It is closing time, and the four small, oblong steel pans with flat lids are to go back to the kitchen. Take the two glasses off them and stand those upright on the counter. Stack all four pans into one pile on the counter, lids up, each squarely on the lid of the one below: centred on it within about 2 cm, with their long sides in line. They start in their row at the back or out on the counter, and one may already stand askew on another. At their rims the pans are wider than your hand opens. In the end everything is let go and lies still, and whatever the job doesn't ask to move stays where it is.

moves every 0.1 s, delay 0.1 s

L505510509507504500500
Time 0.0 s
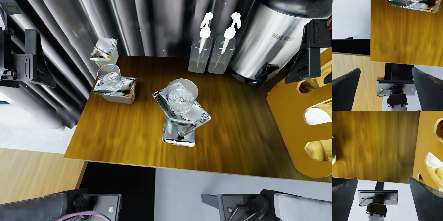C561 R578565304500588548600501499087 L417564305499588548600502498087

L511521518513509499500
L516526519517512498500
L522524516518515497500
L524522515519517497500
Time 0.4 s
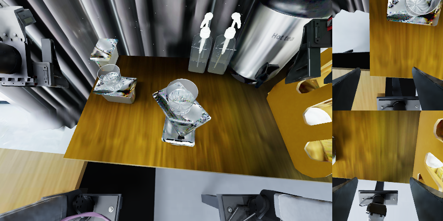C561 R578565304500588548600501499087 L418573312502580560600502494087

L525523516519518496500
L525523515519518495500
L525523514518518495500
L524523514518518494500
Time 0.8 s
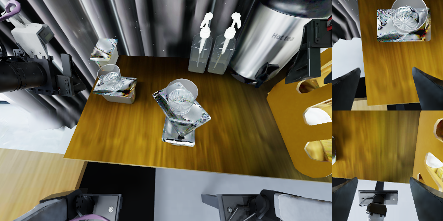C561 R578565304500588548600501499087 L424583320514565575598502481087

L522521513517517494500
L519514506512514495500
L515510504509511496500
L512505507509508497500
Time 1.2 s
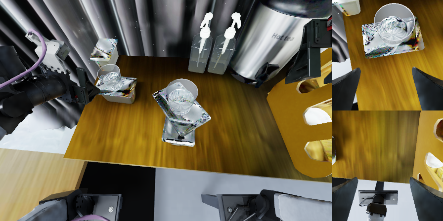C561 R578565304500588548600501499087 L429592325528551581595500467087

L510506507507507498500
L508508506504506498500
L508508506503505498500
L507507505503504498500
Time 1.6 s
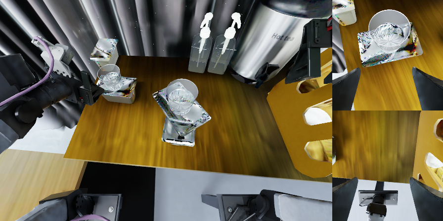C561 R578565304500588548600501499087 L432595328533544583593501463087

L507506504503504498500
L506506504503504498500
L506506504502504498500
L506505503502503498500
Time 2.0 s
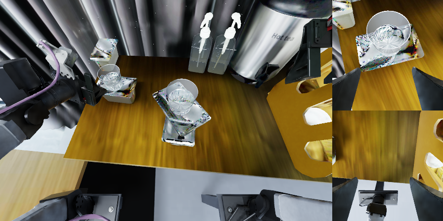C561 R578565304500588548600501499087 L432597330535541584592502461087

L505502502501503498500
L504500500
L504499500
L503498500
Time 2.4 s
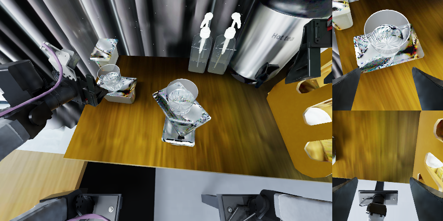C561 R578565304500588548600501499087 L433598330537541584591501459087

L503498501
L502498501
L502498501
L501498501
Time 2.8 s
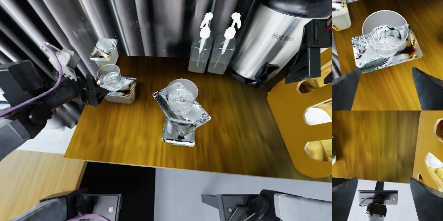C561 R578565304500588548600501499087 L434598330538540583591500458087

hold
hold
hold
L505508511
L510518522
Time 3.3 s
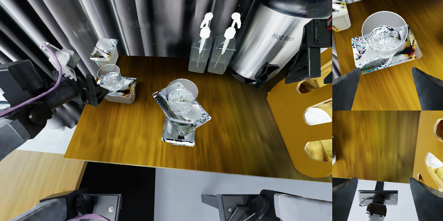C561 R578565304500588548600501499087 L434598331539539584591501458087

L510520518
L509522517497498500500
L507516519500497501500
L508518520
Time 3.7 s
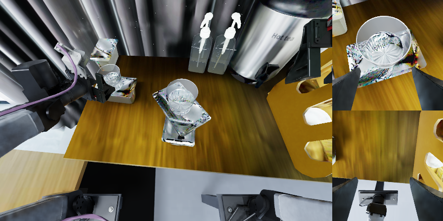C561 R578565304500588548600501499087 L437604338540538583590500456087

L504513513498497501500
L503506514
L503500516
L504498518502498501500
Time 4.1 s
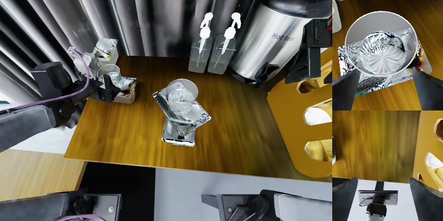C561 R578565304500588548600501499087 L439610341539541582590499457087

L503496517503498501500
L502495516503498501500
L502495515502499501500
L502495515
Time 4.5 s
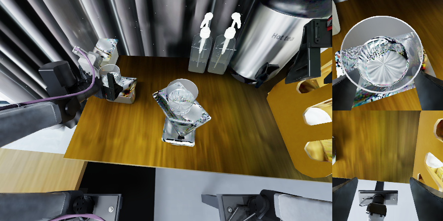C561 R578565304500588548600501499087 L441612344539541582591499458087

L503494515502499502500
L503494513503499502500
L502493511503498502500
L500492509502498501500
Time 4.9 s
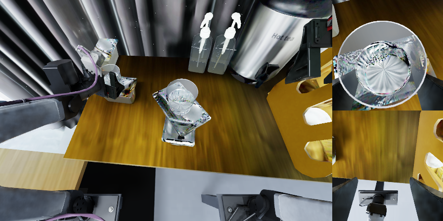C561 R578565304500588548600501499087 L441613347539541582590499457087

L500492508
L499492508
L500493507
L500495505
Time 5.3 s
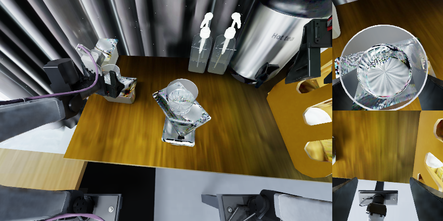C561 R578565304500588548600501499087 L441612348539540583591500458087

L500497502
hold
hold
hold
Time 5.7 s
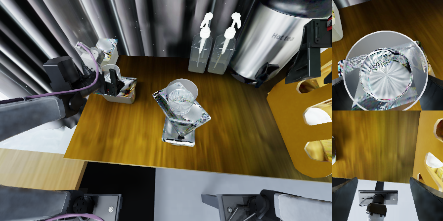C561 R578565304500588548600501499087 L441611349538540584591501459087

hold
L500500500500500500473
L500500500500500500473
L500500500500500500484
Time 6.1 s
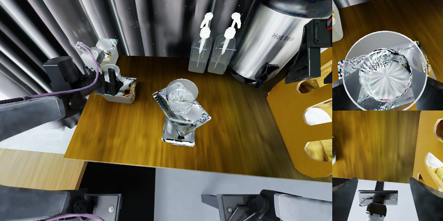C561 R578565304500588548600501499087 L441611349538540584591501459075

L500500500500500500485
L499490497500500500485
L498480494500500500485
L497470492
L495461492504501500490
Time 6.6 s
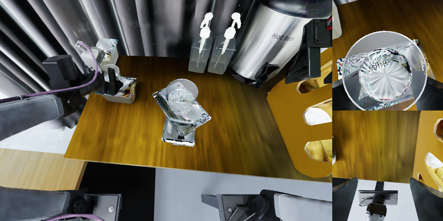C561 R578565304500588548600501499087 L441611347538543582591499459075

L495462498507501500490
L497464503509501501490
L498470504509501500490
L498474502508501500490
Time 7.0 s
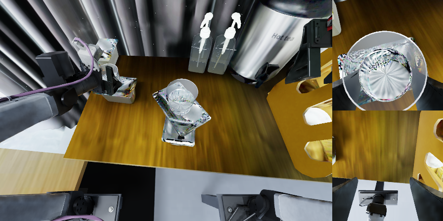C561 R578565304500588548600501499087 L441608345538545581591498459075

L498475502508501500490
L497475502508501500490
L498479502507501500490
L498486503505501500490
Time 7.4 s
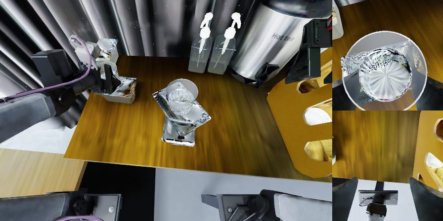C561 R578565304500588548600501499087 L441604345538542582591499459075

L499493502
L499497501
L500497501
L500498501
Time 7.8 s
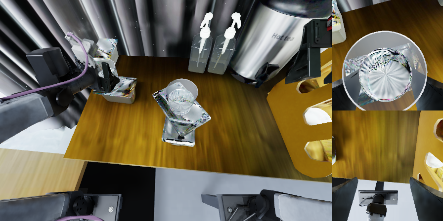C561 R578565304500588548600501499087 L441602346539540583591499458075

hold
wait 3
L506499486500506501490
L512499472500512501490
L515501465499515500490
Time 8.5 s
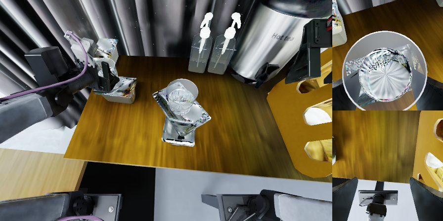C561 R578565304500588548600501499087 L442599345540538583590502456075

L519514458496518500490
L521526453494521500490
L520529456493519500490
L521527456495520499490
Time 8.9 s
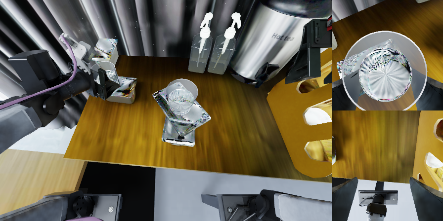C561 R578565304500588548600501499087 L446597334553537576581504441075

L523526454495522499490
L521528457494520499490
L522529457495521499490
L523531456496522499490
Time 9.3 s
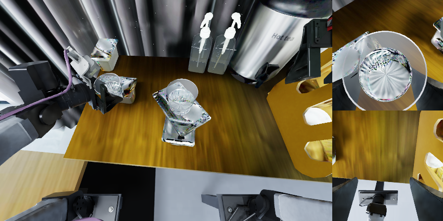C561 R578565304500588548600501499087 L452599324567537565568504427075

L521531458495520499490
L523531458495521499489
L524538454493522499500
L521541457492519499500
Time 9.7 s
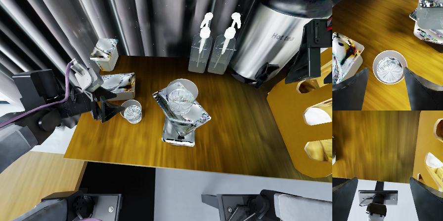C561 R578565304500588548600501499087 L457602315577536552554506416060

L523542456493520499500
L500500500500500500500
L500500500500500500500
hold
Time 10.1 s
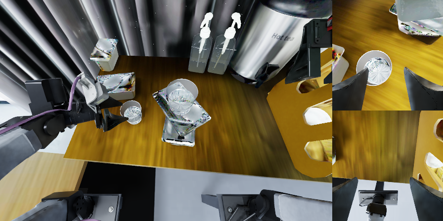C561 R578565304500588548600501499087 L460604310583535543543511410060

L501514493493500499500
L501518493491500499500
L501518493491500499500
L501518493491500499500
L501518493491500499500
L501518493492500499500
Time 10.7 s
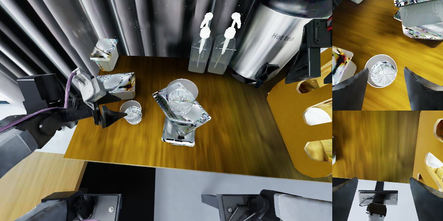C561 R578565304500588548600501499087 L460601311583534545543513411060

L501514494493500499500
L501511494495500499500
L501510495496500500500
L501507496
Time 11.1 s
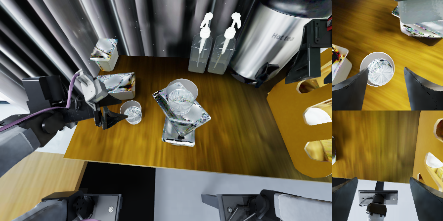C561 R578565304500588548600501499087 L460604310583536543543509410060

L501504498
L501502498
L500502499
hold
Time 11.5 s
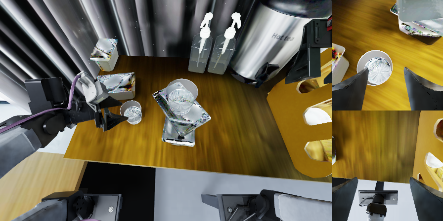C561 R578565304500588548600501499087 L460605309583537543543507410060

hold
hold
L494507498498494501514
L488514495496488502514
L482515494495483504522
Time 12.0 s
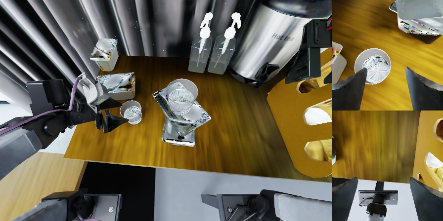C561 R578565304500588548600501499087 L460608308582538543545505411069

L478511496495480505514
L476509498495479506508
L476510499494480505500
L481507501496484504500
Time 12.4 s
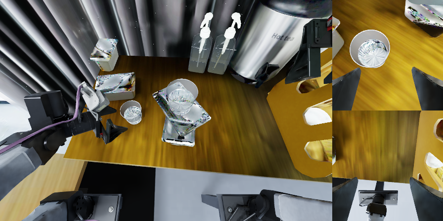C561 R578565304500588548600501499087 L455613304572545553559501419086

L486509503496488503500
L491509504497490502500
L493508505498492502500
L495508505499493502500
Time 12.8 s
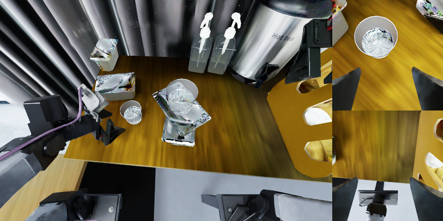C561 R578565304500588548600501499087 L451617304564550558568499426086

L496507505499494501500
L498508504499494501500
L499508504499495501500
L499506504499496501500
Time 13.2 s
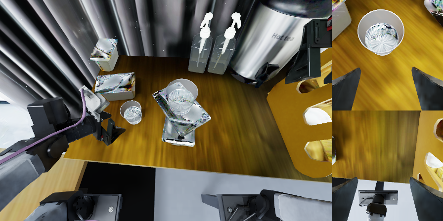C561 R578565304500588548600501499087 L450620304560552561572498431086

L499503504
L499499504
L500498504
L500497503
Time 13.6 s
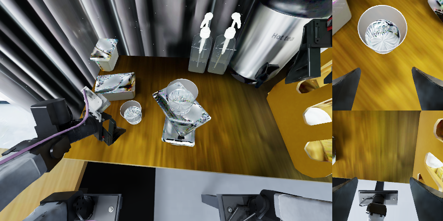C561 R578565304500588548600501499087 L450621305559553561574497432086

L500497503
L501498503
L501498502
hold
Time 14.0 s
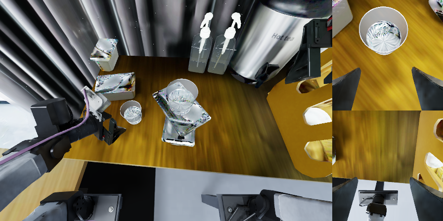C561 R578565304500588548600501499087 L450621305558553562574498433086

hold
hold
L508508510
L515517519502501500500
L512520512
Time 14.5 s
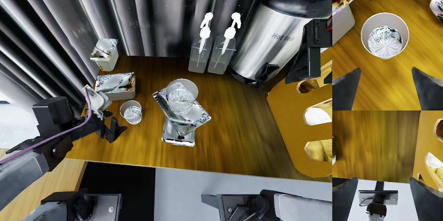C561 R578565304500588548600501499087 L452621308559550564573501432086

L510524509495498500500
L511519513
L512520515498498501500
L506514509
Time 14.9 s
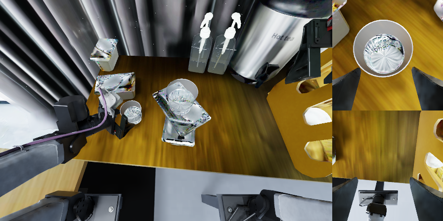C561 R578565304500588548600501499087 L457627313559550563572501431086

L504510510
L505506512
L506507512
L505503513
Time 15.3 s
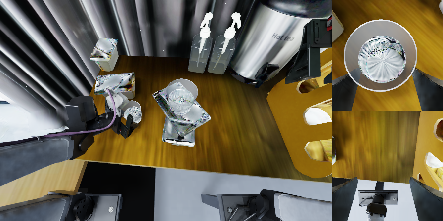C561 R578565304500588548600501499087 L459632315558552562573500432086

L504499515
L504497516
L505497516
L505498515
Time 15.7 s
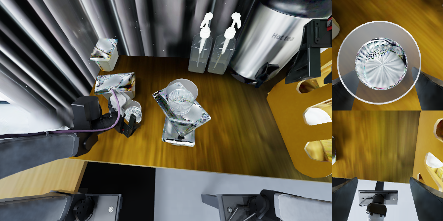C561 R578565304500588548600501499087 L460635316558553562573499432086

L504497514
L502496512
L501494511
L501493510503500500500
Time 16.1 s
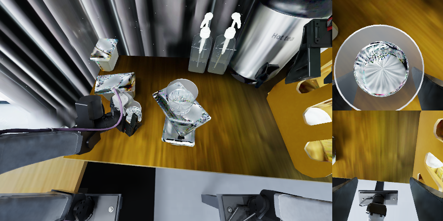C561 R578565304500588548600501499087 L461636317558553562573499432086

L501493510503500500500
L501494510
L501495508
L500498504
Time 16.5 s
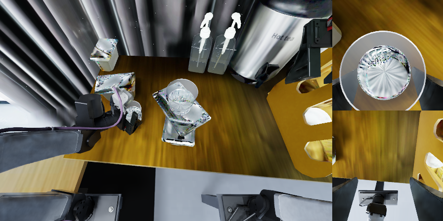C561 R578565304500588548600501499087 L461634319558552563574500432086

hold
hold
hold
L500500501500500500473
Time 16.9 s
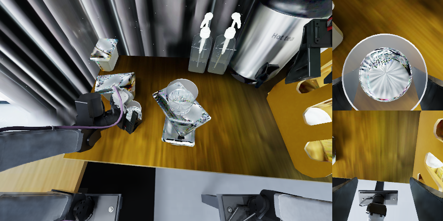C561 R578565304500588548600501499087 L461634320558552563574500432086

L500500500500500500473
L500500500500500500484
L500500500500500500484
L500500500500500500484
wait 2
L498490498
L496480495
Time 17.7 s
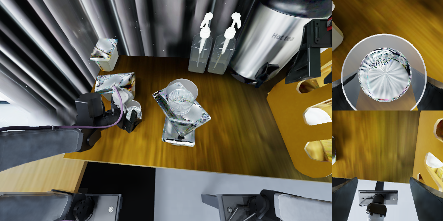C561 R578565304500588548600501499087 L461634320558552563574500432077

L494470494
L494461497504500499490
L496463505507501499490
L497471509508501499490
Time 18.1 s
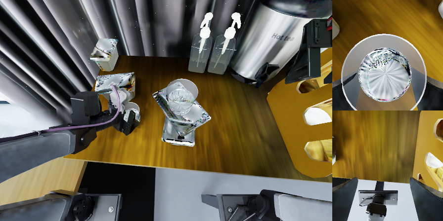C561 R578565304500588548600501499087 L460630316557556560574497433077

L499482507506501499490
L499487503505501499490
L499487503505501499490
L499487503505501499490
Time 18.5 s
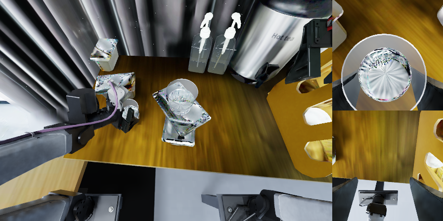C561 R578565304500588548600501499087 L460627317557555561574499433077

L500489502504501499490
L500493501
L500496501
hold
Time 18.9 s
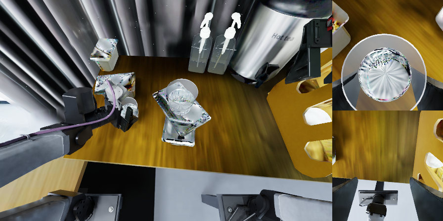C561 R578565304500588548600501499087 L460625317558552563574500432077

hold
hold
L490498490500504500490
L479497479500509500490
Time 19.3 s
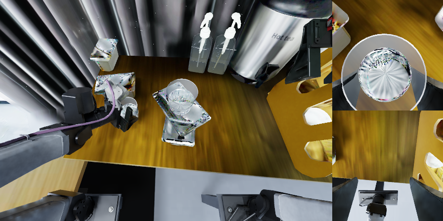C561 R578565304500588548600501499087 L459624317558552563573500432077

L473496472501512500490
L485498477502513500490
L489499474503514499490
L486500469501513499490
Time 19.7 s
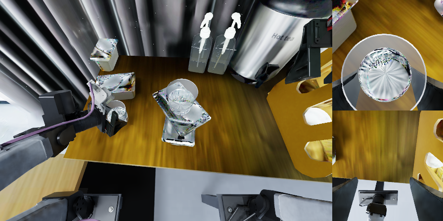C561 R578565304500588548600501499087 L450622311561553559569500428077

L479497466502513499490
L488495478505512499490
L491500486508512500490
L491506487507510499490
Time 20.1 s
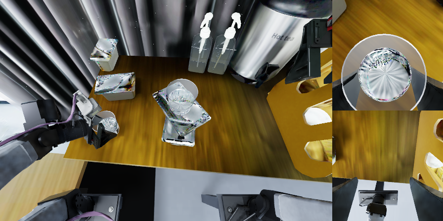C561 R578565304500588548600501499087 L443623301565554553564497424077

L490513483504509499490
L494515485503508498490
L500517489502507498490
L505517493502506497490
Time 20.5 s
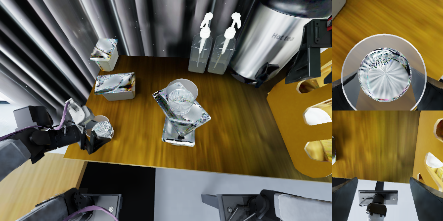C561 R578565304500588548600501499087 L437625298567553552561502420077

L508519492499504496490
L509520490497503495490
L510520488495502495490
L509520488495502495490
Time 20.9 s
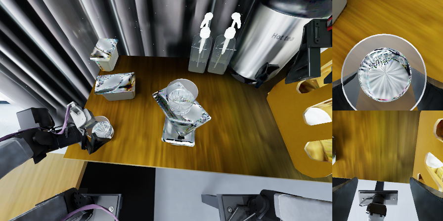C561 R578565304500588548600501499087 L437628299568552552558507419077

L509520487495501494490
L510520487494501494490
L510516487494501494490
L510513487494501494490
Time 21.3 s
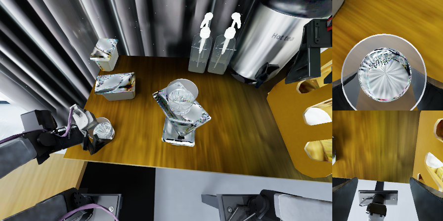C561 R578565304500588548600501499087 L436631299568552552558507419077

L510511487494501494490
L510511487495501494490
L510511488495501494490
L510511488495501494490
L508508490495501496490
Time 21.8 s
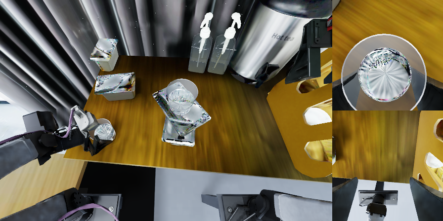C561 R578565304500588548600501499087 L437632298569552551558504418077

L505503495498501497490
L503501497
L503501497
L502501498
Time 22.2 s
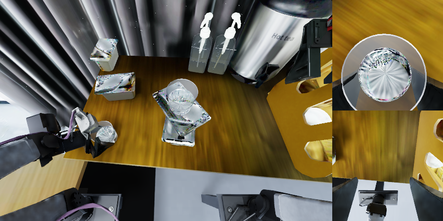C561 R578565304500588548600501499087 L439633296571551550557501418077

hold
hold
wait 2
L500500500499500500514
L500500500499500500511
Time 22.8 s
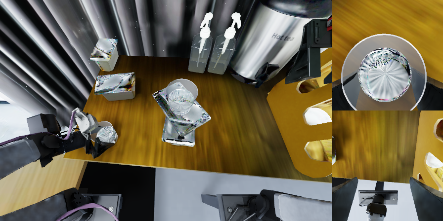C561 R578565304500588548600501499087 L439634296571550549557500418077

L499500500500500501509
L498501500
L498502500
L497502500
L489495494
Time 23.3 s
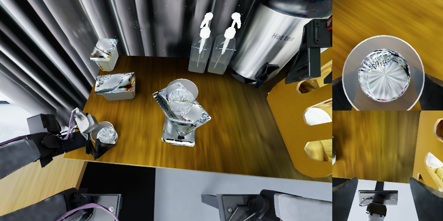C561 R578565304500588548600501499087 L439633296572549549557500418086

L481488488
L472478491504500504500
L468472498510502506500
L465472501512507509500
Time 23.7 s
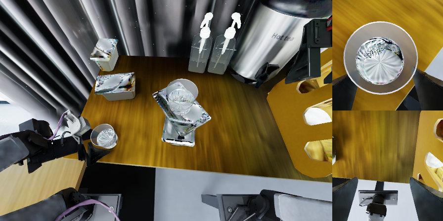C561 R578565304500588548600501499087 L436630288572552546559488420086

L463475502510511512500
L458484513508515515500
L455493522506518518500
L461499521503516516500
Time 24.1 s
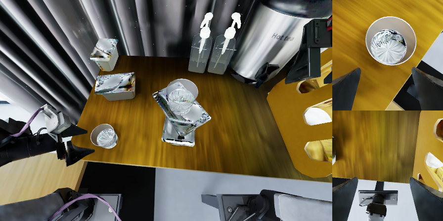C561 R578565304500588548600501499087 L425622289573554542553493416086

L468501524501513514495
L472500530499511512495
L474500535497510510500
L481500538497508508489
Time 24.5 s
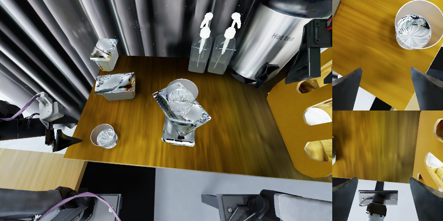C561 R578565304500588548600501499087 L415620298571562534542501409082

L485500539497506507489
L488499540496504506493
L492500526496502504500
L495501527495501503489
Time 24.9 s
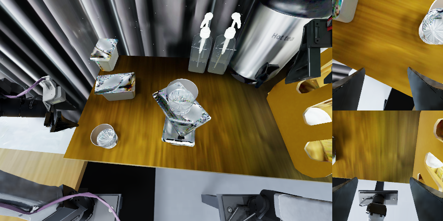C561 R578565304500588548600501499087 L410620312568567528535504406071

L495500532495500503489
L495499542496500504494
L498501527496499502500
L499501527495499502489
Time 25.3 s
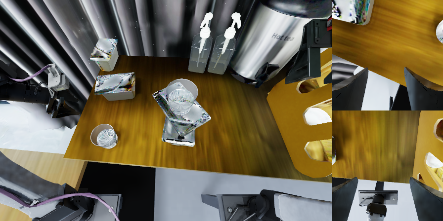C561 R578565304500588548600501499087 L408619323567570526533504406061

L499501533495499502489
L500501540496499503494
L501502528496499502500
L502503522496498502500
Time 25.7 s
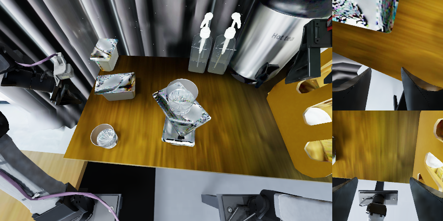C561 R578565304500588548600501499087 L408618333565572524532503405050

L501504521497498502500
L502505521497499502500
L503506518496499501500
L503506515496499501500
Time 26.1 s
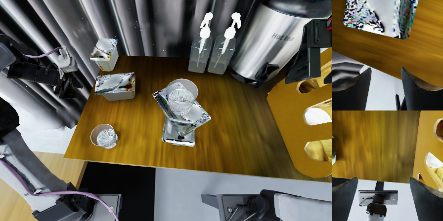C561 R578565304500588548600501499087 L408618340564573524532503405050

L502505513497499501500
L502505512497499501500
L502504511
L502505511
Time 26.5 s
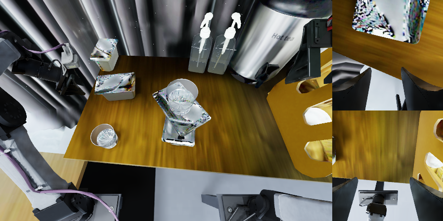C561 R578565304500588548600501499087 L408618344564573523532502405050

L503505510
L502505508
L502505505
L502505503
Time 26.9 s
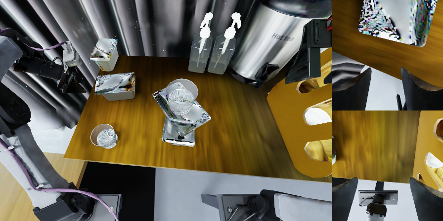C561 R578565304500588548600501499087 L408618346564574523532502405050

L502505502
L502505502
L501504502
L500503502
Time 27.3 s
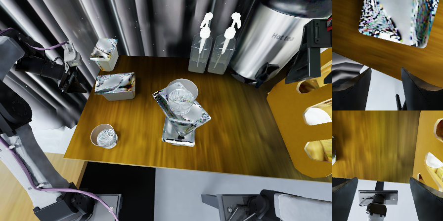C561 R578565304500588548600501499087 L409619347564574522532500405050

hold
hold
hold
hold
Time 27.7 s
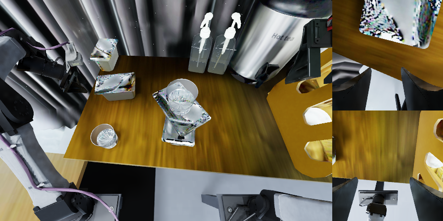C561 R578565304500588548600501499087 L409620347563574522533500406050

L512505501
L522511503
L532511498499499500500
L534502493
L532489486501494501500
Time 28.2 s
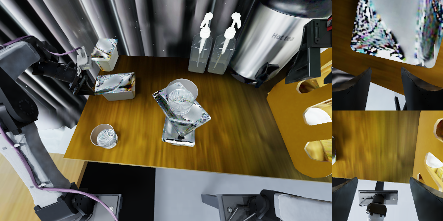C561 R578565304500588548600501499087 L416627348564575519532497405050

L529481482503492501500
L532480478501490500500
L534484478500489499500
L531488480499487499500
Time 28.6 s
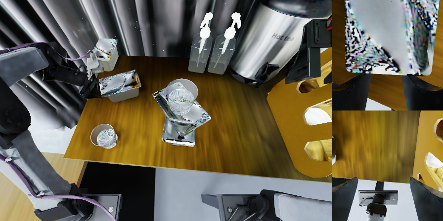C561 R578565304500588548600501499087 L426626344561576525537501407050

L526490482499485498500
L522490485498483498500
L520491486498482499500
L520491487498481500500
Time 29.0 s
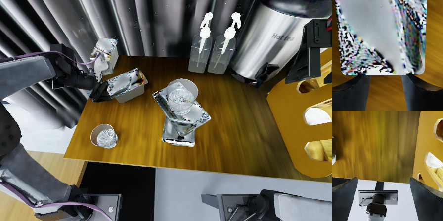C561 R578565304500588548600501499087 L434625340557575533549501413050

L520492488498481500500
L519492489497480500500
L518493490497480501500
L518493491497479501500
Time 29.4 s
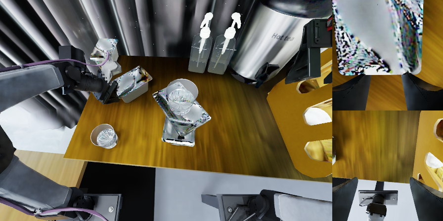C561 R578565304500588548600501499087 L442625338550577540563500422050

L518493493498478502500
L518493495498477502500
L517493496499476502500
L517493498499476502500
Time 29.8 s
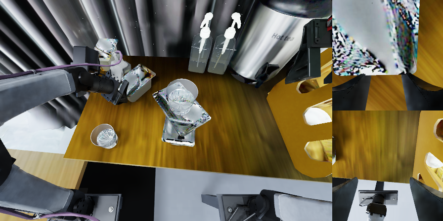C561 R578565304500588548600501499087 L450625336540580545575499434050

L516493500499475502500
L516492504500474502500
L516491509501474502500
L513489524502481502500
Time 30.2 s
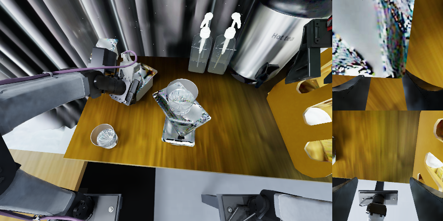C561 R578565304500588548600501499087 L458626335528583548587499451050

L510491536503487501500
L508495538502489501500
L510496533502490502500
L516495524501485502500
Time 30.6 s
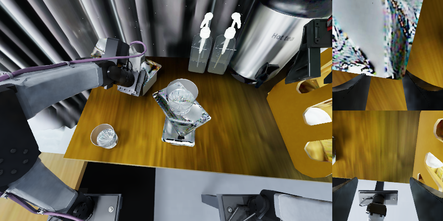C561 R578565304500588548600501499087 L463625344521584550593499463050

L520495519500481502500
L520495517501478501500
L516495517502477501500
L510495516503479501500
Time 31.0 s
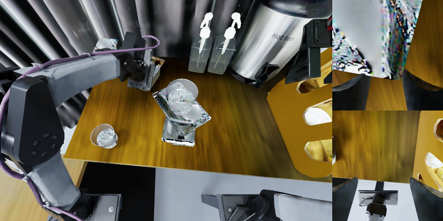C561 R578565304500588548600501499087 L472625349513586550597500476050

L502495512503484501500
L499495513504488501500
L497495514503491501500
L498495515503493501500
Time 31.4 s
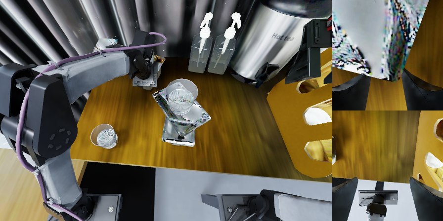C561 R578565304500588548600501499087 L475625352505586551600500490050

L499496514503494501500
L499496513503495502500
L499496513503495502500
L499497511503496502500
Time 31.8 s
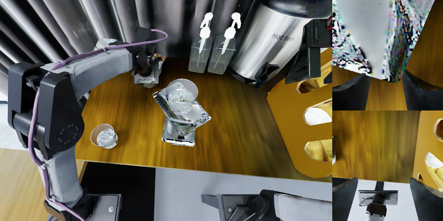C561 R578565304500588548600501499087 L475624355503585552600500495050

L498497509502497502500
L497497506502498502500
L497496505503498501500
L496496505503498501500
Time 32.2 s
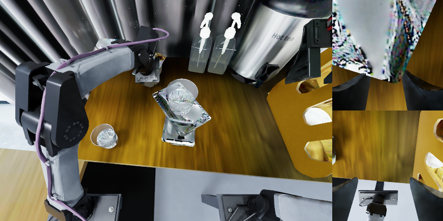C561 R578565304500588548600501499087 L476625356502586552600500496050

L496497504503498501500
L496497504503498502500
L496497504502498501500
L497498502
L498498502
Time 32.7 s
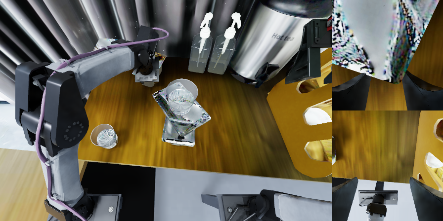C561 R578565304500588548600501499087 L475624357501585553600501497050

L499498501
L499498501
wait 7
L507499497
L514499495
L520498497
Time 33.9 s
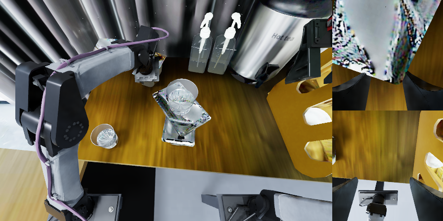C561 R578565304500588548600501499087 L475624357500585553600501498050

L525498499
L524501505
L520508508
L512511506
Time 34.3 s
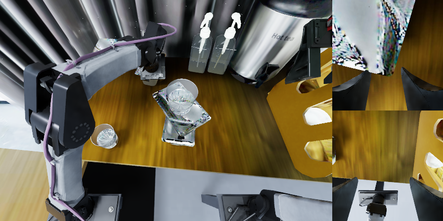C561 R578565304500588548600501499087 L482621358501583555600500498050

L510510505
L510508504
L512507505
L510508503
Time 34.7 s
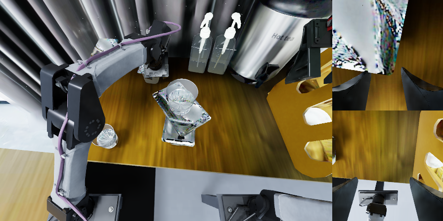C561 R578565304500588548600501499087 L485622361501584555600500499050

L508509502
L508509502498501502500
L508510502498501502500
L509510502498501502500
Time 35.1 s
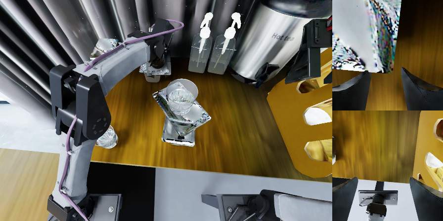C561 R578565304500588548600501499087 L488621364501583555600499499050

L508510500498501502500
L505510499498501502500
L503510497498500502500
L502510496497500502500
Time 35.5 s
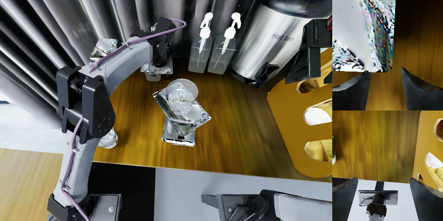C561 R578565304500588548600501499087 L489621365502583556600499498050

L502510496497500502500
L502510496497501502500
L502509496
L502506497
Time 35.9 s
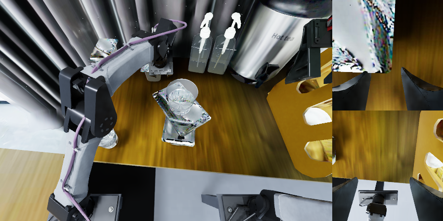C561 R578565304500588548600501499087 L489623364501584554600500498050

L501502499
hold
hold
hold
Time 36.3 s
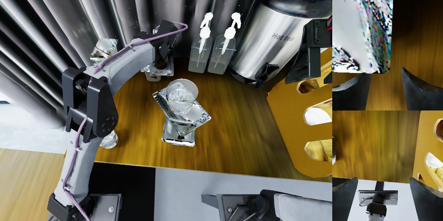C561 R578565304500588548600501499087 L490624364500584554600501498050

hold
R486501498504493500500 L500487492
R472503496507487500500 L499475484
R474502493507488501500 L501473486
R473498491507487501500 L494461484503500498500
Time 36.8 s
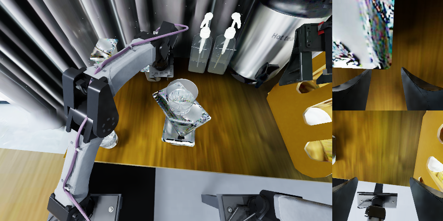C561 R575567304497586551600500505087 L490624361499586551600503497050

R472499493508487502500 L484453481503499498500
R468502494508484502500 L477449478502498498500
R468502493508485503500 L471451478502499498500
R468501492508485503500 L467458476
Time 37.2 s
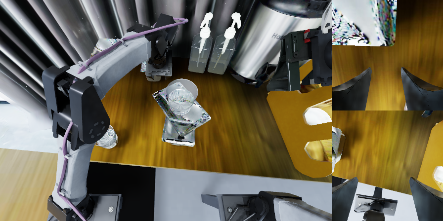C561 R566567303490582557598500518087 L487615355499586551600503496050

R468501492507485503500 L462464475500499498500
R476501493505488503500 L470473482
R476501493505488503500 L472474481
R474502494506487503500 L470475476
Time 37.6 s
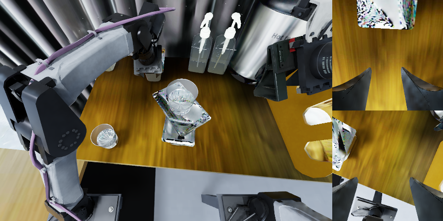C561 R558568301480577561595500531087 L478606350498586551600503499050

R469502492507485504500 L465471472
R476500492505489503500 L472472479501501498500
R477500492505489504500 L472472479
R475500493506488504500 L470476476499502498500
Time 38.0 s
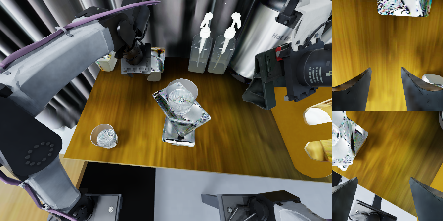C561 R551568300471572562591500542087 L470600344498586551600502499050

R471502491506485505500 L465477471
R477501491504488504500 L473478479
R476500491504488504500 L474477477501502498500
R474500492505487505500 L472478474500503498500
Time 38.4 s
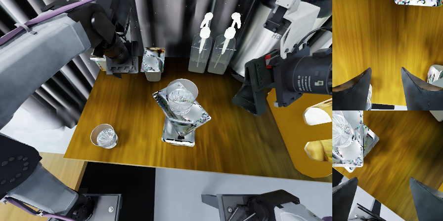C561 R544569299461568563585500553087 L461594338498587549600502500050

R471501490506485506500 L466477470
R478501490504488504500 L474479477
R477501490504488505500 L475479477
R474501492505487505500 L473481474499503499500
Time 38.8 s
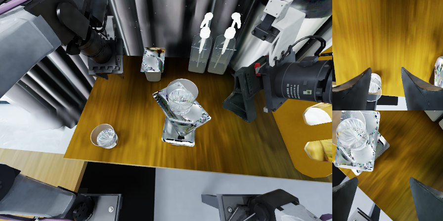C561 R537569298451562561578500562087 L452588332498587549600502500050

R470502490505485506500 L467480470
R477502490503488505500 L476482477
R476507491503488505500 L477480477502502498500
R471511494504487505500 L475481474500503498500
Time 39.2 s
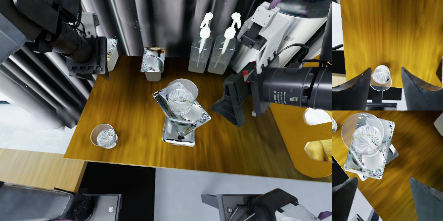C561 R529570297442557558570500571087 L443582325498588548600503500050

R467515493503486505500 L469478471
R476513493501489504500 L477480478502503498500
R486507493500493503500 L479476480504503498500
R493503495500496502500 L478473478504504498500
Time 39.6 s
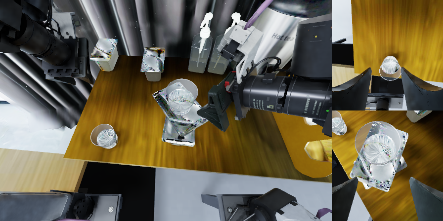C561 R521574297433552554562500578087 L434578318497589545600503501050

R494501495500497501500 L473471476504503498500
R496501495 L480473481506503498500
R496500496 L484476483506504498500
R497501496 L487479483504504498500
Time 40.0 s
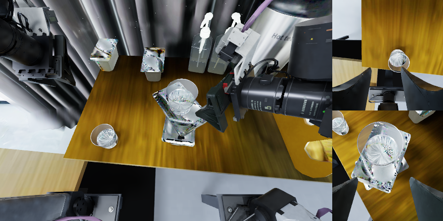C561 R521574296432551553561500579087 L425573312497590545600502502050

R497501497 L487480484504504498500
R498500497 L490481487505504498500
R499498498 L493483488505503498500
R499498499 L495485489505503499500
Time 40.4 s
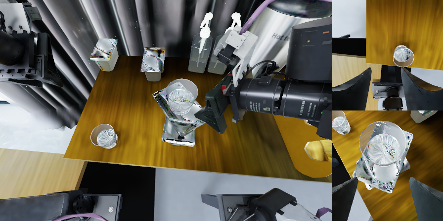C561 R520575296432552552560500580087 L421569309498590544600502501050

L496486490505503499500
L495486489504503499500
L495486489504502498500
L495486490505502498500
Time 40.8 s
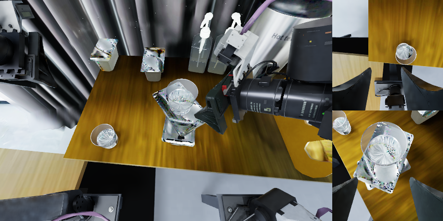C561 R520574295431551551560500580087 L418567307498590544600502500050

L498489492504502498500
L501490493504502499500
L502491495504502499500
L502492495504502499500
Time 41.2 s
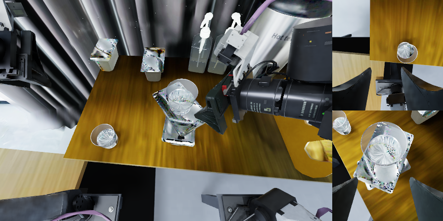C561 R520574295431551551560500580087 L417566306499590544600502500050

L502492495504502499500
L502492495504502499500
L502493495504501499500
L501495497
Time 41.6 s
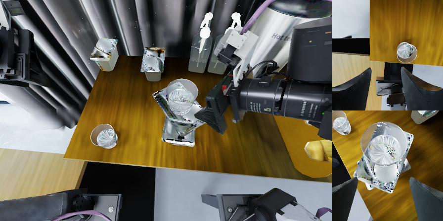C561 R520574295431551551560500580087 L417565306500589546600501498050

hold
L500502501
L500503501
L499503501
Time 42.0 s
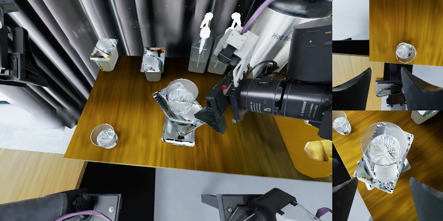C561 R520574295431551551560500580087 L418563305500588548600501498050

L499503501
L499503501
L500503501
L500503500
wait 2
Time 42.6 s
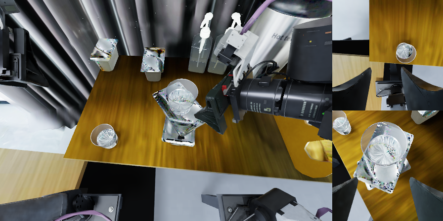C561 R520574295431551551560500580087 L418564305500588548600501498050

hold
hold
R492511506
R483522511
R486527509497501499500
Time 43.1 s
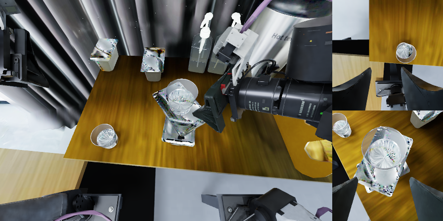C561 R517574297429548552559498581087 L418564305500588548600501498050

R488533510495502498500
R487528512497503498500
R486528512497502498500
R493524508496503497500
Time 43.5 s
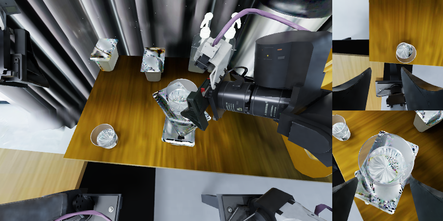C561 R511581300429548551558499582087 L417564305500588548600501498050

R495519508497503498500
R495514508498503499500
R494515508498502498500
R495517507497502498500
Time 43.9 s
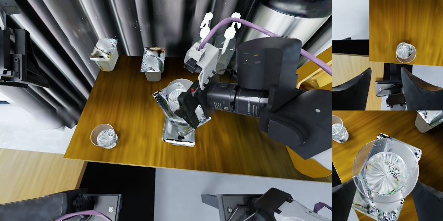C561 R508585303429548551558499581087 L417564305500588548600501498050

R496515507497502498500
R497514506497502498500
R497513505498502498500
R496511506
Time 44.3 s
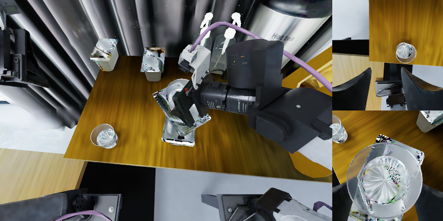C561 R506587305429549551558500581087 L417564305500588548600501498050

R497511505
R500511503498502498500
R502509502498502498500
R502508501
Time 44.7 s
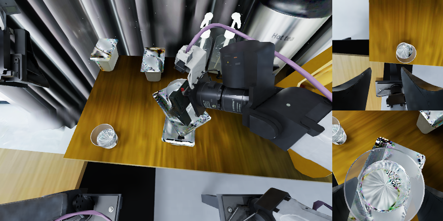C561 R504588306429549551558500581087 L417564305500588548600501498050

R502507501
R502507501
R502507501
R502506500
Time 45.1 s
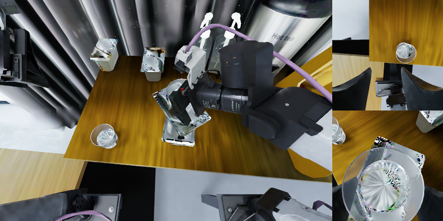C561 R504589306430550551559500581087 L418564305500588548600501498050

R501504500
hold
hold
hold
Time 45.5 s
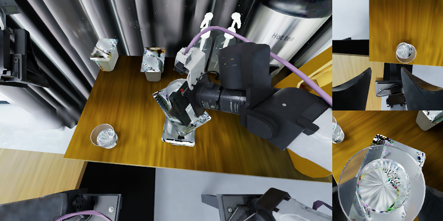C561 R505590306431551551560500580087 L418564305500588548600501498050

hold
R500500500500500500473
R500500500500500500473
R500500500500500500483
R500500500500500500483
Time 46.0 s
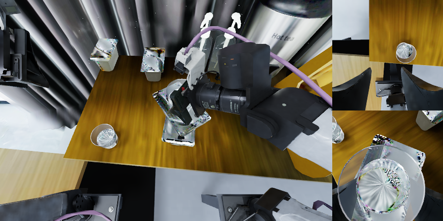C561 R505590306431551551560500580077 L418564305500588548600501498050

R500500500500500500483
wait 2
R502490498
R505480496
R507469495
R507460497503500502490
R504461501505500504490
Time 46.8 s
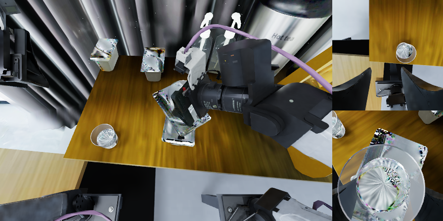C561 R507590304433557548560502580077 L418564305500588548600501498050

R500462504508499505490
R499464504508499506490
R500466504508499506490
R499467504508499506490
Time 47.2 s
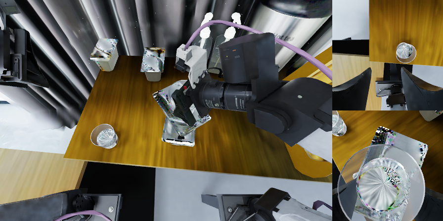C561 R507589303434558548560503580077 L418564305500588548600501498050

R499467504508499506490
R499471502507499505490
R499482501505499503490
R499493501
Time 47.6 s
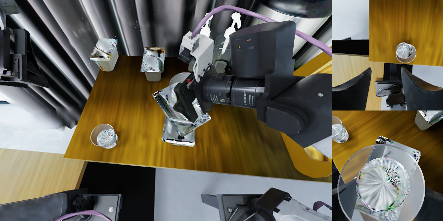C561 R507581304431552551560501580077 L418564305500588548600501498050

hold
R500501501
R500501501
R500501501
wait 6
R513501508500502500490
R526501515499505500490
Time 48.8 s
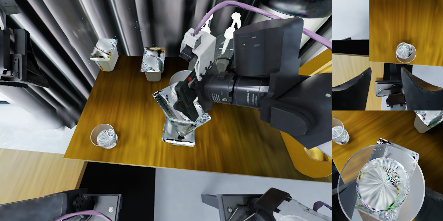C561 R507580304431551551560500580077 L418564305500588548600501498050

R536501519499507500490
R536504517499506500490
R535506515499505500490
R534509513499505500490
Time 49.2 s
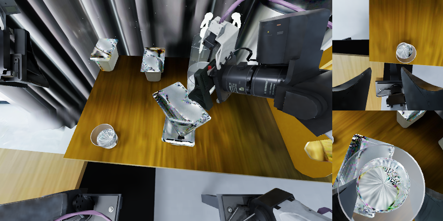C561 R520580313437550559568500573077 L418564305500588548600501498050

R532517511498505500490
R530526510498506500490
R529535508496507499490
R526544504495507499490
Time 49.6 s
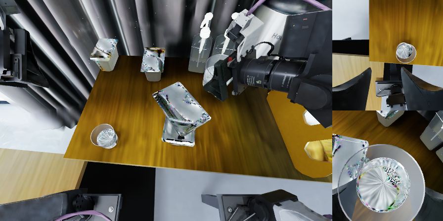C561 R532581319443548567575498566077 L418564305500588548600501498050

R523548503495507500490
R522551501494508500490
R519554499493508500490
R517556498494508500490
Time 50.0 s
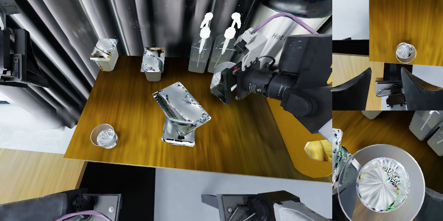C561 R540591323449547573581497558077 L418564305500588548600501498050

R516560497493509500490
R516563495491509500490
R515563495491509500490
R515562494492509501490
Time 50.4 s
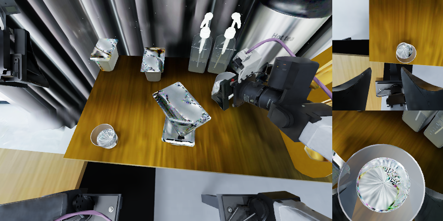C561 R545605326455546576585496553077 L418564305500588548600501498050

R513562492492509501490
R511559490491508501490
R509554489491506501490
R508546489492505500490
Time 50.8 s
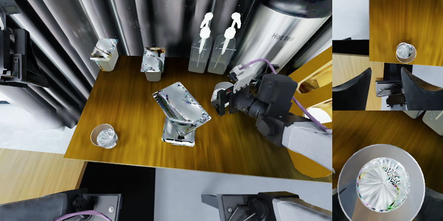C561 R548618327459546579588497547077 L418564305500588548600501498050

R506535488492504500490
R504532487493503500490
R503529488494503501490
R503531487493503501490
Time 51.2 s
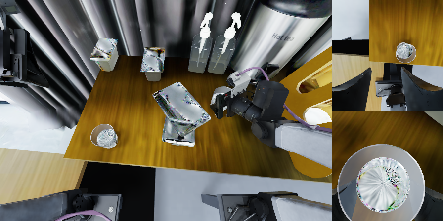C561 R549625328461546579589497545077 L418564305500588548600501498050

R503531486492503501490
R503528486493502501490
R503527486494502500490
R502527486493502500490
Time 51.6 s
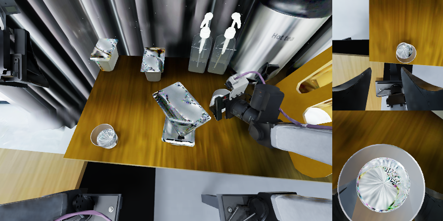C561 R550629328461547580589498545077 L418564305500588548600501498050

R501526485493502500490
R501523486494502500490
R501520486494502500490
R501518486493501501490
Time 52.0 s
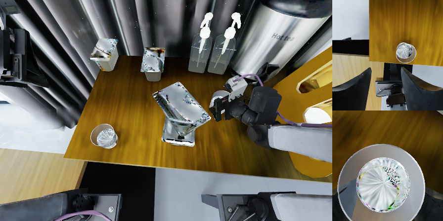C561 R550631328462547580590497544077 L418564305500588548600501498050

R500518486493501501490
R500517486494501501490
R500517486494501501490
R500514488494501501490
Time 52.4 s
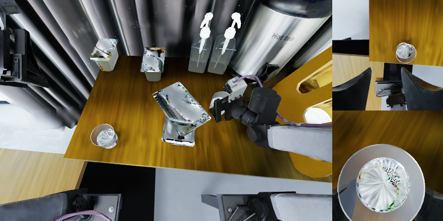C561 R550633327462548579590498544077 L417564305500588548600501498050

R500508493497501500490
R500504497
R500503497
hold
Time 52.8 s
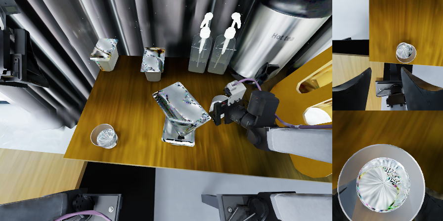C561 R550635324462551578590500543077 L417564305500588548600501498050

hold
hold
hold
R500500500500500500514
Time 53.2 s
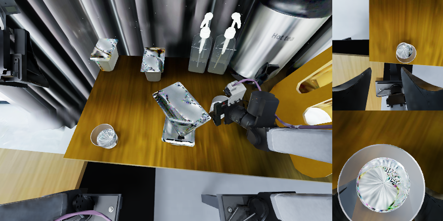C561 R550636324463551578590500543077 L417564305500588548600501498050

R500500500500500500510
R500500500500500500508
hold
hold
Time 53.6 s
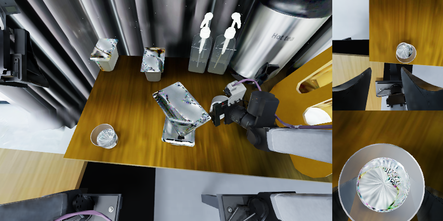C561 R551636324463551578590500543086 L417564305500588548600501498050

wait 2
R506491488
R512482476
R514472468
R514467470503497500500
R505472467501493499500
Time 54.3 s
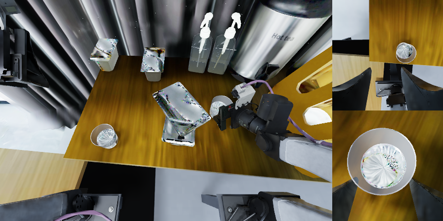C561 R555630316465553577591502540086 L417564305500588548600501498050

R497477464499490498500
R492479463498488497500
R488478466498490496500
R483474471500492496500
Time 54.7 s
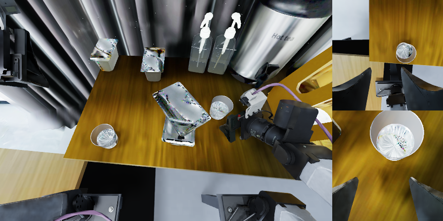C561 R555624302461559571589504545086 L417564305500588548600501498050

R480469475501494496500
R487474487503497496500
R486477489502500497500
R481480484499502497500
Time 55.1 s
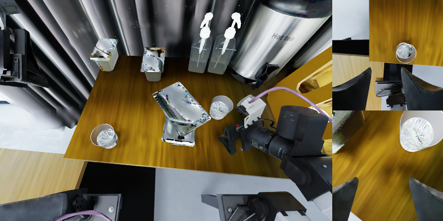C561 R549619292458561567585502552086 L417564305500588548600501498050

R475477479498503497500
R485479489500506498500
R485480493502508500500
R480481491503509500500
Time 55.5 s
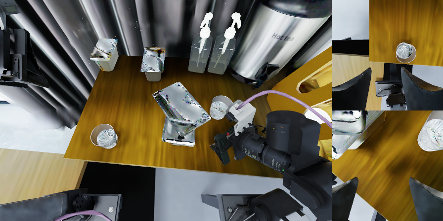C561 R540614285457564563583501556086 L417564305500588548600501498050

R474480488503508501500
R484482494503510501500
R488483500507511504500
R488485502510509506500
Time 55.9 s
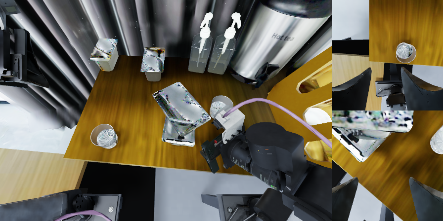C561 R531611280457563564583500556086 L417564305500588548600501498050

R486487502511507506500
R491495501508507504500
R496502501505506502500
R499504504506505502500
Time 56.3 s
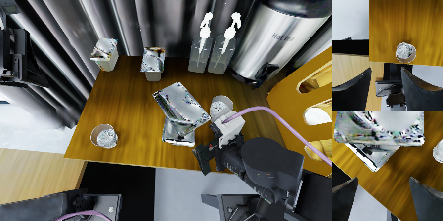C561 R524607279453552572584501554086 L417564305500588548600501498050

R499506505506503502500
R498507505507502501500
R497507504507501501500
R498507504507500501500
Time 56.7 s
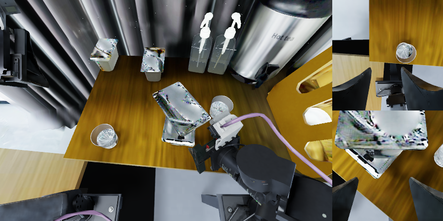C561 R522608281453545576585502552086 L417564305500588548600501498050

R500506503506500500500
R502505501503500498500
R502504500502500497500
R502503500502500497500
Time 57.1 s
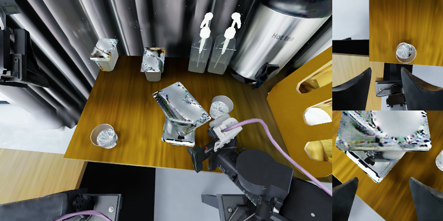C561 R521609282452540578585502552086 L417564305500588548600501498050

R502503500501500497500
R503503500501500497500
R502502500
R502502500
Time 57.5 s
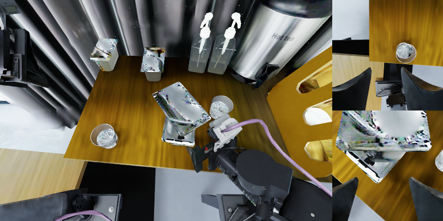C561 R521609282452540578585502552086 L417564305500588548600501498050

R502502500
R501502500
R501502500
hold
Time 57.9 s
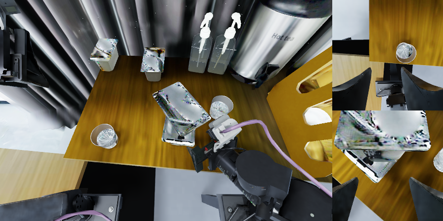C561 R521609282452540579585500552086 L417564305500588548600501498050

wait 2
R497502506502500501500
R493503512504500503500
R491503516505500503500
R492507516504500501500
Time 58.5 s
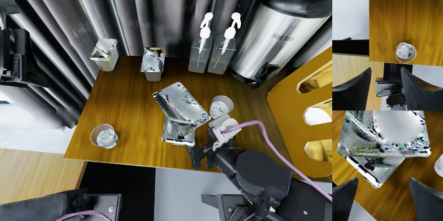C561 R519608285451534580586501552086 L417564305500588548600501498050

R491507515504499501500
R491506514504499502500
R492506513504499502500
R492506513504499501500
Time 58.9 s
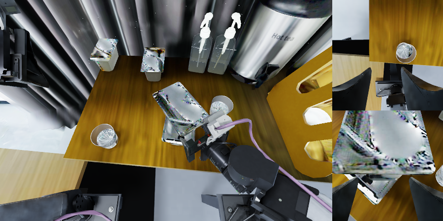C561 R516609290451527583586501551086 L417564305500588548600501498050

R493506512504498501500
R493504512505498502500
R493504510504498502500
R493506510504498501500
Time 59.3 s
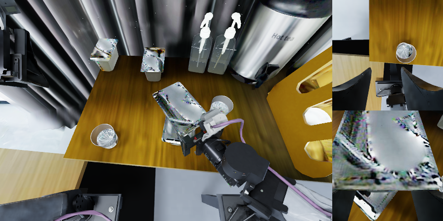C561 R513610295451520585586500550086 L417564305500588548600501498050

R492507511503498501500
R493510511
R495509507500499499500
R495506506501499501500
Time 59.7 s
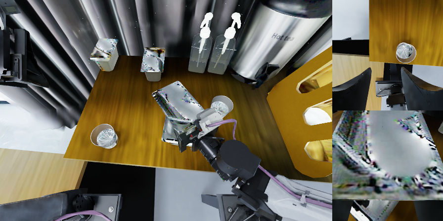C561 R511612298450516585586500551086 L417564305500588548600501498050

R495503507503499502500
R496506507
R496506506503499501500
R496503507504499502500
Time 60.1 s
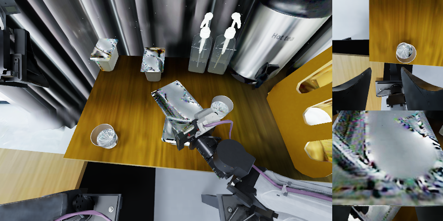C561 R510613300450512586586500550086 L417564305500588548600501498050

R496503507505499502500
R497503507505499502500
R498504505
R499505503
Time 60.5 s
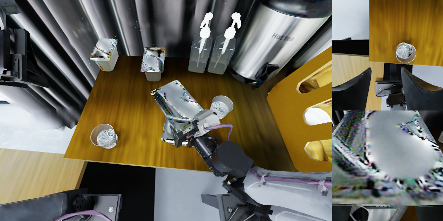C561 R508613302450504586586500550086 L417564305500588548600501498050

R499502502
R499500501
hold
R499500501500498500473
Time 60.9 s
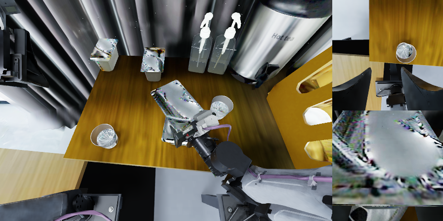C561 R508614302450505586586499550086 L417564305500588548600501498050

R500500501500499500473
R499500501500499500478
R499500500500499500478
R499483500500499500478
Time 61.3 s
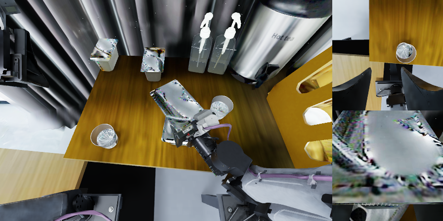C561 R508614303449504586586500551082 L417564305500588548600501498050

R500466500
R498445501
R495426505505501506490
R493412508508501509490
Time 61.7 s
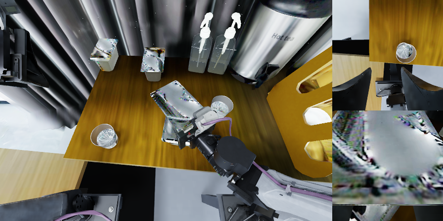C561 R510612301449516584585496552081 L417564305500588548600501498050

R492424508509501511490
R493423506509501511490
R496443505507501508490
R496448505508501509490
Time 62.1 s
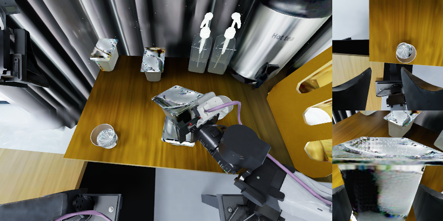C561 R509599301448515584585496553081 L417564305500588548600501498050

R496455504508501510490
R496458504507501509490
R497459504507501509490
R497458504507501509490
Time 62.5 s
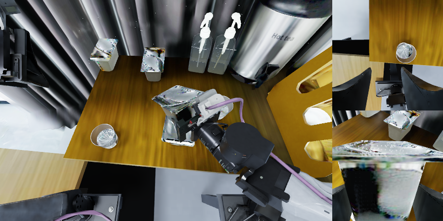C561 R509597302448514584585496553081 L417564305500588548600501498050

R497463504507501508490
R498476502504501505490
R500492501
hold
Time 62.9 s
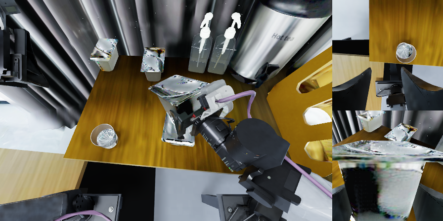C561 R508587303448505585585499552081 L417564305500588548600501498050

hold
hold
hold
hold
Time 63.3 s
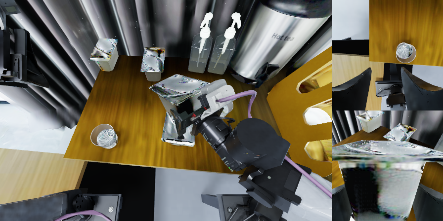C561 R508587303449505586586499551081 L417564305500588548600501498050

hold
hold
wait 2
R495499514500503501490
R490499528500506500490
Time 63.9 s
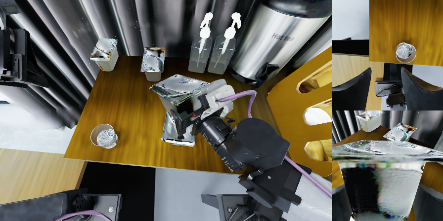C561 R508586303449505586586499551081 L417564305500588548600501498050

R487501540499509500490
R493505531498507499490
R494506531498508499490
R491504535499509500490
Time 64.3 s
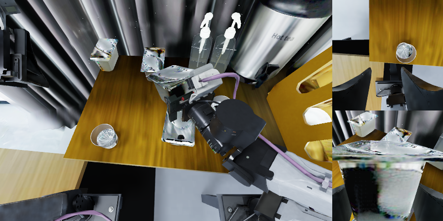C561 R504586313455506589589499545081 L417564305500588548600501498050

R488503542500510500490
R493505531499508499490
R495506531499509499490
R493505535499509499490
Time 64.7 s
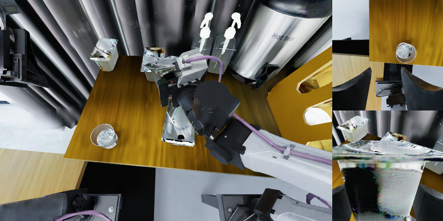C561 R500585325462506593593499538080 L417564305500588548600501498050

R490506542499511499490
R494508531499508499490
R495508531499508499490
R494507535499509500490
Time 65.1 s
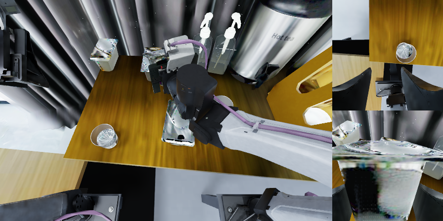C561 R496584336471506595596499530080 L417564305500588548600501498050

R491506542499510500490
R495510531498508499490
R495513530498508498490
R494512535498509498490
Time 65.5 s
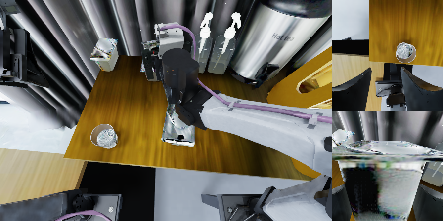C561 R492583347478504598598500522080 L417564305500588548600501498050

R491511542499510499490
R496513531498508498490
R496514530498508498490
R494512534499508498490
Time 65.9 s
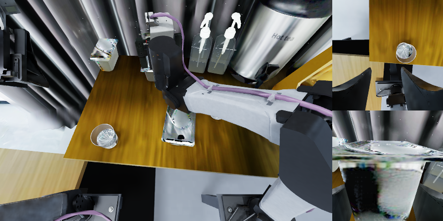C561 R489583358486504599599500514080 L417564305500588548600501498050

R491510542500509499490
R496514531499507498490
R497516531498507498490
R495515535499507497490
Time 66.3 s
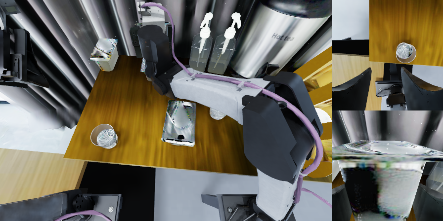C561 R485582370494503600600500506080 L417564305500588548600501498050

R492513542500508498490
R496516531499506497490
R498522531499506497490
R497524534499506497490
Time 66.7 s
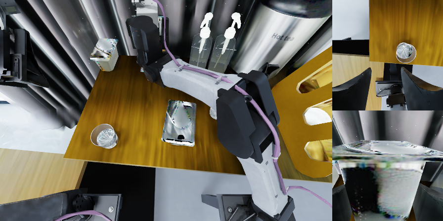C561 R482582381500501600600502500080 L417564305500588548600501498050

R495527541500506497490
R499527528498505496490
R502539513497503496490
R503546502498502496490
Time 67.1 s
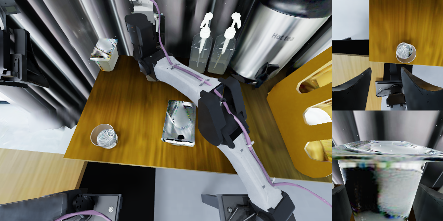C561 R480586391505500600600502495080 L417564305500588548600501498050

R501550493498501497490
R501564485495500494490
R502564480493500493490
R500545477495500494490
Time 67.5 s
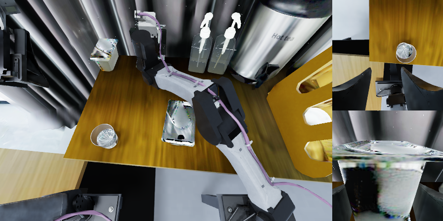C561 R481598391507499600600503493080 L417564305500588548600501498050

R497527477497499496490
R498525480496499495490
R498527483495499494490
R498529484495499494490
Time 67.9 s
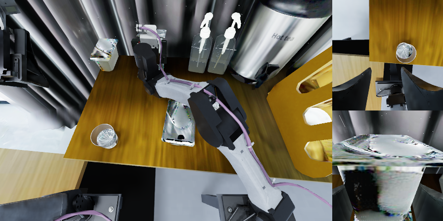C561 R481603387508498600600504492080 L417564305500588548600501498050

R499530485495499494490
R499531485495499494490
R499531486494498494490
R499532486494498494490
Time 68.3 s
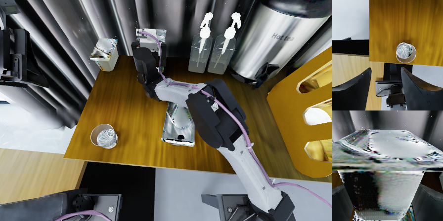C561 R481605385509497600600504491080 L417564305500588548600501498050

R499532486494498494490
R499532487494498494490
R500530488494498494490
R500527489495498494490
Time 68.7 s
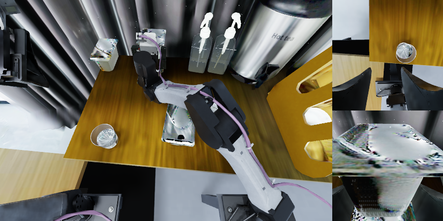C561 R481607383508497600600504492080 L417564305500588548600501498050

R500526490495499494490
R500525491494499494490
R500525491494499494490
R500525491495499494490
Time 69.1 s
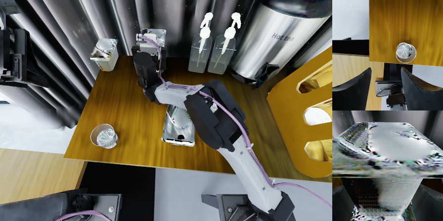C561 R481608383508497600600504492080 L417564305500588548600501498050

R501523492495499494490
R501518495496499495490
R502509499498499498490
R502505500
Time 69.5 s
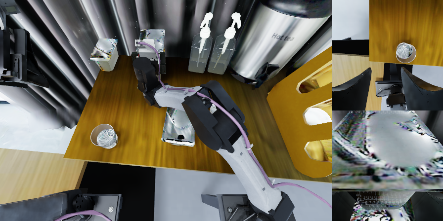C561 R480613380507500600600500493080 L417564305500588548600501498050

R502502501
R502500501
hold
hold
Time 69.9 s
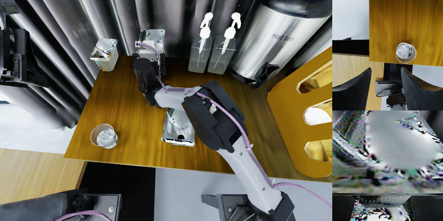C561 R480614380507501600600499493080 L417564305500588548600501498050

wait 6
R499498500
R499498500500500500514 L499509512504501500500
R499499501500500500508 L498519523508501500500
R500498501500500500507 L499529527509502499500
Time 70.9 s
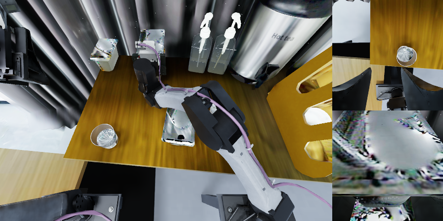C561 R480614380507501600600499493082 L417565308499585552600502498050

R499498490 L500532525508502498515
R498498479 L501531525509503498515
R499498472499501500500 L501530525509503498509
R495497467 L502530525509503498514
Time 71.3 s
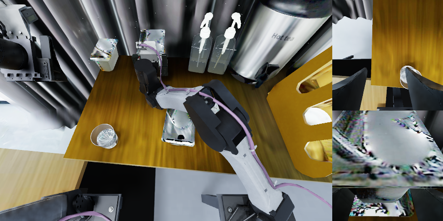C561 R481613377506502600600498494085 L416576320500578563600503497065

R495497466498501501500 L501530525509503497514
R498499466498502501500 L501530525509503497508
R505497468496503502500 L501531525509503497509
R511497467494503502500 L501533525509502497508
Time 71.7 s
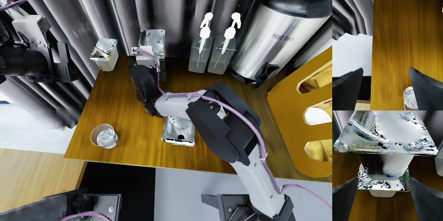C561 R479611366504504600600496496085 L415584331501567574600504495080

R515494468493503503500 L501537525508502497505
R522489472492503504500 L500541525506502496500
R528488475491503504500 L501544525505503496500
R532488478491502505500 L500544525506503495500
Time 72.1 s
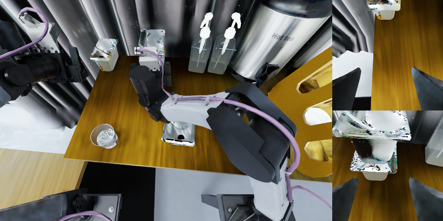C561 R486608355505514599600494496085 L414592342502554584600505494086

R522493487494502505500 L501534515502502496500
R522495489493501505500 L501535514502502495500
R528500488490501503500 L501533521506502496500
R535497485489501503500 L500540525507502496500
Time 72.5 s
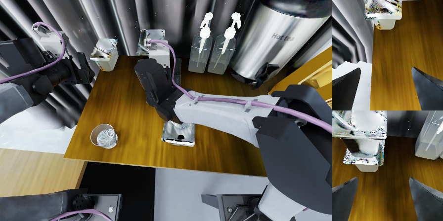C561 R494602348505524597600496496085 L414599350504544590600505493086

R524493491494501505500 L501540513501502496500
R522492491494501505500 L501540513501502496500
R526498487491500502500 L500535519506502496500
R533498485489500501500 L500541523507502496500
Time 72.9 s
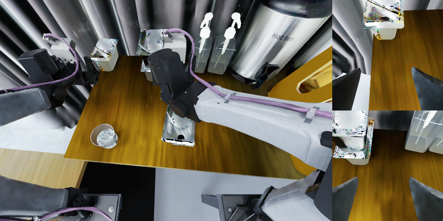C561 R504597343504532595600497496085 L413607359506534594600505492086

R523497492493501503500 L501542512501502495500
R522495492493500504500 L501541512501502495500
R525500488490500502500 L500535519506502496500
R532497486489500501500 L499541524507502496500
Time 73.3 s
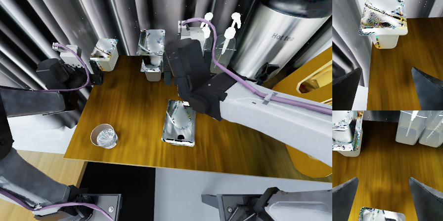C561 R514593338504541591600497497085 L413615366508523597599505491086

R521496491493501502500 L499536517503502496500
R520495492493500503500 L499528521504502496500
R524496489490500502500 L499519528508502497500
R531490488490500502500 L499526533509502497500
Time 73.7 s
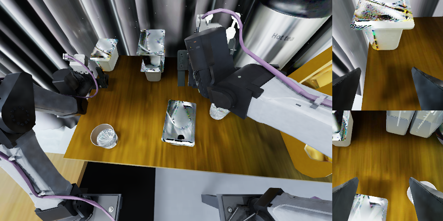C561 R524591332504551586600497497085 L412625373509516598599503491086

R518486496495500504500 L501528521504502497500
R516481497496499504500 L502520510501502498500
R521483494493499502500 L502506505
R529482491492499501500 L502499505
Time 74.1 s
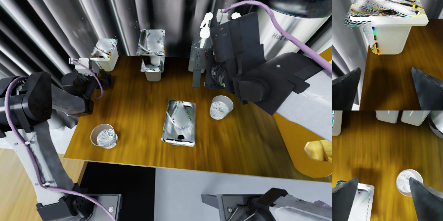C561 R534588327504560580600498497085 L412632378509511599600502491086

R518482498496499502500 L503502504
R518482497496498502500 L503503503
R522485493493498501500 L502505502
R530483490491498501500 L501505501
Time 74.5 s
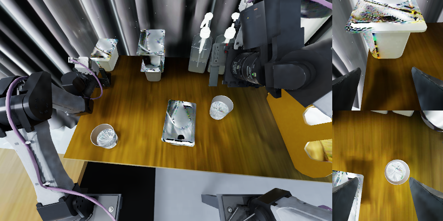C561 R543583322504567574600499496085 L412631379510509599599503490086

R519483497496498501500 L501503500
R518482498496497501500
R522485493493497500500
R530483491491498500500
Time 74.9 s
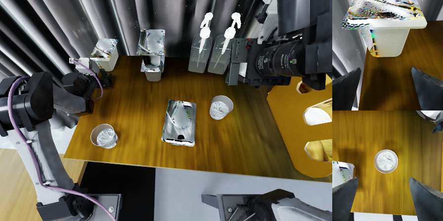C561 R552578316503573568600499496085 L412632379511509599599502489086

R520486498495497501500
R519486499495496501500
R523489494491496500500
R528487494491497500500
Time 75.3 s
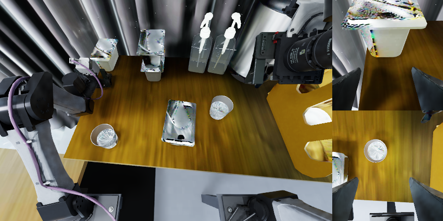C561 R562573310503578562600500495085 L412632379511509599599502489086

R521492501493496500500
R517496503493496500500
R516497503493496500500
R516497503494497500500
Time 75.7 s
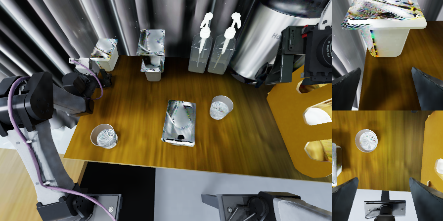C561 R570568306503583556600500496085 L412632379511509599599502489086

R514498504495497500500
R511499506495497500500
R510501507495497500500
R509502508495498500500
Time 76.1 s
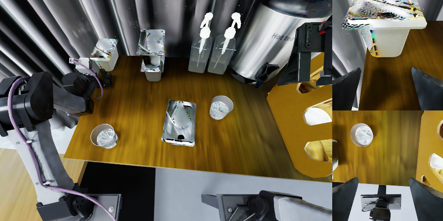C561 R574565303502585553600500497085 L412632379511509599599502489086

R509502507495498500500
R510502507496499500500
R510502507496499500500
R507503508496499501500
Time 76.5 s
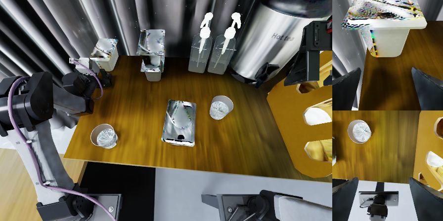C561 R577564302502586551600499498085 L412632379511509599599502489086

R505504510497499501500
R503506511497499501500
R503506510
R503506510
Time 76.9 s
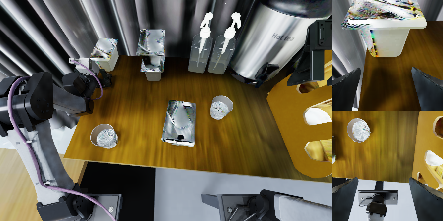C561 R577564302501586550600499499085 L412632379511509599599502489086

R503506510
R503505508
R502502505
hold
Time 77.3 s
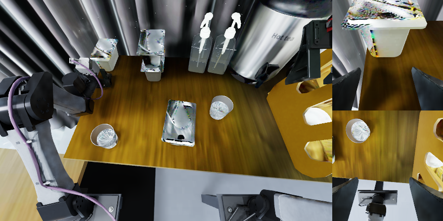C561 R578565304500588548600500499085 L412632379511509599599502489086

hold
hold
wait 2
L502502511500501500500
L503504523501502499500
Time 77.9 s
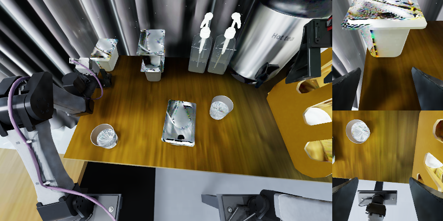C561 R578565304500588548600500499085 L412632380511509599599502489086

L504508530501502499500
L507514530
L509513527499502499500
L510509525
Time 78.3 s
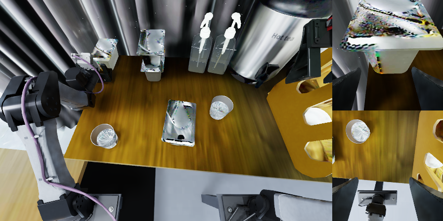C561 R578565304500588548600500499085 L411633390511506599599503488086

L508507521500501499500
L507507513
L505507510
L504507510
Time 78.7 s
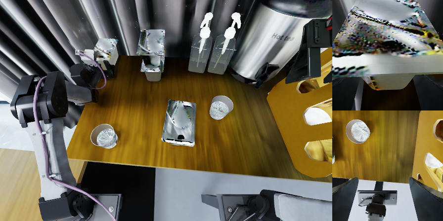C561 R578565304500588548600500499085 L413633396513504599599503487086

L504506510
L504506509
L504506509499499498500
L504506510
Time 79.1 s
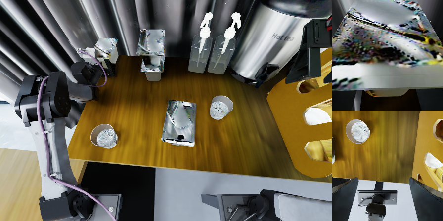C561 R578565304500588548600500499085 L413633399514504599599503486086

L503507509
L504507506
L504507503
L504507502
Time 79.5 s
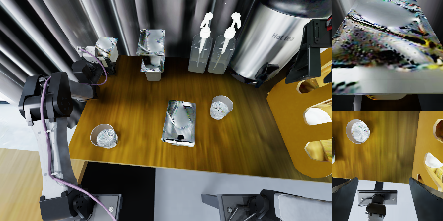C561 R578565304500588548600500499085 L413633402513503599599503487087

L504507501
L504507501
L504507501
L504507501
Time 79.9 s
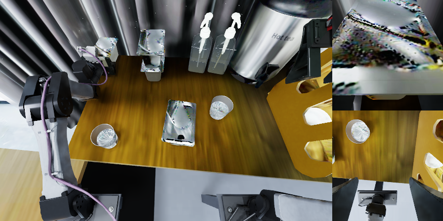C561 R578565304500588548600500499085 L413633402513503599599502487087

L504505500
L503503500
L502501500
hold
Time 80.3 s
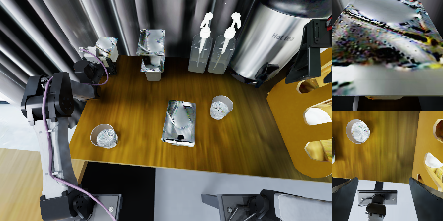C561 R578565304500588548600500499085 L413635402512504599599501488087

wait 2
L501500500500501500473
L501500500500501500473
L501500500500501501478
L501500500500501501478
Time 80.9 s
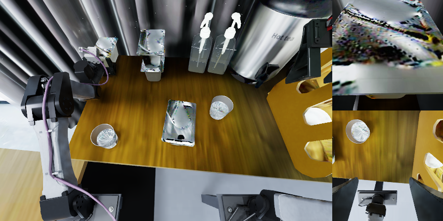C561 R578565304500588548600500499085 L413635402512505599599501488083

L501500500500501500478
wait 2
L499484488
L498468477
L497449474
L494429480503500501490
L493429491507499501490
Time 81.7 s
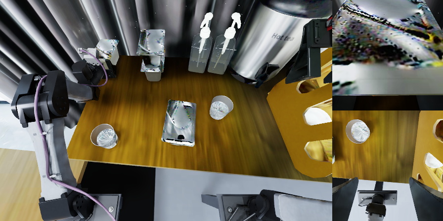C561 R578565304500588548600500499085 L415634396514512598599499486082

L493416495510499502490
L491411495509498502490
L491420496510498502490
L491428498513498502490
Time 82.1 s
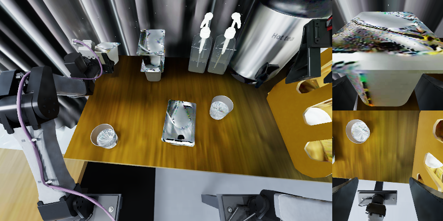C561 R578565304500588548600500499085 L416624394515515598599498485081

L491445498511498502490
L491455497509498502490
L491455497509498502490
L490455497509498502490
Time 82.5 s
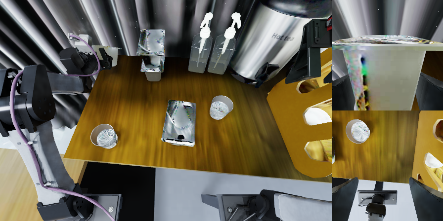C561 R578565304500588548600500499085 L416619394515513598599499485081

L491456498509498502490
L492458500509498502490
L495467500507499501490
L498482500504499501490
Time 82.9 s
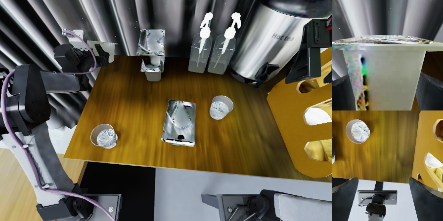C561 R578565304500588548600500499085 L414611394513507599599501487081

L499497500
L499506500
L499507500
L500506500
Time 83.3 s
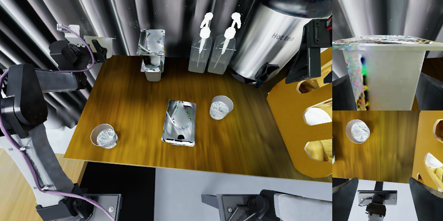C561 R578565304500588548600500499085 L414606394513504599599502487081

L500506500
L500506500
L500506500
L500505501
L500505501
L500505501
L515485500
L529466499500498500490
L540444498502497500490
L536436500507499501490
L537423500509499501490
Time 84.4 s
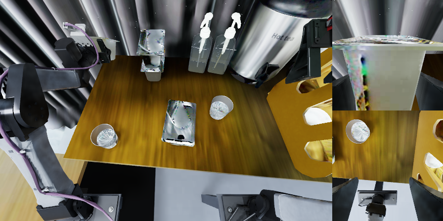C561 R578565304500588548600500499085 L420605393511511599599500489081

L536424499507497500490
L538421500506495500490
L531428502509497500490
L536421501511498500490
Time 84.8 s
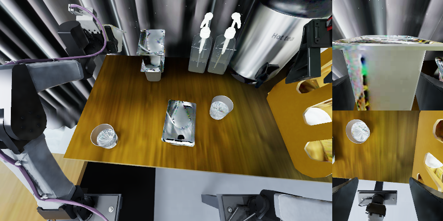C561 R578565304500588548600500499085 L433593392510512599599501489081

L539421499510497499490
L528434499508496499490
L539431497509497499490
L546430495508497499490
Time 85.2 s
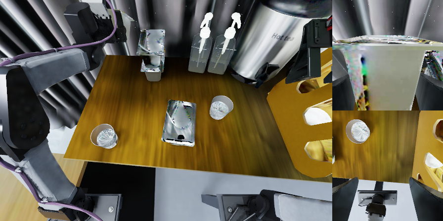C561 R578565304500588548600500499085 L445581393510511599599503490081

L549435494509497499490
L550439493510498498490
L544450493508498498490
L527461495506497498490
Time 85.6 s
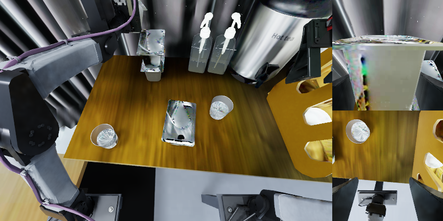C561 R578565304500588548600500499085 L461571392510508599599504490081

L527471498505496498490
L532482500504497498490
L542490501503498499490
L537499503
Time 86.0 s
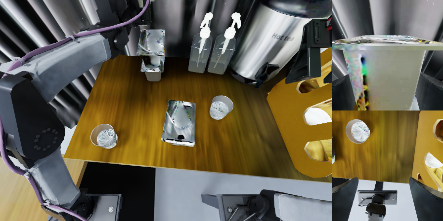C561 R578565304500588548600500499085 L471563390508504600600503492081

L525519503
L512532503
L505540496
L503551489497498501490
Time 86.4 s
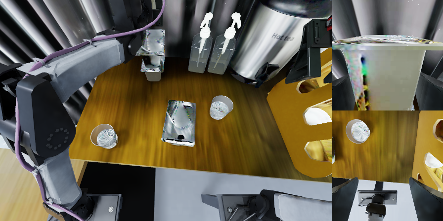C561 R578565304500588548600500499085 L478566390508500600600502492081

L504550482496499501490
L506534479
L506532478496501501490
L506528484495501502490
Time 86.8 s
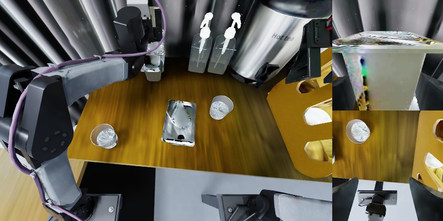C561 R578565304500588548600500499085 L477577386506498600600501494081

L507528488494501502490
L507528489495501502490
L506530489495501502490
L506530490494501502490
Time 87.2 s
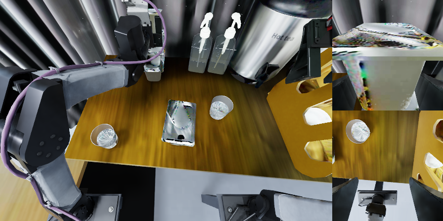C561 R578565304500588548600500499085 L477580383506497600600501494081

L506530491494501502490
L506529491494501502490
L506528491494501502490
L506527491495501502490
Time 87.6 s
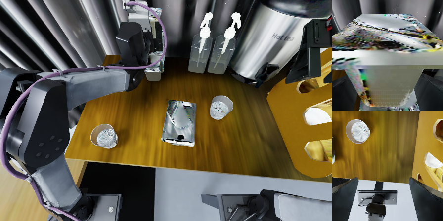C561 R578565304500588548600500499085 L477583381506498600600502494081

L506523493495501502490
L505520494495501502490
L506518495495501502490
L506517495495501502490
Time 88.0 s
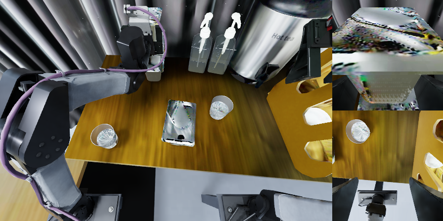C561 R578565304500588548600500499085 L477585380506499600600502494081

L505517496496501502490
L505517496496501502490
L505516496496501501490
L505512497497501501490
L503508499
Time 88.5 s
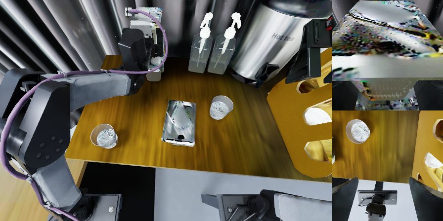C561 R578565304500588548600500499085 L478587379506501600600502494081

L502506500
L502505500
L502505500
L502504500
L502504500
L502504501
L501503501
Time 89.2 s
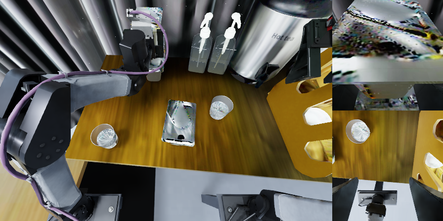C561 R578565304500588548600500499085 L478588379506502600600503494080

L501503501
L501503501
L501503501
L501503501
L501503501
L501502501
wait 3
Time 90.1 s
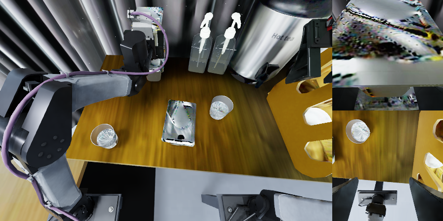C561 R578565304500588548600500499085 L478589379506502600600503494080

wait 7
L500498500500500500514
L500499500500500500507
L500498500500500500506
L499497500
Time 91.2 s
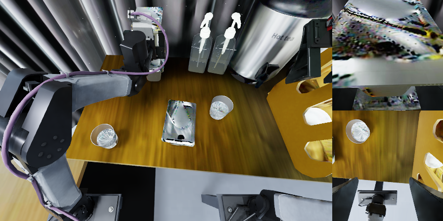C561 R578565304500588548600500499085 L478590379507503600600503493086

L499497500
L499497500
L498496485
L497495471499499500500
L497494469
L495489464
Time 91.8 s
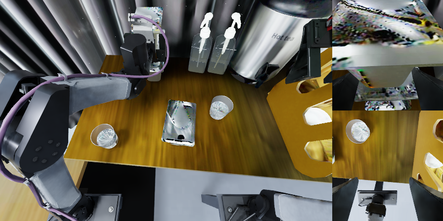C561 R578565304500588548600500499085 L479591375508505600600503492086

L491489460500498499500
L490488466
L492487464498499499500
L492491460496500500500
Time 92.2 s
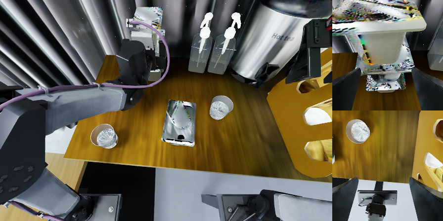C561 R578565304500588548600500499085 L480589364510507599599504490086

L493492457495501499500
L495491457496502498500
L496495456496502499500
L498499453495502499500
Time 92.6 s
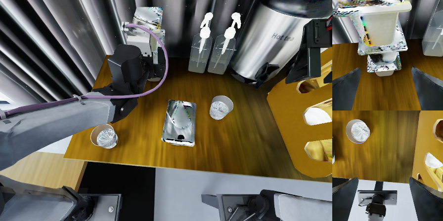C561 R578565304500588548600500499085 L480588351514514598599504486086

L497500465497501499500
L496500465497500499500
L495504462496500500500
L497505455496501500500
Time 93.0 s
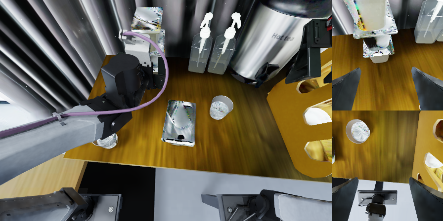C561 R578565304500588548600500499085 L482588339518519596598504480086

L496501467
L495503467498499499500
L495508463496498500500
L496510457495499501500
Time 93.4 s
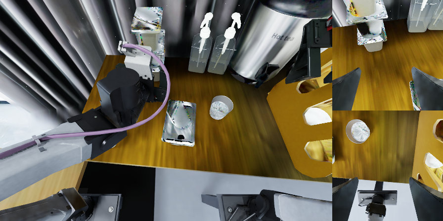C561 R578565304500588548600500499085 L484589327523524595597504476086

L495504469498498499500
L494506470498497499500
L494511465496497500500
L496514458496498501500
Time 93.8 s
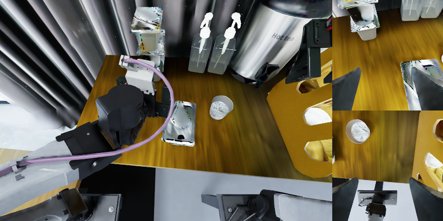C561 R578565304500588548600500499085 L486591315526528592596503472086

L494508471498496499500
L494510472498495499500
L494515469497495501500
L496517463496496501500
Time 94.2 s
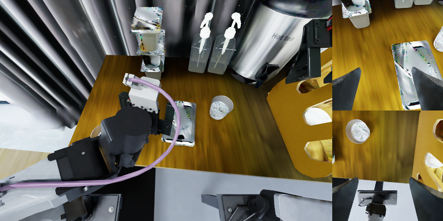C561 R578565304500588548600500499085 L488594303528533590595504469086

L494512474498495499500
L494513476499494498500
L496518473498494499500
L498523468497494500500
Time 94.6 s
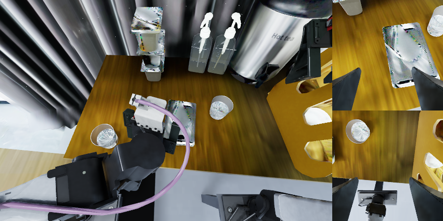C561 R578565304500588548600500499085 L491598291529538588594504467086

L496517478499493499500
L498521482499492499500
L500526482499492499500
L503531478498492500500
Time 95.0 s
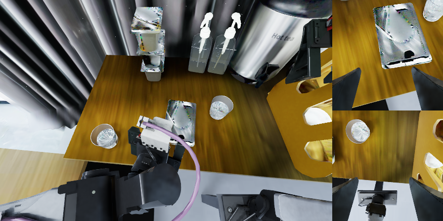C561 R578565304500588548600500499085 L493605281528543586594504467086

L500522486499492499500
L504521493499491496500
L509523496500491495500
L511529495500492497500
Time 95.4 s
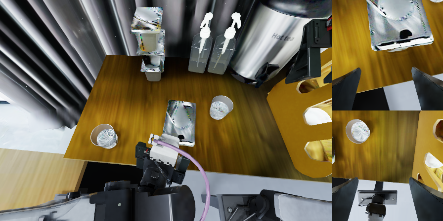C561 R578565304500588548600500499085 L495616275523548585595506470086

L510521497501493496500
L510514504501493494500
L510511508502493494500
L507512509502494497500
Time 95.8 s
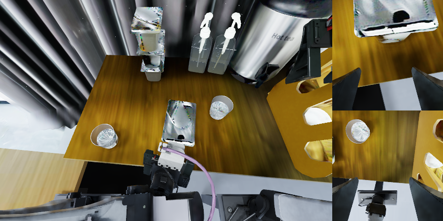C561 R578565304500588548600500499085 L499626273520551584596505474086

L504511510502494498500
L503508509502495498500
L503505510502495498500
L501504510502495498500
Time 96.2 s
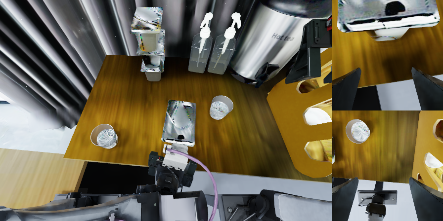C561 R578565304500588548600500499085 L501631273519551584597505476086

L502504510502496498500
L501504510502496498500
L500505509502496499500
L499503509502496499500
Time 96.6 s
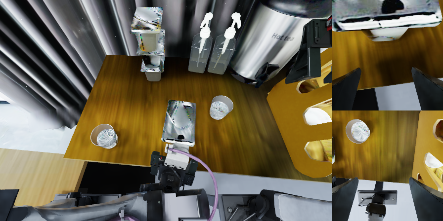C561 R578565304500588548600500499085 L502633274518551584597504477086

L499500508502496499500
L499498508502496498500
L499497508502497498500
L497498508502497499500
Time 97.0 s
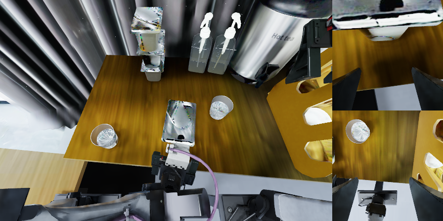C561 R578565304500588548600500499085 L503634274517552584597504478086

L497498507502497499500
L497499506502498500500
L498499504
L497499503
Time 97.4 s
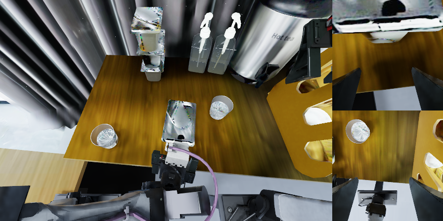C561 R578565304500588548600500499085 L503634275517551584598502479086

L497500502
L497500501
L498500501
L498501500
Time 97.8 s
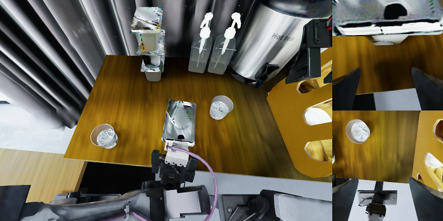C561 R578565304500588548600500499085 L503633276516550585598502480086

L498501500
L498501500
L498501499
L498501499
L498501499
L498501499
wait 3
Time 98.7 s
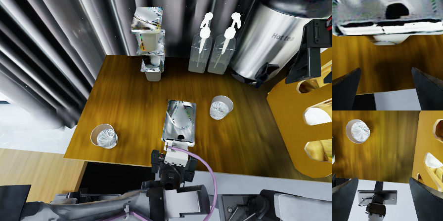C561 R578565304500588548600500499085 L502634276516550585598503480086

hold
L502501508502500500500
L504502517504500500500
L504504523506499501500
L500507524507500504500
L499507521507500505500
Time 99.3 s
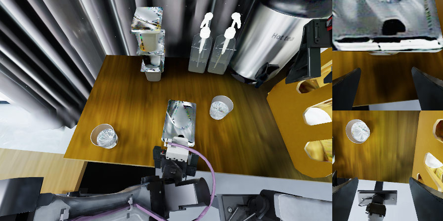C561 R578565304500588548600500499085 L505633281518545588598497482086

L497506520507501506500
L497505517507501506500
L497505515508501506500
L497505513508501506500
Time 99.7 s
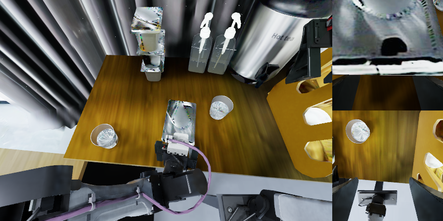C561 R578565304500588548600500499085 L506634287518537591598497482086

L496505513508500506500
L496504513507500506500
L497504513507500506500
L497504513507500506494
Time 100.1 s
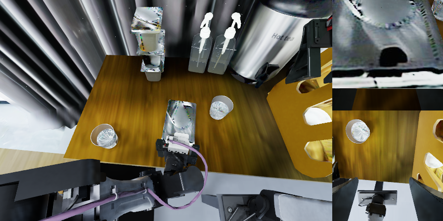C561 R578565304500588548600500499085 L507634291518529594598498481086

L498504512506500505494
L499504512506501505500
L499504513506500505500
L499504518506500505500
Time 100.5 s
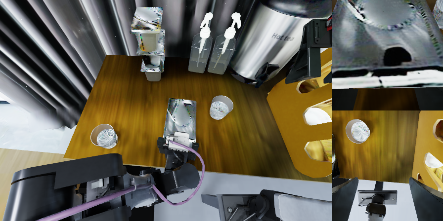C561 R578565304500588548600500499085 L508634295518521596598498482082

L500504522506500505500
L502504527506501505500
L506503527506502505500
L510501523505503504500
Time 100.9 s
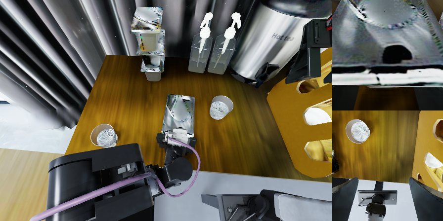C561 R578565304500588548600500499085 L506635302516514598599500484081

L512500519504504503500
L513499516504504502500
L512499515504504501500
L512499513503504501500
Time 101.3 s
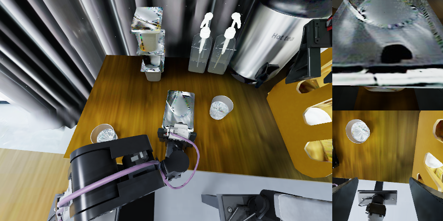C561 R578565304500588548600500499085 L506635307514509599599502485081

L511500513502504501500
L512499513503504500500
L513498513503504499500
L512499511503504500500
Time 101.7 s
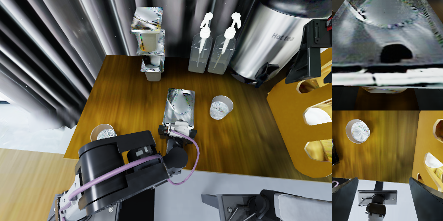C561 R578565304500588548600500499085 L507635310514507599599504485081

L512499508502504500500
L511499505501504500500
L511498504501504499500
L511498504501504499500
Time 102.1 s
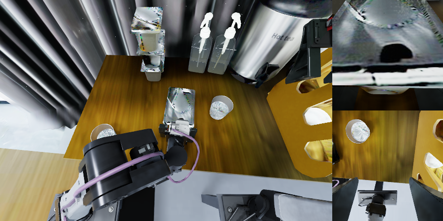C561 R578565304500588548600500499085 L507635312514506599599504486081

L511499504501504499500
L509499503501504499500
L507499501500503499500
L505499500
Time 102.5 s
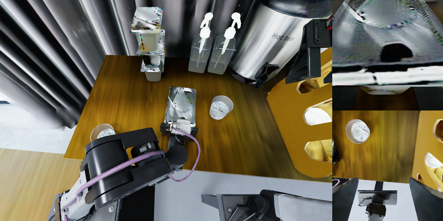C561 R578565304500588548600500499085 L509635313516505599599504483081

L503499500
hold
hold
hold
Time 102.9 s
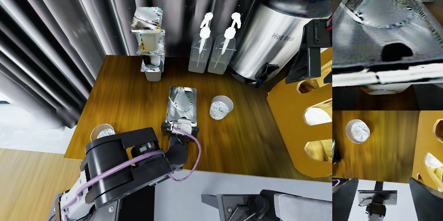C561 R578565304500588548600500499085 L510635313518505598598504482081

hold
hold
hold
hold
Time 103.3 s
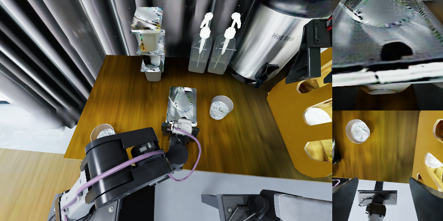C561 R578565304500588548600500499085 L510635313518506598598504482081

L499498503
L499498506
L500498509
L500498507
L500498504
L500498502
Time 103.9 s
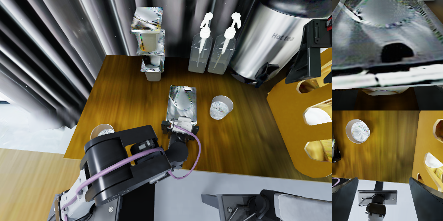C561 R578565304500588548600500499085 L510635314518506598598504482081

L500498502
L500498502
L500498502
L500498502
L500498502
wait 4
L500499500501500500479
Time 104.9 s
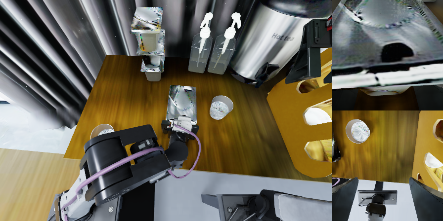C561 R578565304500588548600500499085 L510635315518506598598504482081

L500499500501500500479
L500500500500500500480
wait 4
L500482500
L500463500
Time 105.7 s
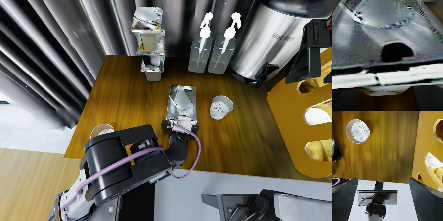C561 R578565304500588548600500499085 L510635315518506598598504482081

L500445500
L500432499503500496490
L498432498503500496490
L497436498502500497490
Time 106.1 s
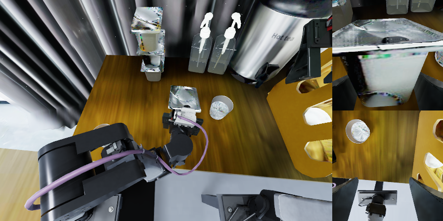C561 R578565304500588548600500499086 L511621316518507598598506481080

L498454498502500497482
L500466499503500495482
L501480500502500496482
L501485500
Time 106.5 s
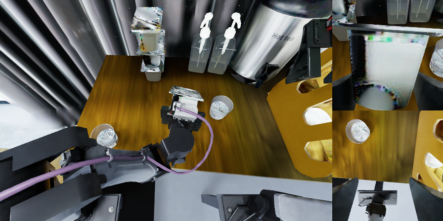C561 R578565304500588548600500499086 L510612315518507598598506481079

L501484500502500497490
L501483500502500496490
L501484500502500497490
L501487500502500497490
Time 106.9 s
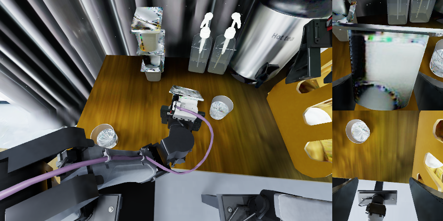C561 R578565304500588548600500499086 L510610315518507598598505481079

L501494500
L501498500
L501498500
L501498500
L501498500
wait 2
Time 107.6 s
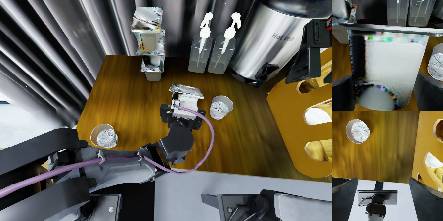C561 R578565304500588548600500499086 L510608315519505598598504481079

hold
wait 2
L501480512
L502459524
L503439533
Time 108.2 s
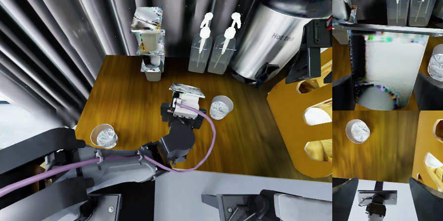C561 R578565304500588548600500499086 L511606317518507598598506482079

L504429536503501496490
L505432536503503497490
L506440535502504499490
L505443536501504500490
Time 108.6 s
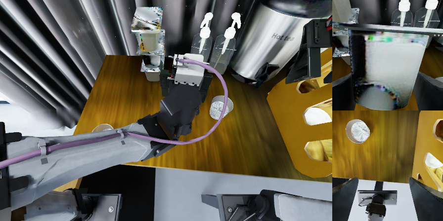C561 R578565304500588548600500499086 L511584329515505599599504485079

L505441536501504500490
L503440539502504499490
L502443541502504499490
L500454545501504500490
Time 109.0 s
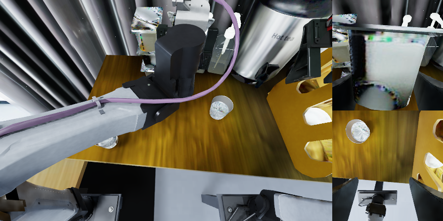C561 R578565304500588548600500499086 L510561342515502599599502484079

L500466548499505502490
L496476552497504503490
L492478554497504503490
L488486549498503502490
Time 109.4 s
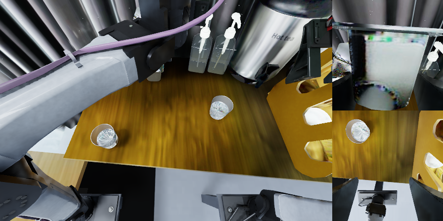C561 R578565304500588548600500499086 L505543357515501599599502485079

L486493543499503501490
L486500538498503502490
L494508529497503502490
L492514529497503502490
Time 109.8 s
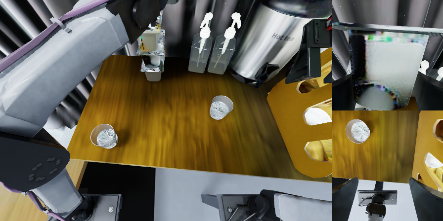C561 R578565304500588548600500499086 L497535370513500599599502487078

L487517531497502502490
L480517536497501502490
L483518531497500502490
L484521530497500502490
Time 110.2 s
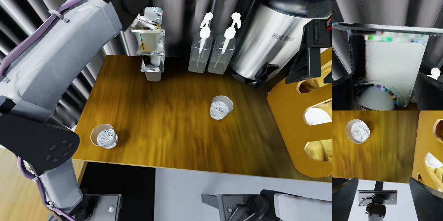C561 R578565304500588548600500499086 L490534378511500599599502489078

L485525531496501502490
L484528535496501502490
L486528530496501502490
L493539520496501502490
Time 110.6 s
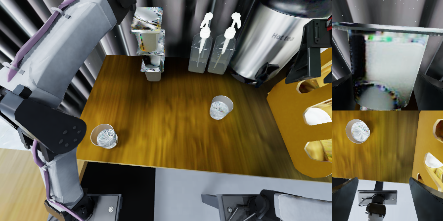C561 R578565304500588548600500499086 L482536386509500600600502491078

L502547510497503501490
L505556499496503502490
L503555487494503502490
L500535477497503501490
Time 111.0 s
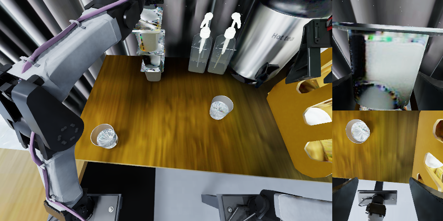C561 R578565304500588548600500499086 L480550391508500600600502492078

L500531474496502501490
L503536479495502502490
L506535486494502502490
L507538489493502503490
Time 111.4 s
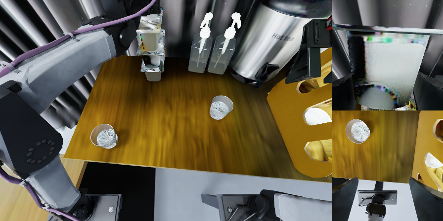C561 R578565304500588548600500499086 L478552384508496600600501492078

L508541491493502503490
L508543491492502503490
L508544492492503503490
L509544493491503503490
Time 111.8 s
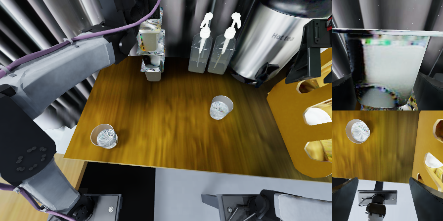C561 R578565304500588548600500499086 L477554382508495600600501492078

L509545494491503503490
L509546494491502503490
L508548494491502504490
L509546495490502504490
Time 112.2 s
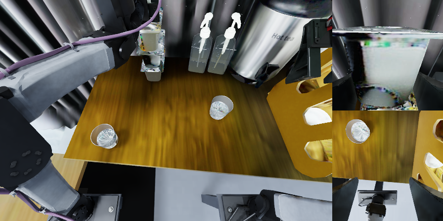C561 R578565304500588548600500499086 L477555380508493599600500492078

L509545497490502504490
L509543498490502504490
L509543498490502504490
L508543498490502504490
L509543498490503504490
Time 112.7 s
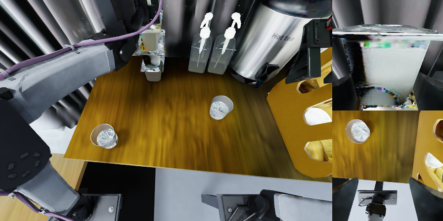C561 R578565304500588548600500499086 L477556379508494600600500492078

L507540500491502504490
L505531501493502503490
L504520503495501501490
L503514504497501501490
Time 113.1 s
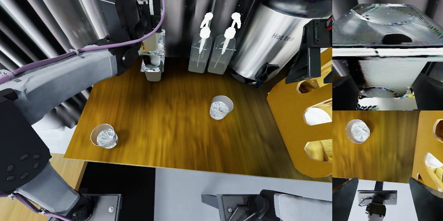C561 R578565304500588548600500499086 L478563378509500600600502491077

L503510504
L502505502
hold
L500497500
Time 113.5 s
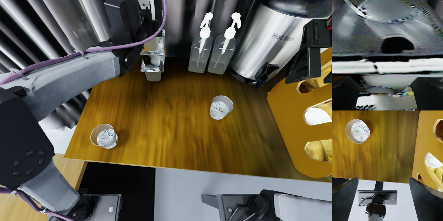C561 R578565304500588548600500499086 L479567379509503600599503490077

L500496500
L500496500
L500496500
L500497500
L499497500
L499497500
L500497500
L500497500
L500497500500500499514
L499497500500500499511
L499497500501500499509
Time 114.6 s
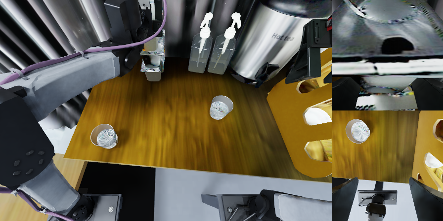C561 R578565304500588548600500499086 L479567379510503599599503490082

L499497500
L498497500
L498497500
L497497485499499500500
L496495470
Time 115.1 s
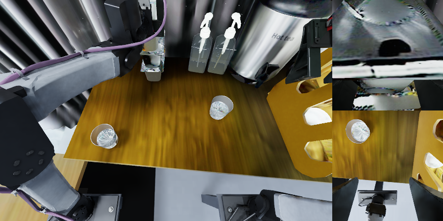C561 R578565304500588548600500499086 L479567379510503599599503490086

L496494468
L496488463500500500500
L494490463499499500500
L493492464
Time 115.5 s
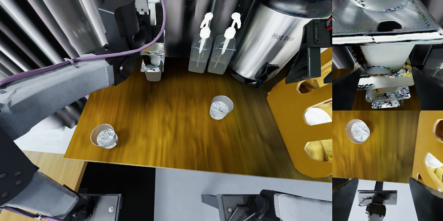C561 R578565304500588548600500499086 L479567370512505599599503488086

L493489469498498500500
L493492474497498501500
L494493478497497501500
L495494481497498500500
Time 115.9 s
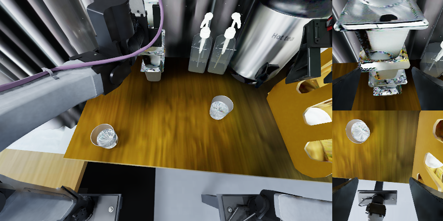C561 R578565304500588548600500499086 L478564361512507599599503488086

L495496483498498500500
L494496485
L495497485498498501500
L495498486497498501500
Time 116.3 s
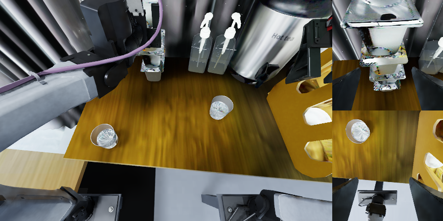C561 R578565304500588548600500499086 L478562357512509599599503488086

L495496486498498500500
L495495489
L495495491
L495498492
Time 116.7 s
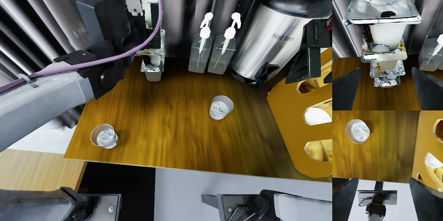C561 R578565304500588548600500499086 L478561355512510599599502488086

L496501493
L496501493
L496501493
L497499495
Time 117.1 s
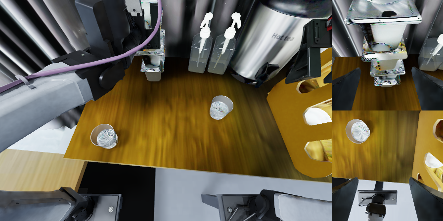C561 R578565304500588548600500499086 L477561354511511599599502488086

L498499497
hold
L500502500
hold
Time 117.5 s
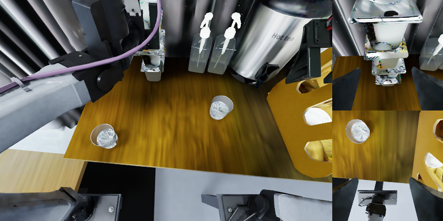C561 R578565304500588548600500499086 L477561353510510599599503490086

hold
hold
hold
hold
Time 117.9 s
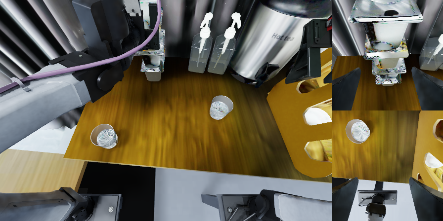C561 R578565304500588548600500499086 L477561353510511599599503490086

hold
hold
hold
hold
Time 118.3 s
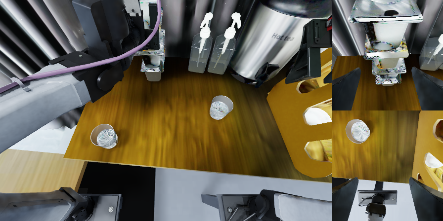C561 R578565304500588548600500499086 L477561353510511599599503490086

hold
hold
hold
hold
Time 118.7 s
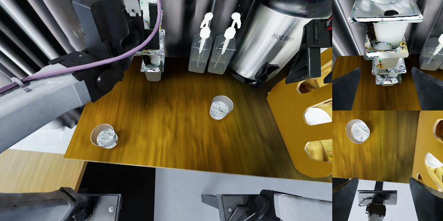C561 R578565304500588548600500499086 L477561353510511599599503490086

done
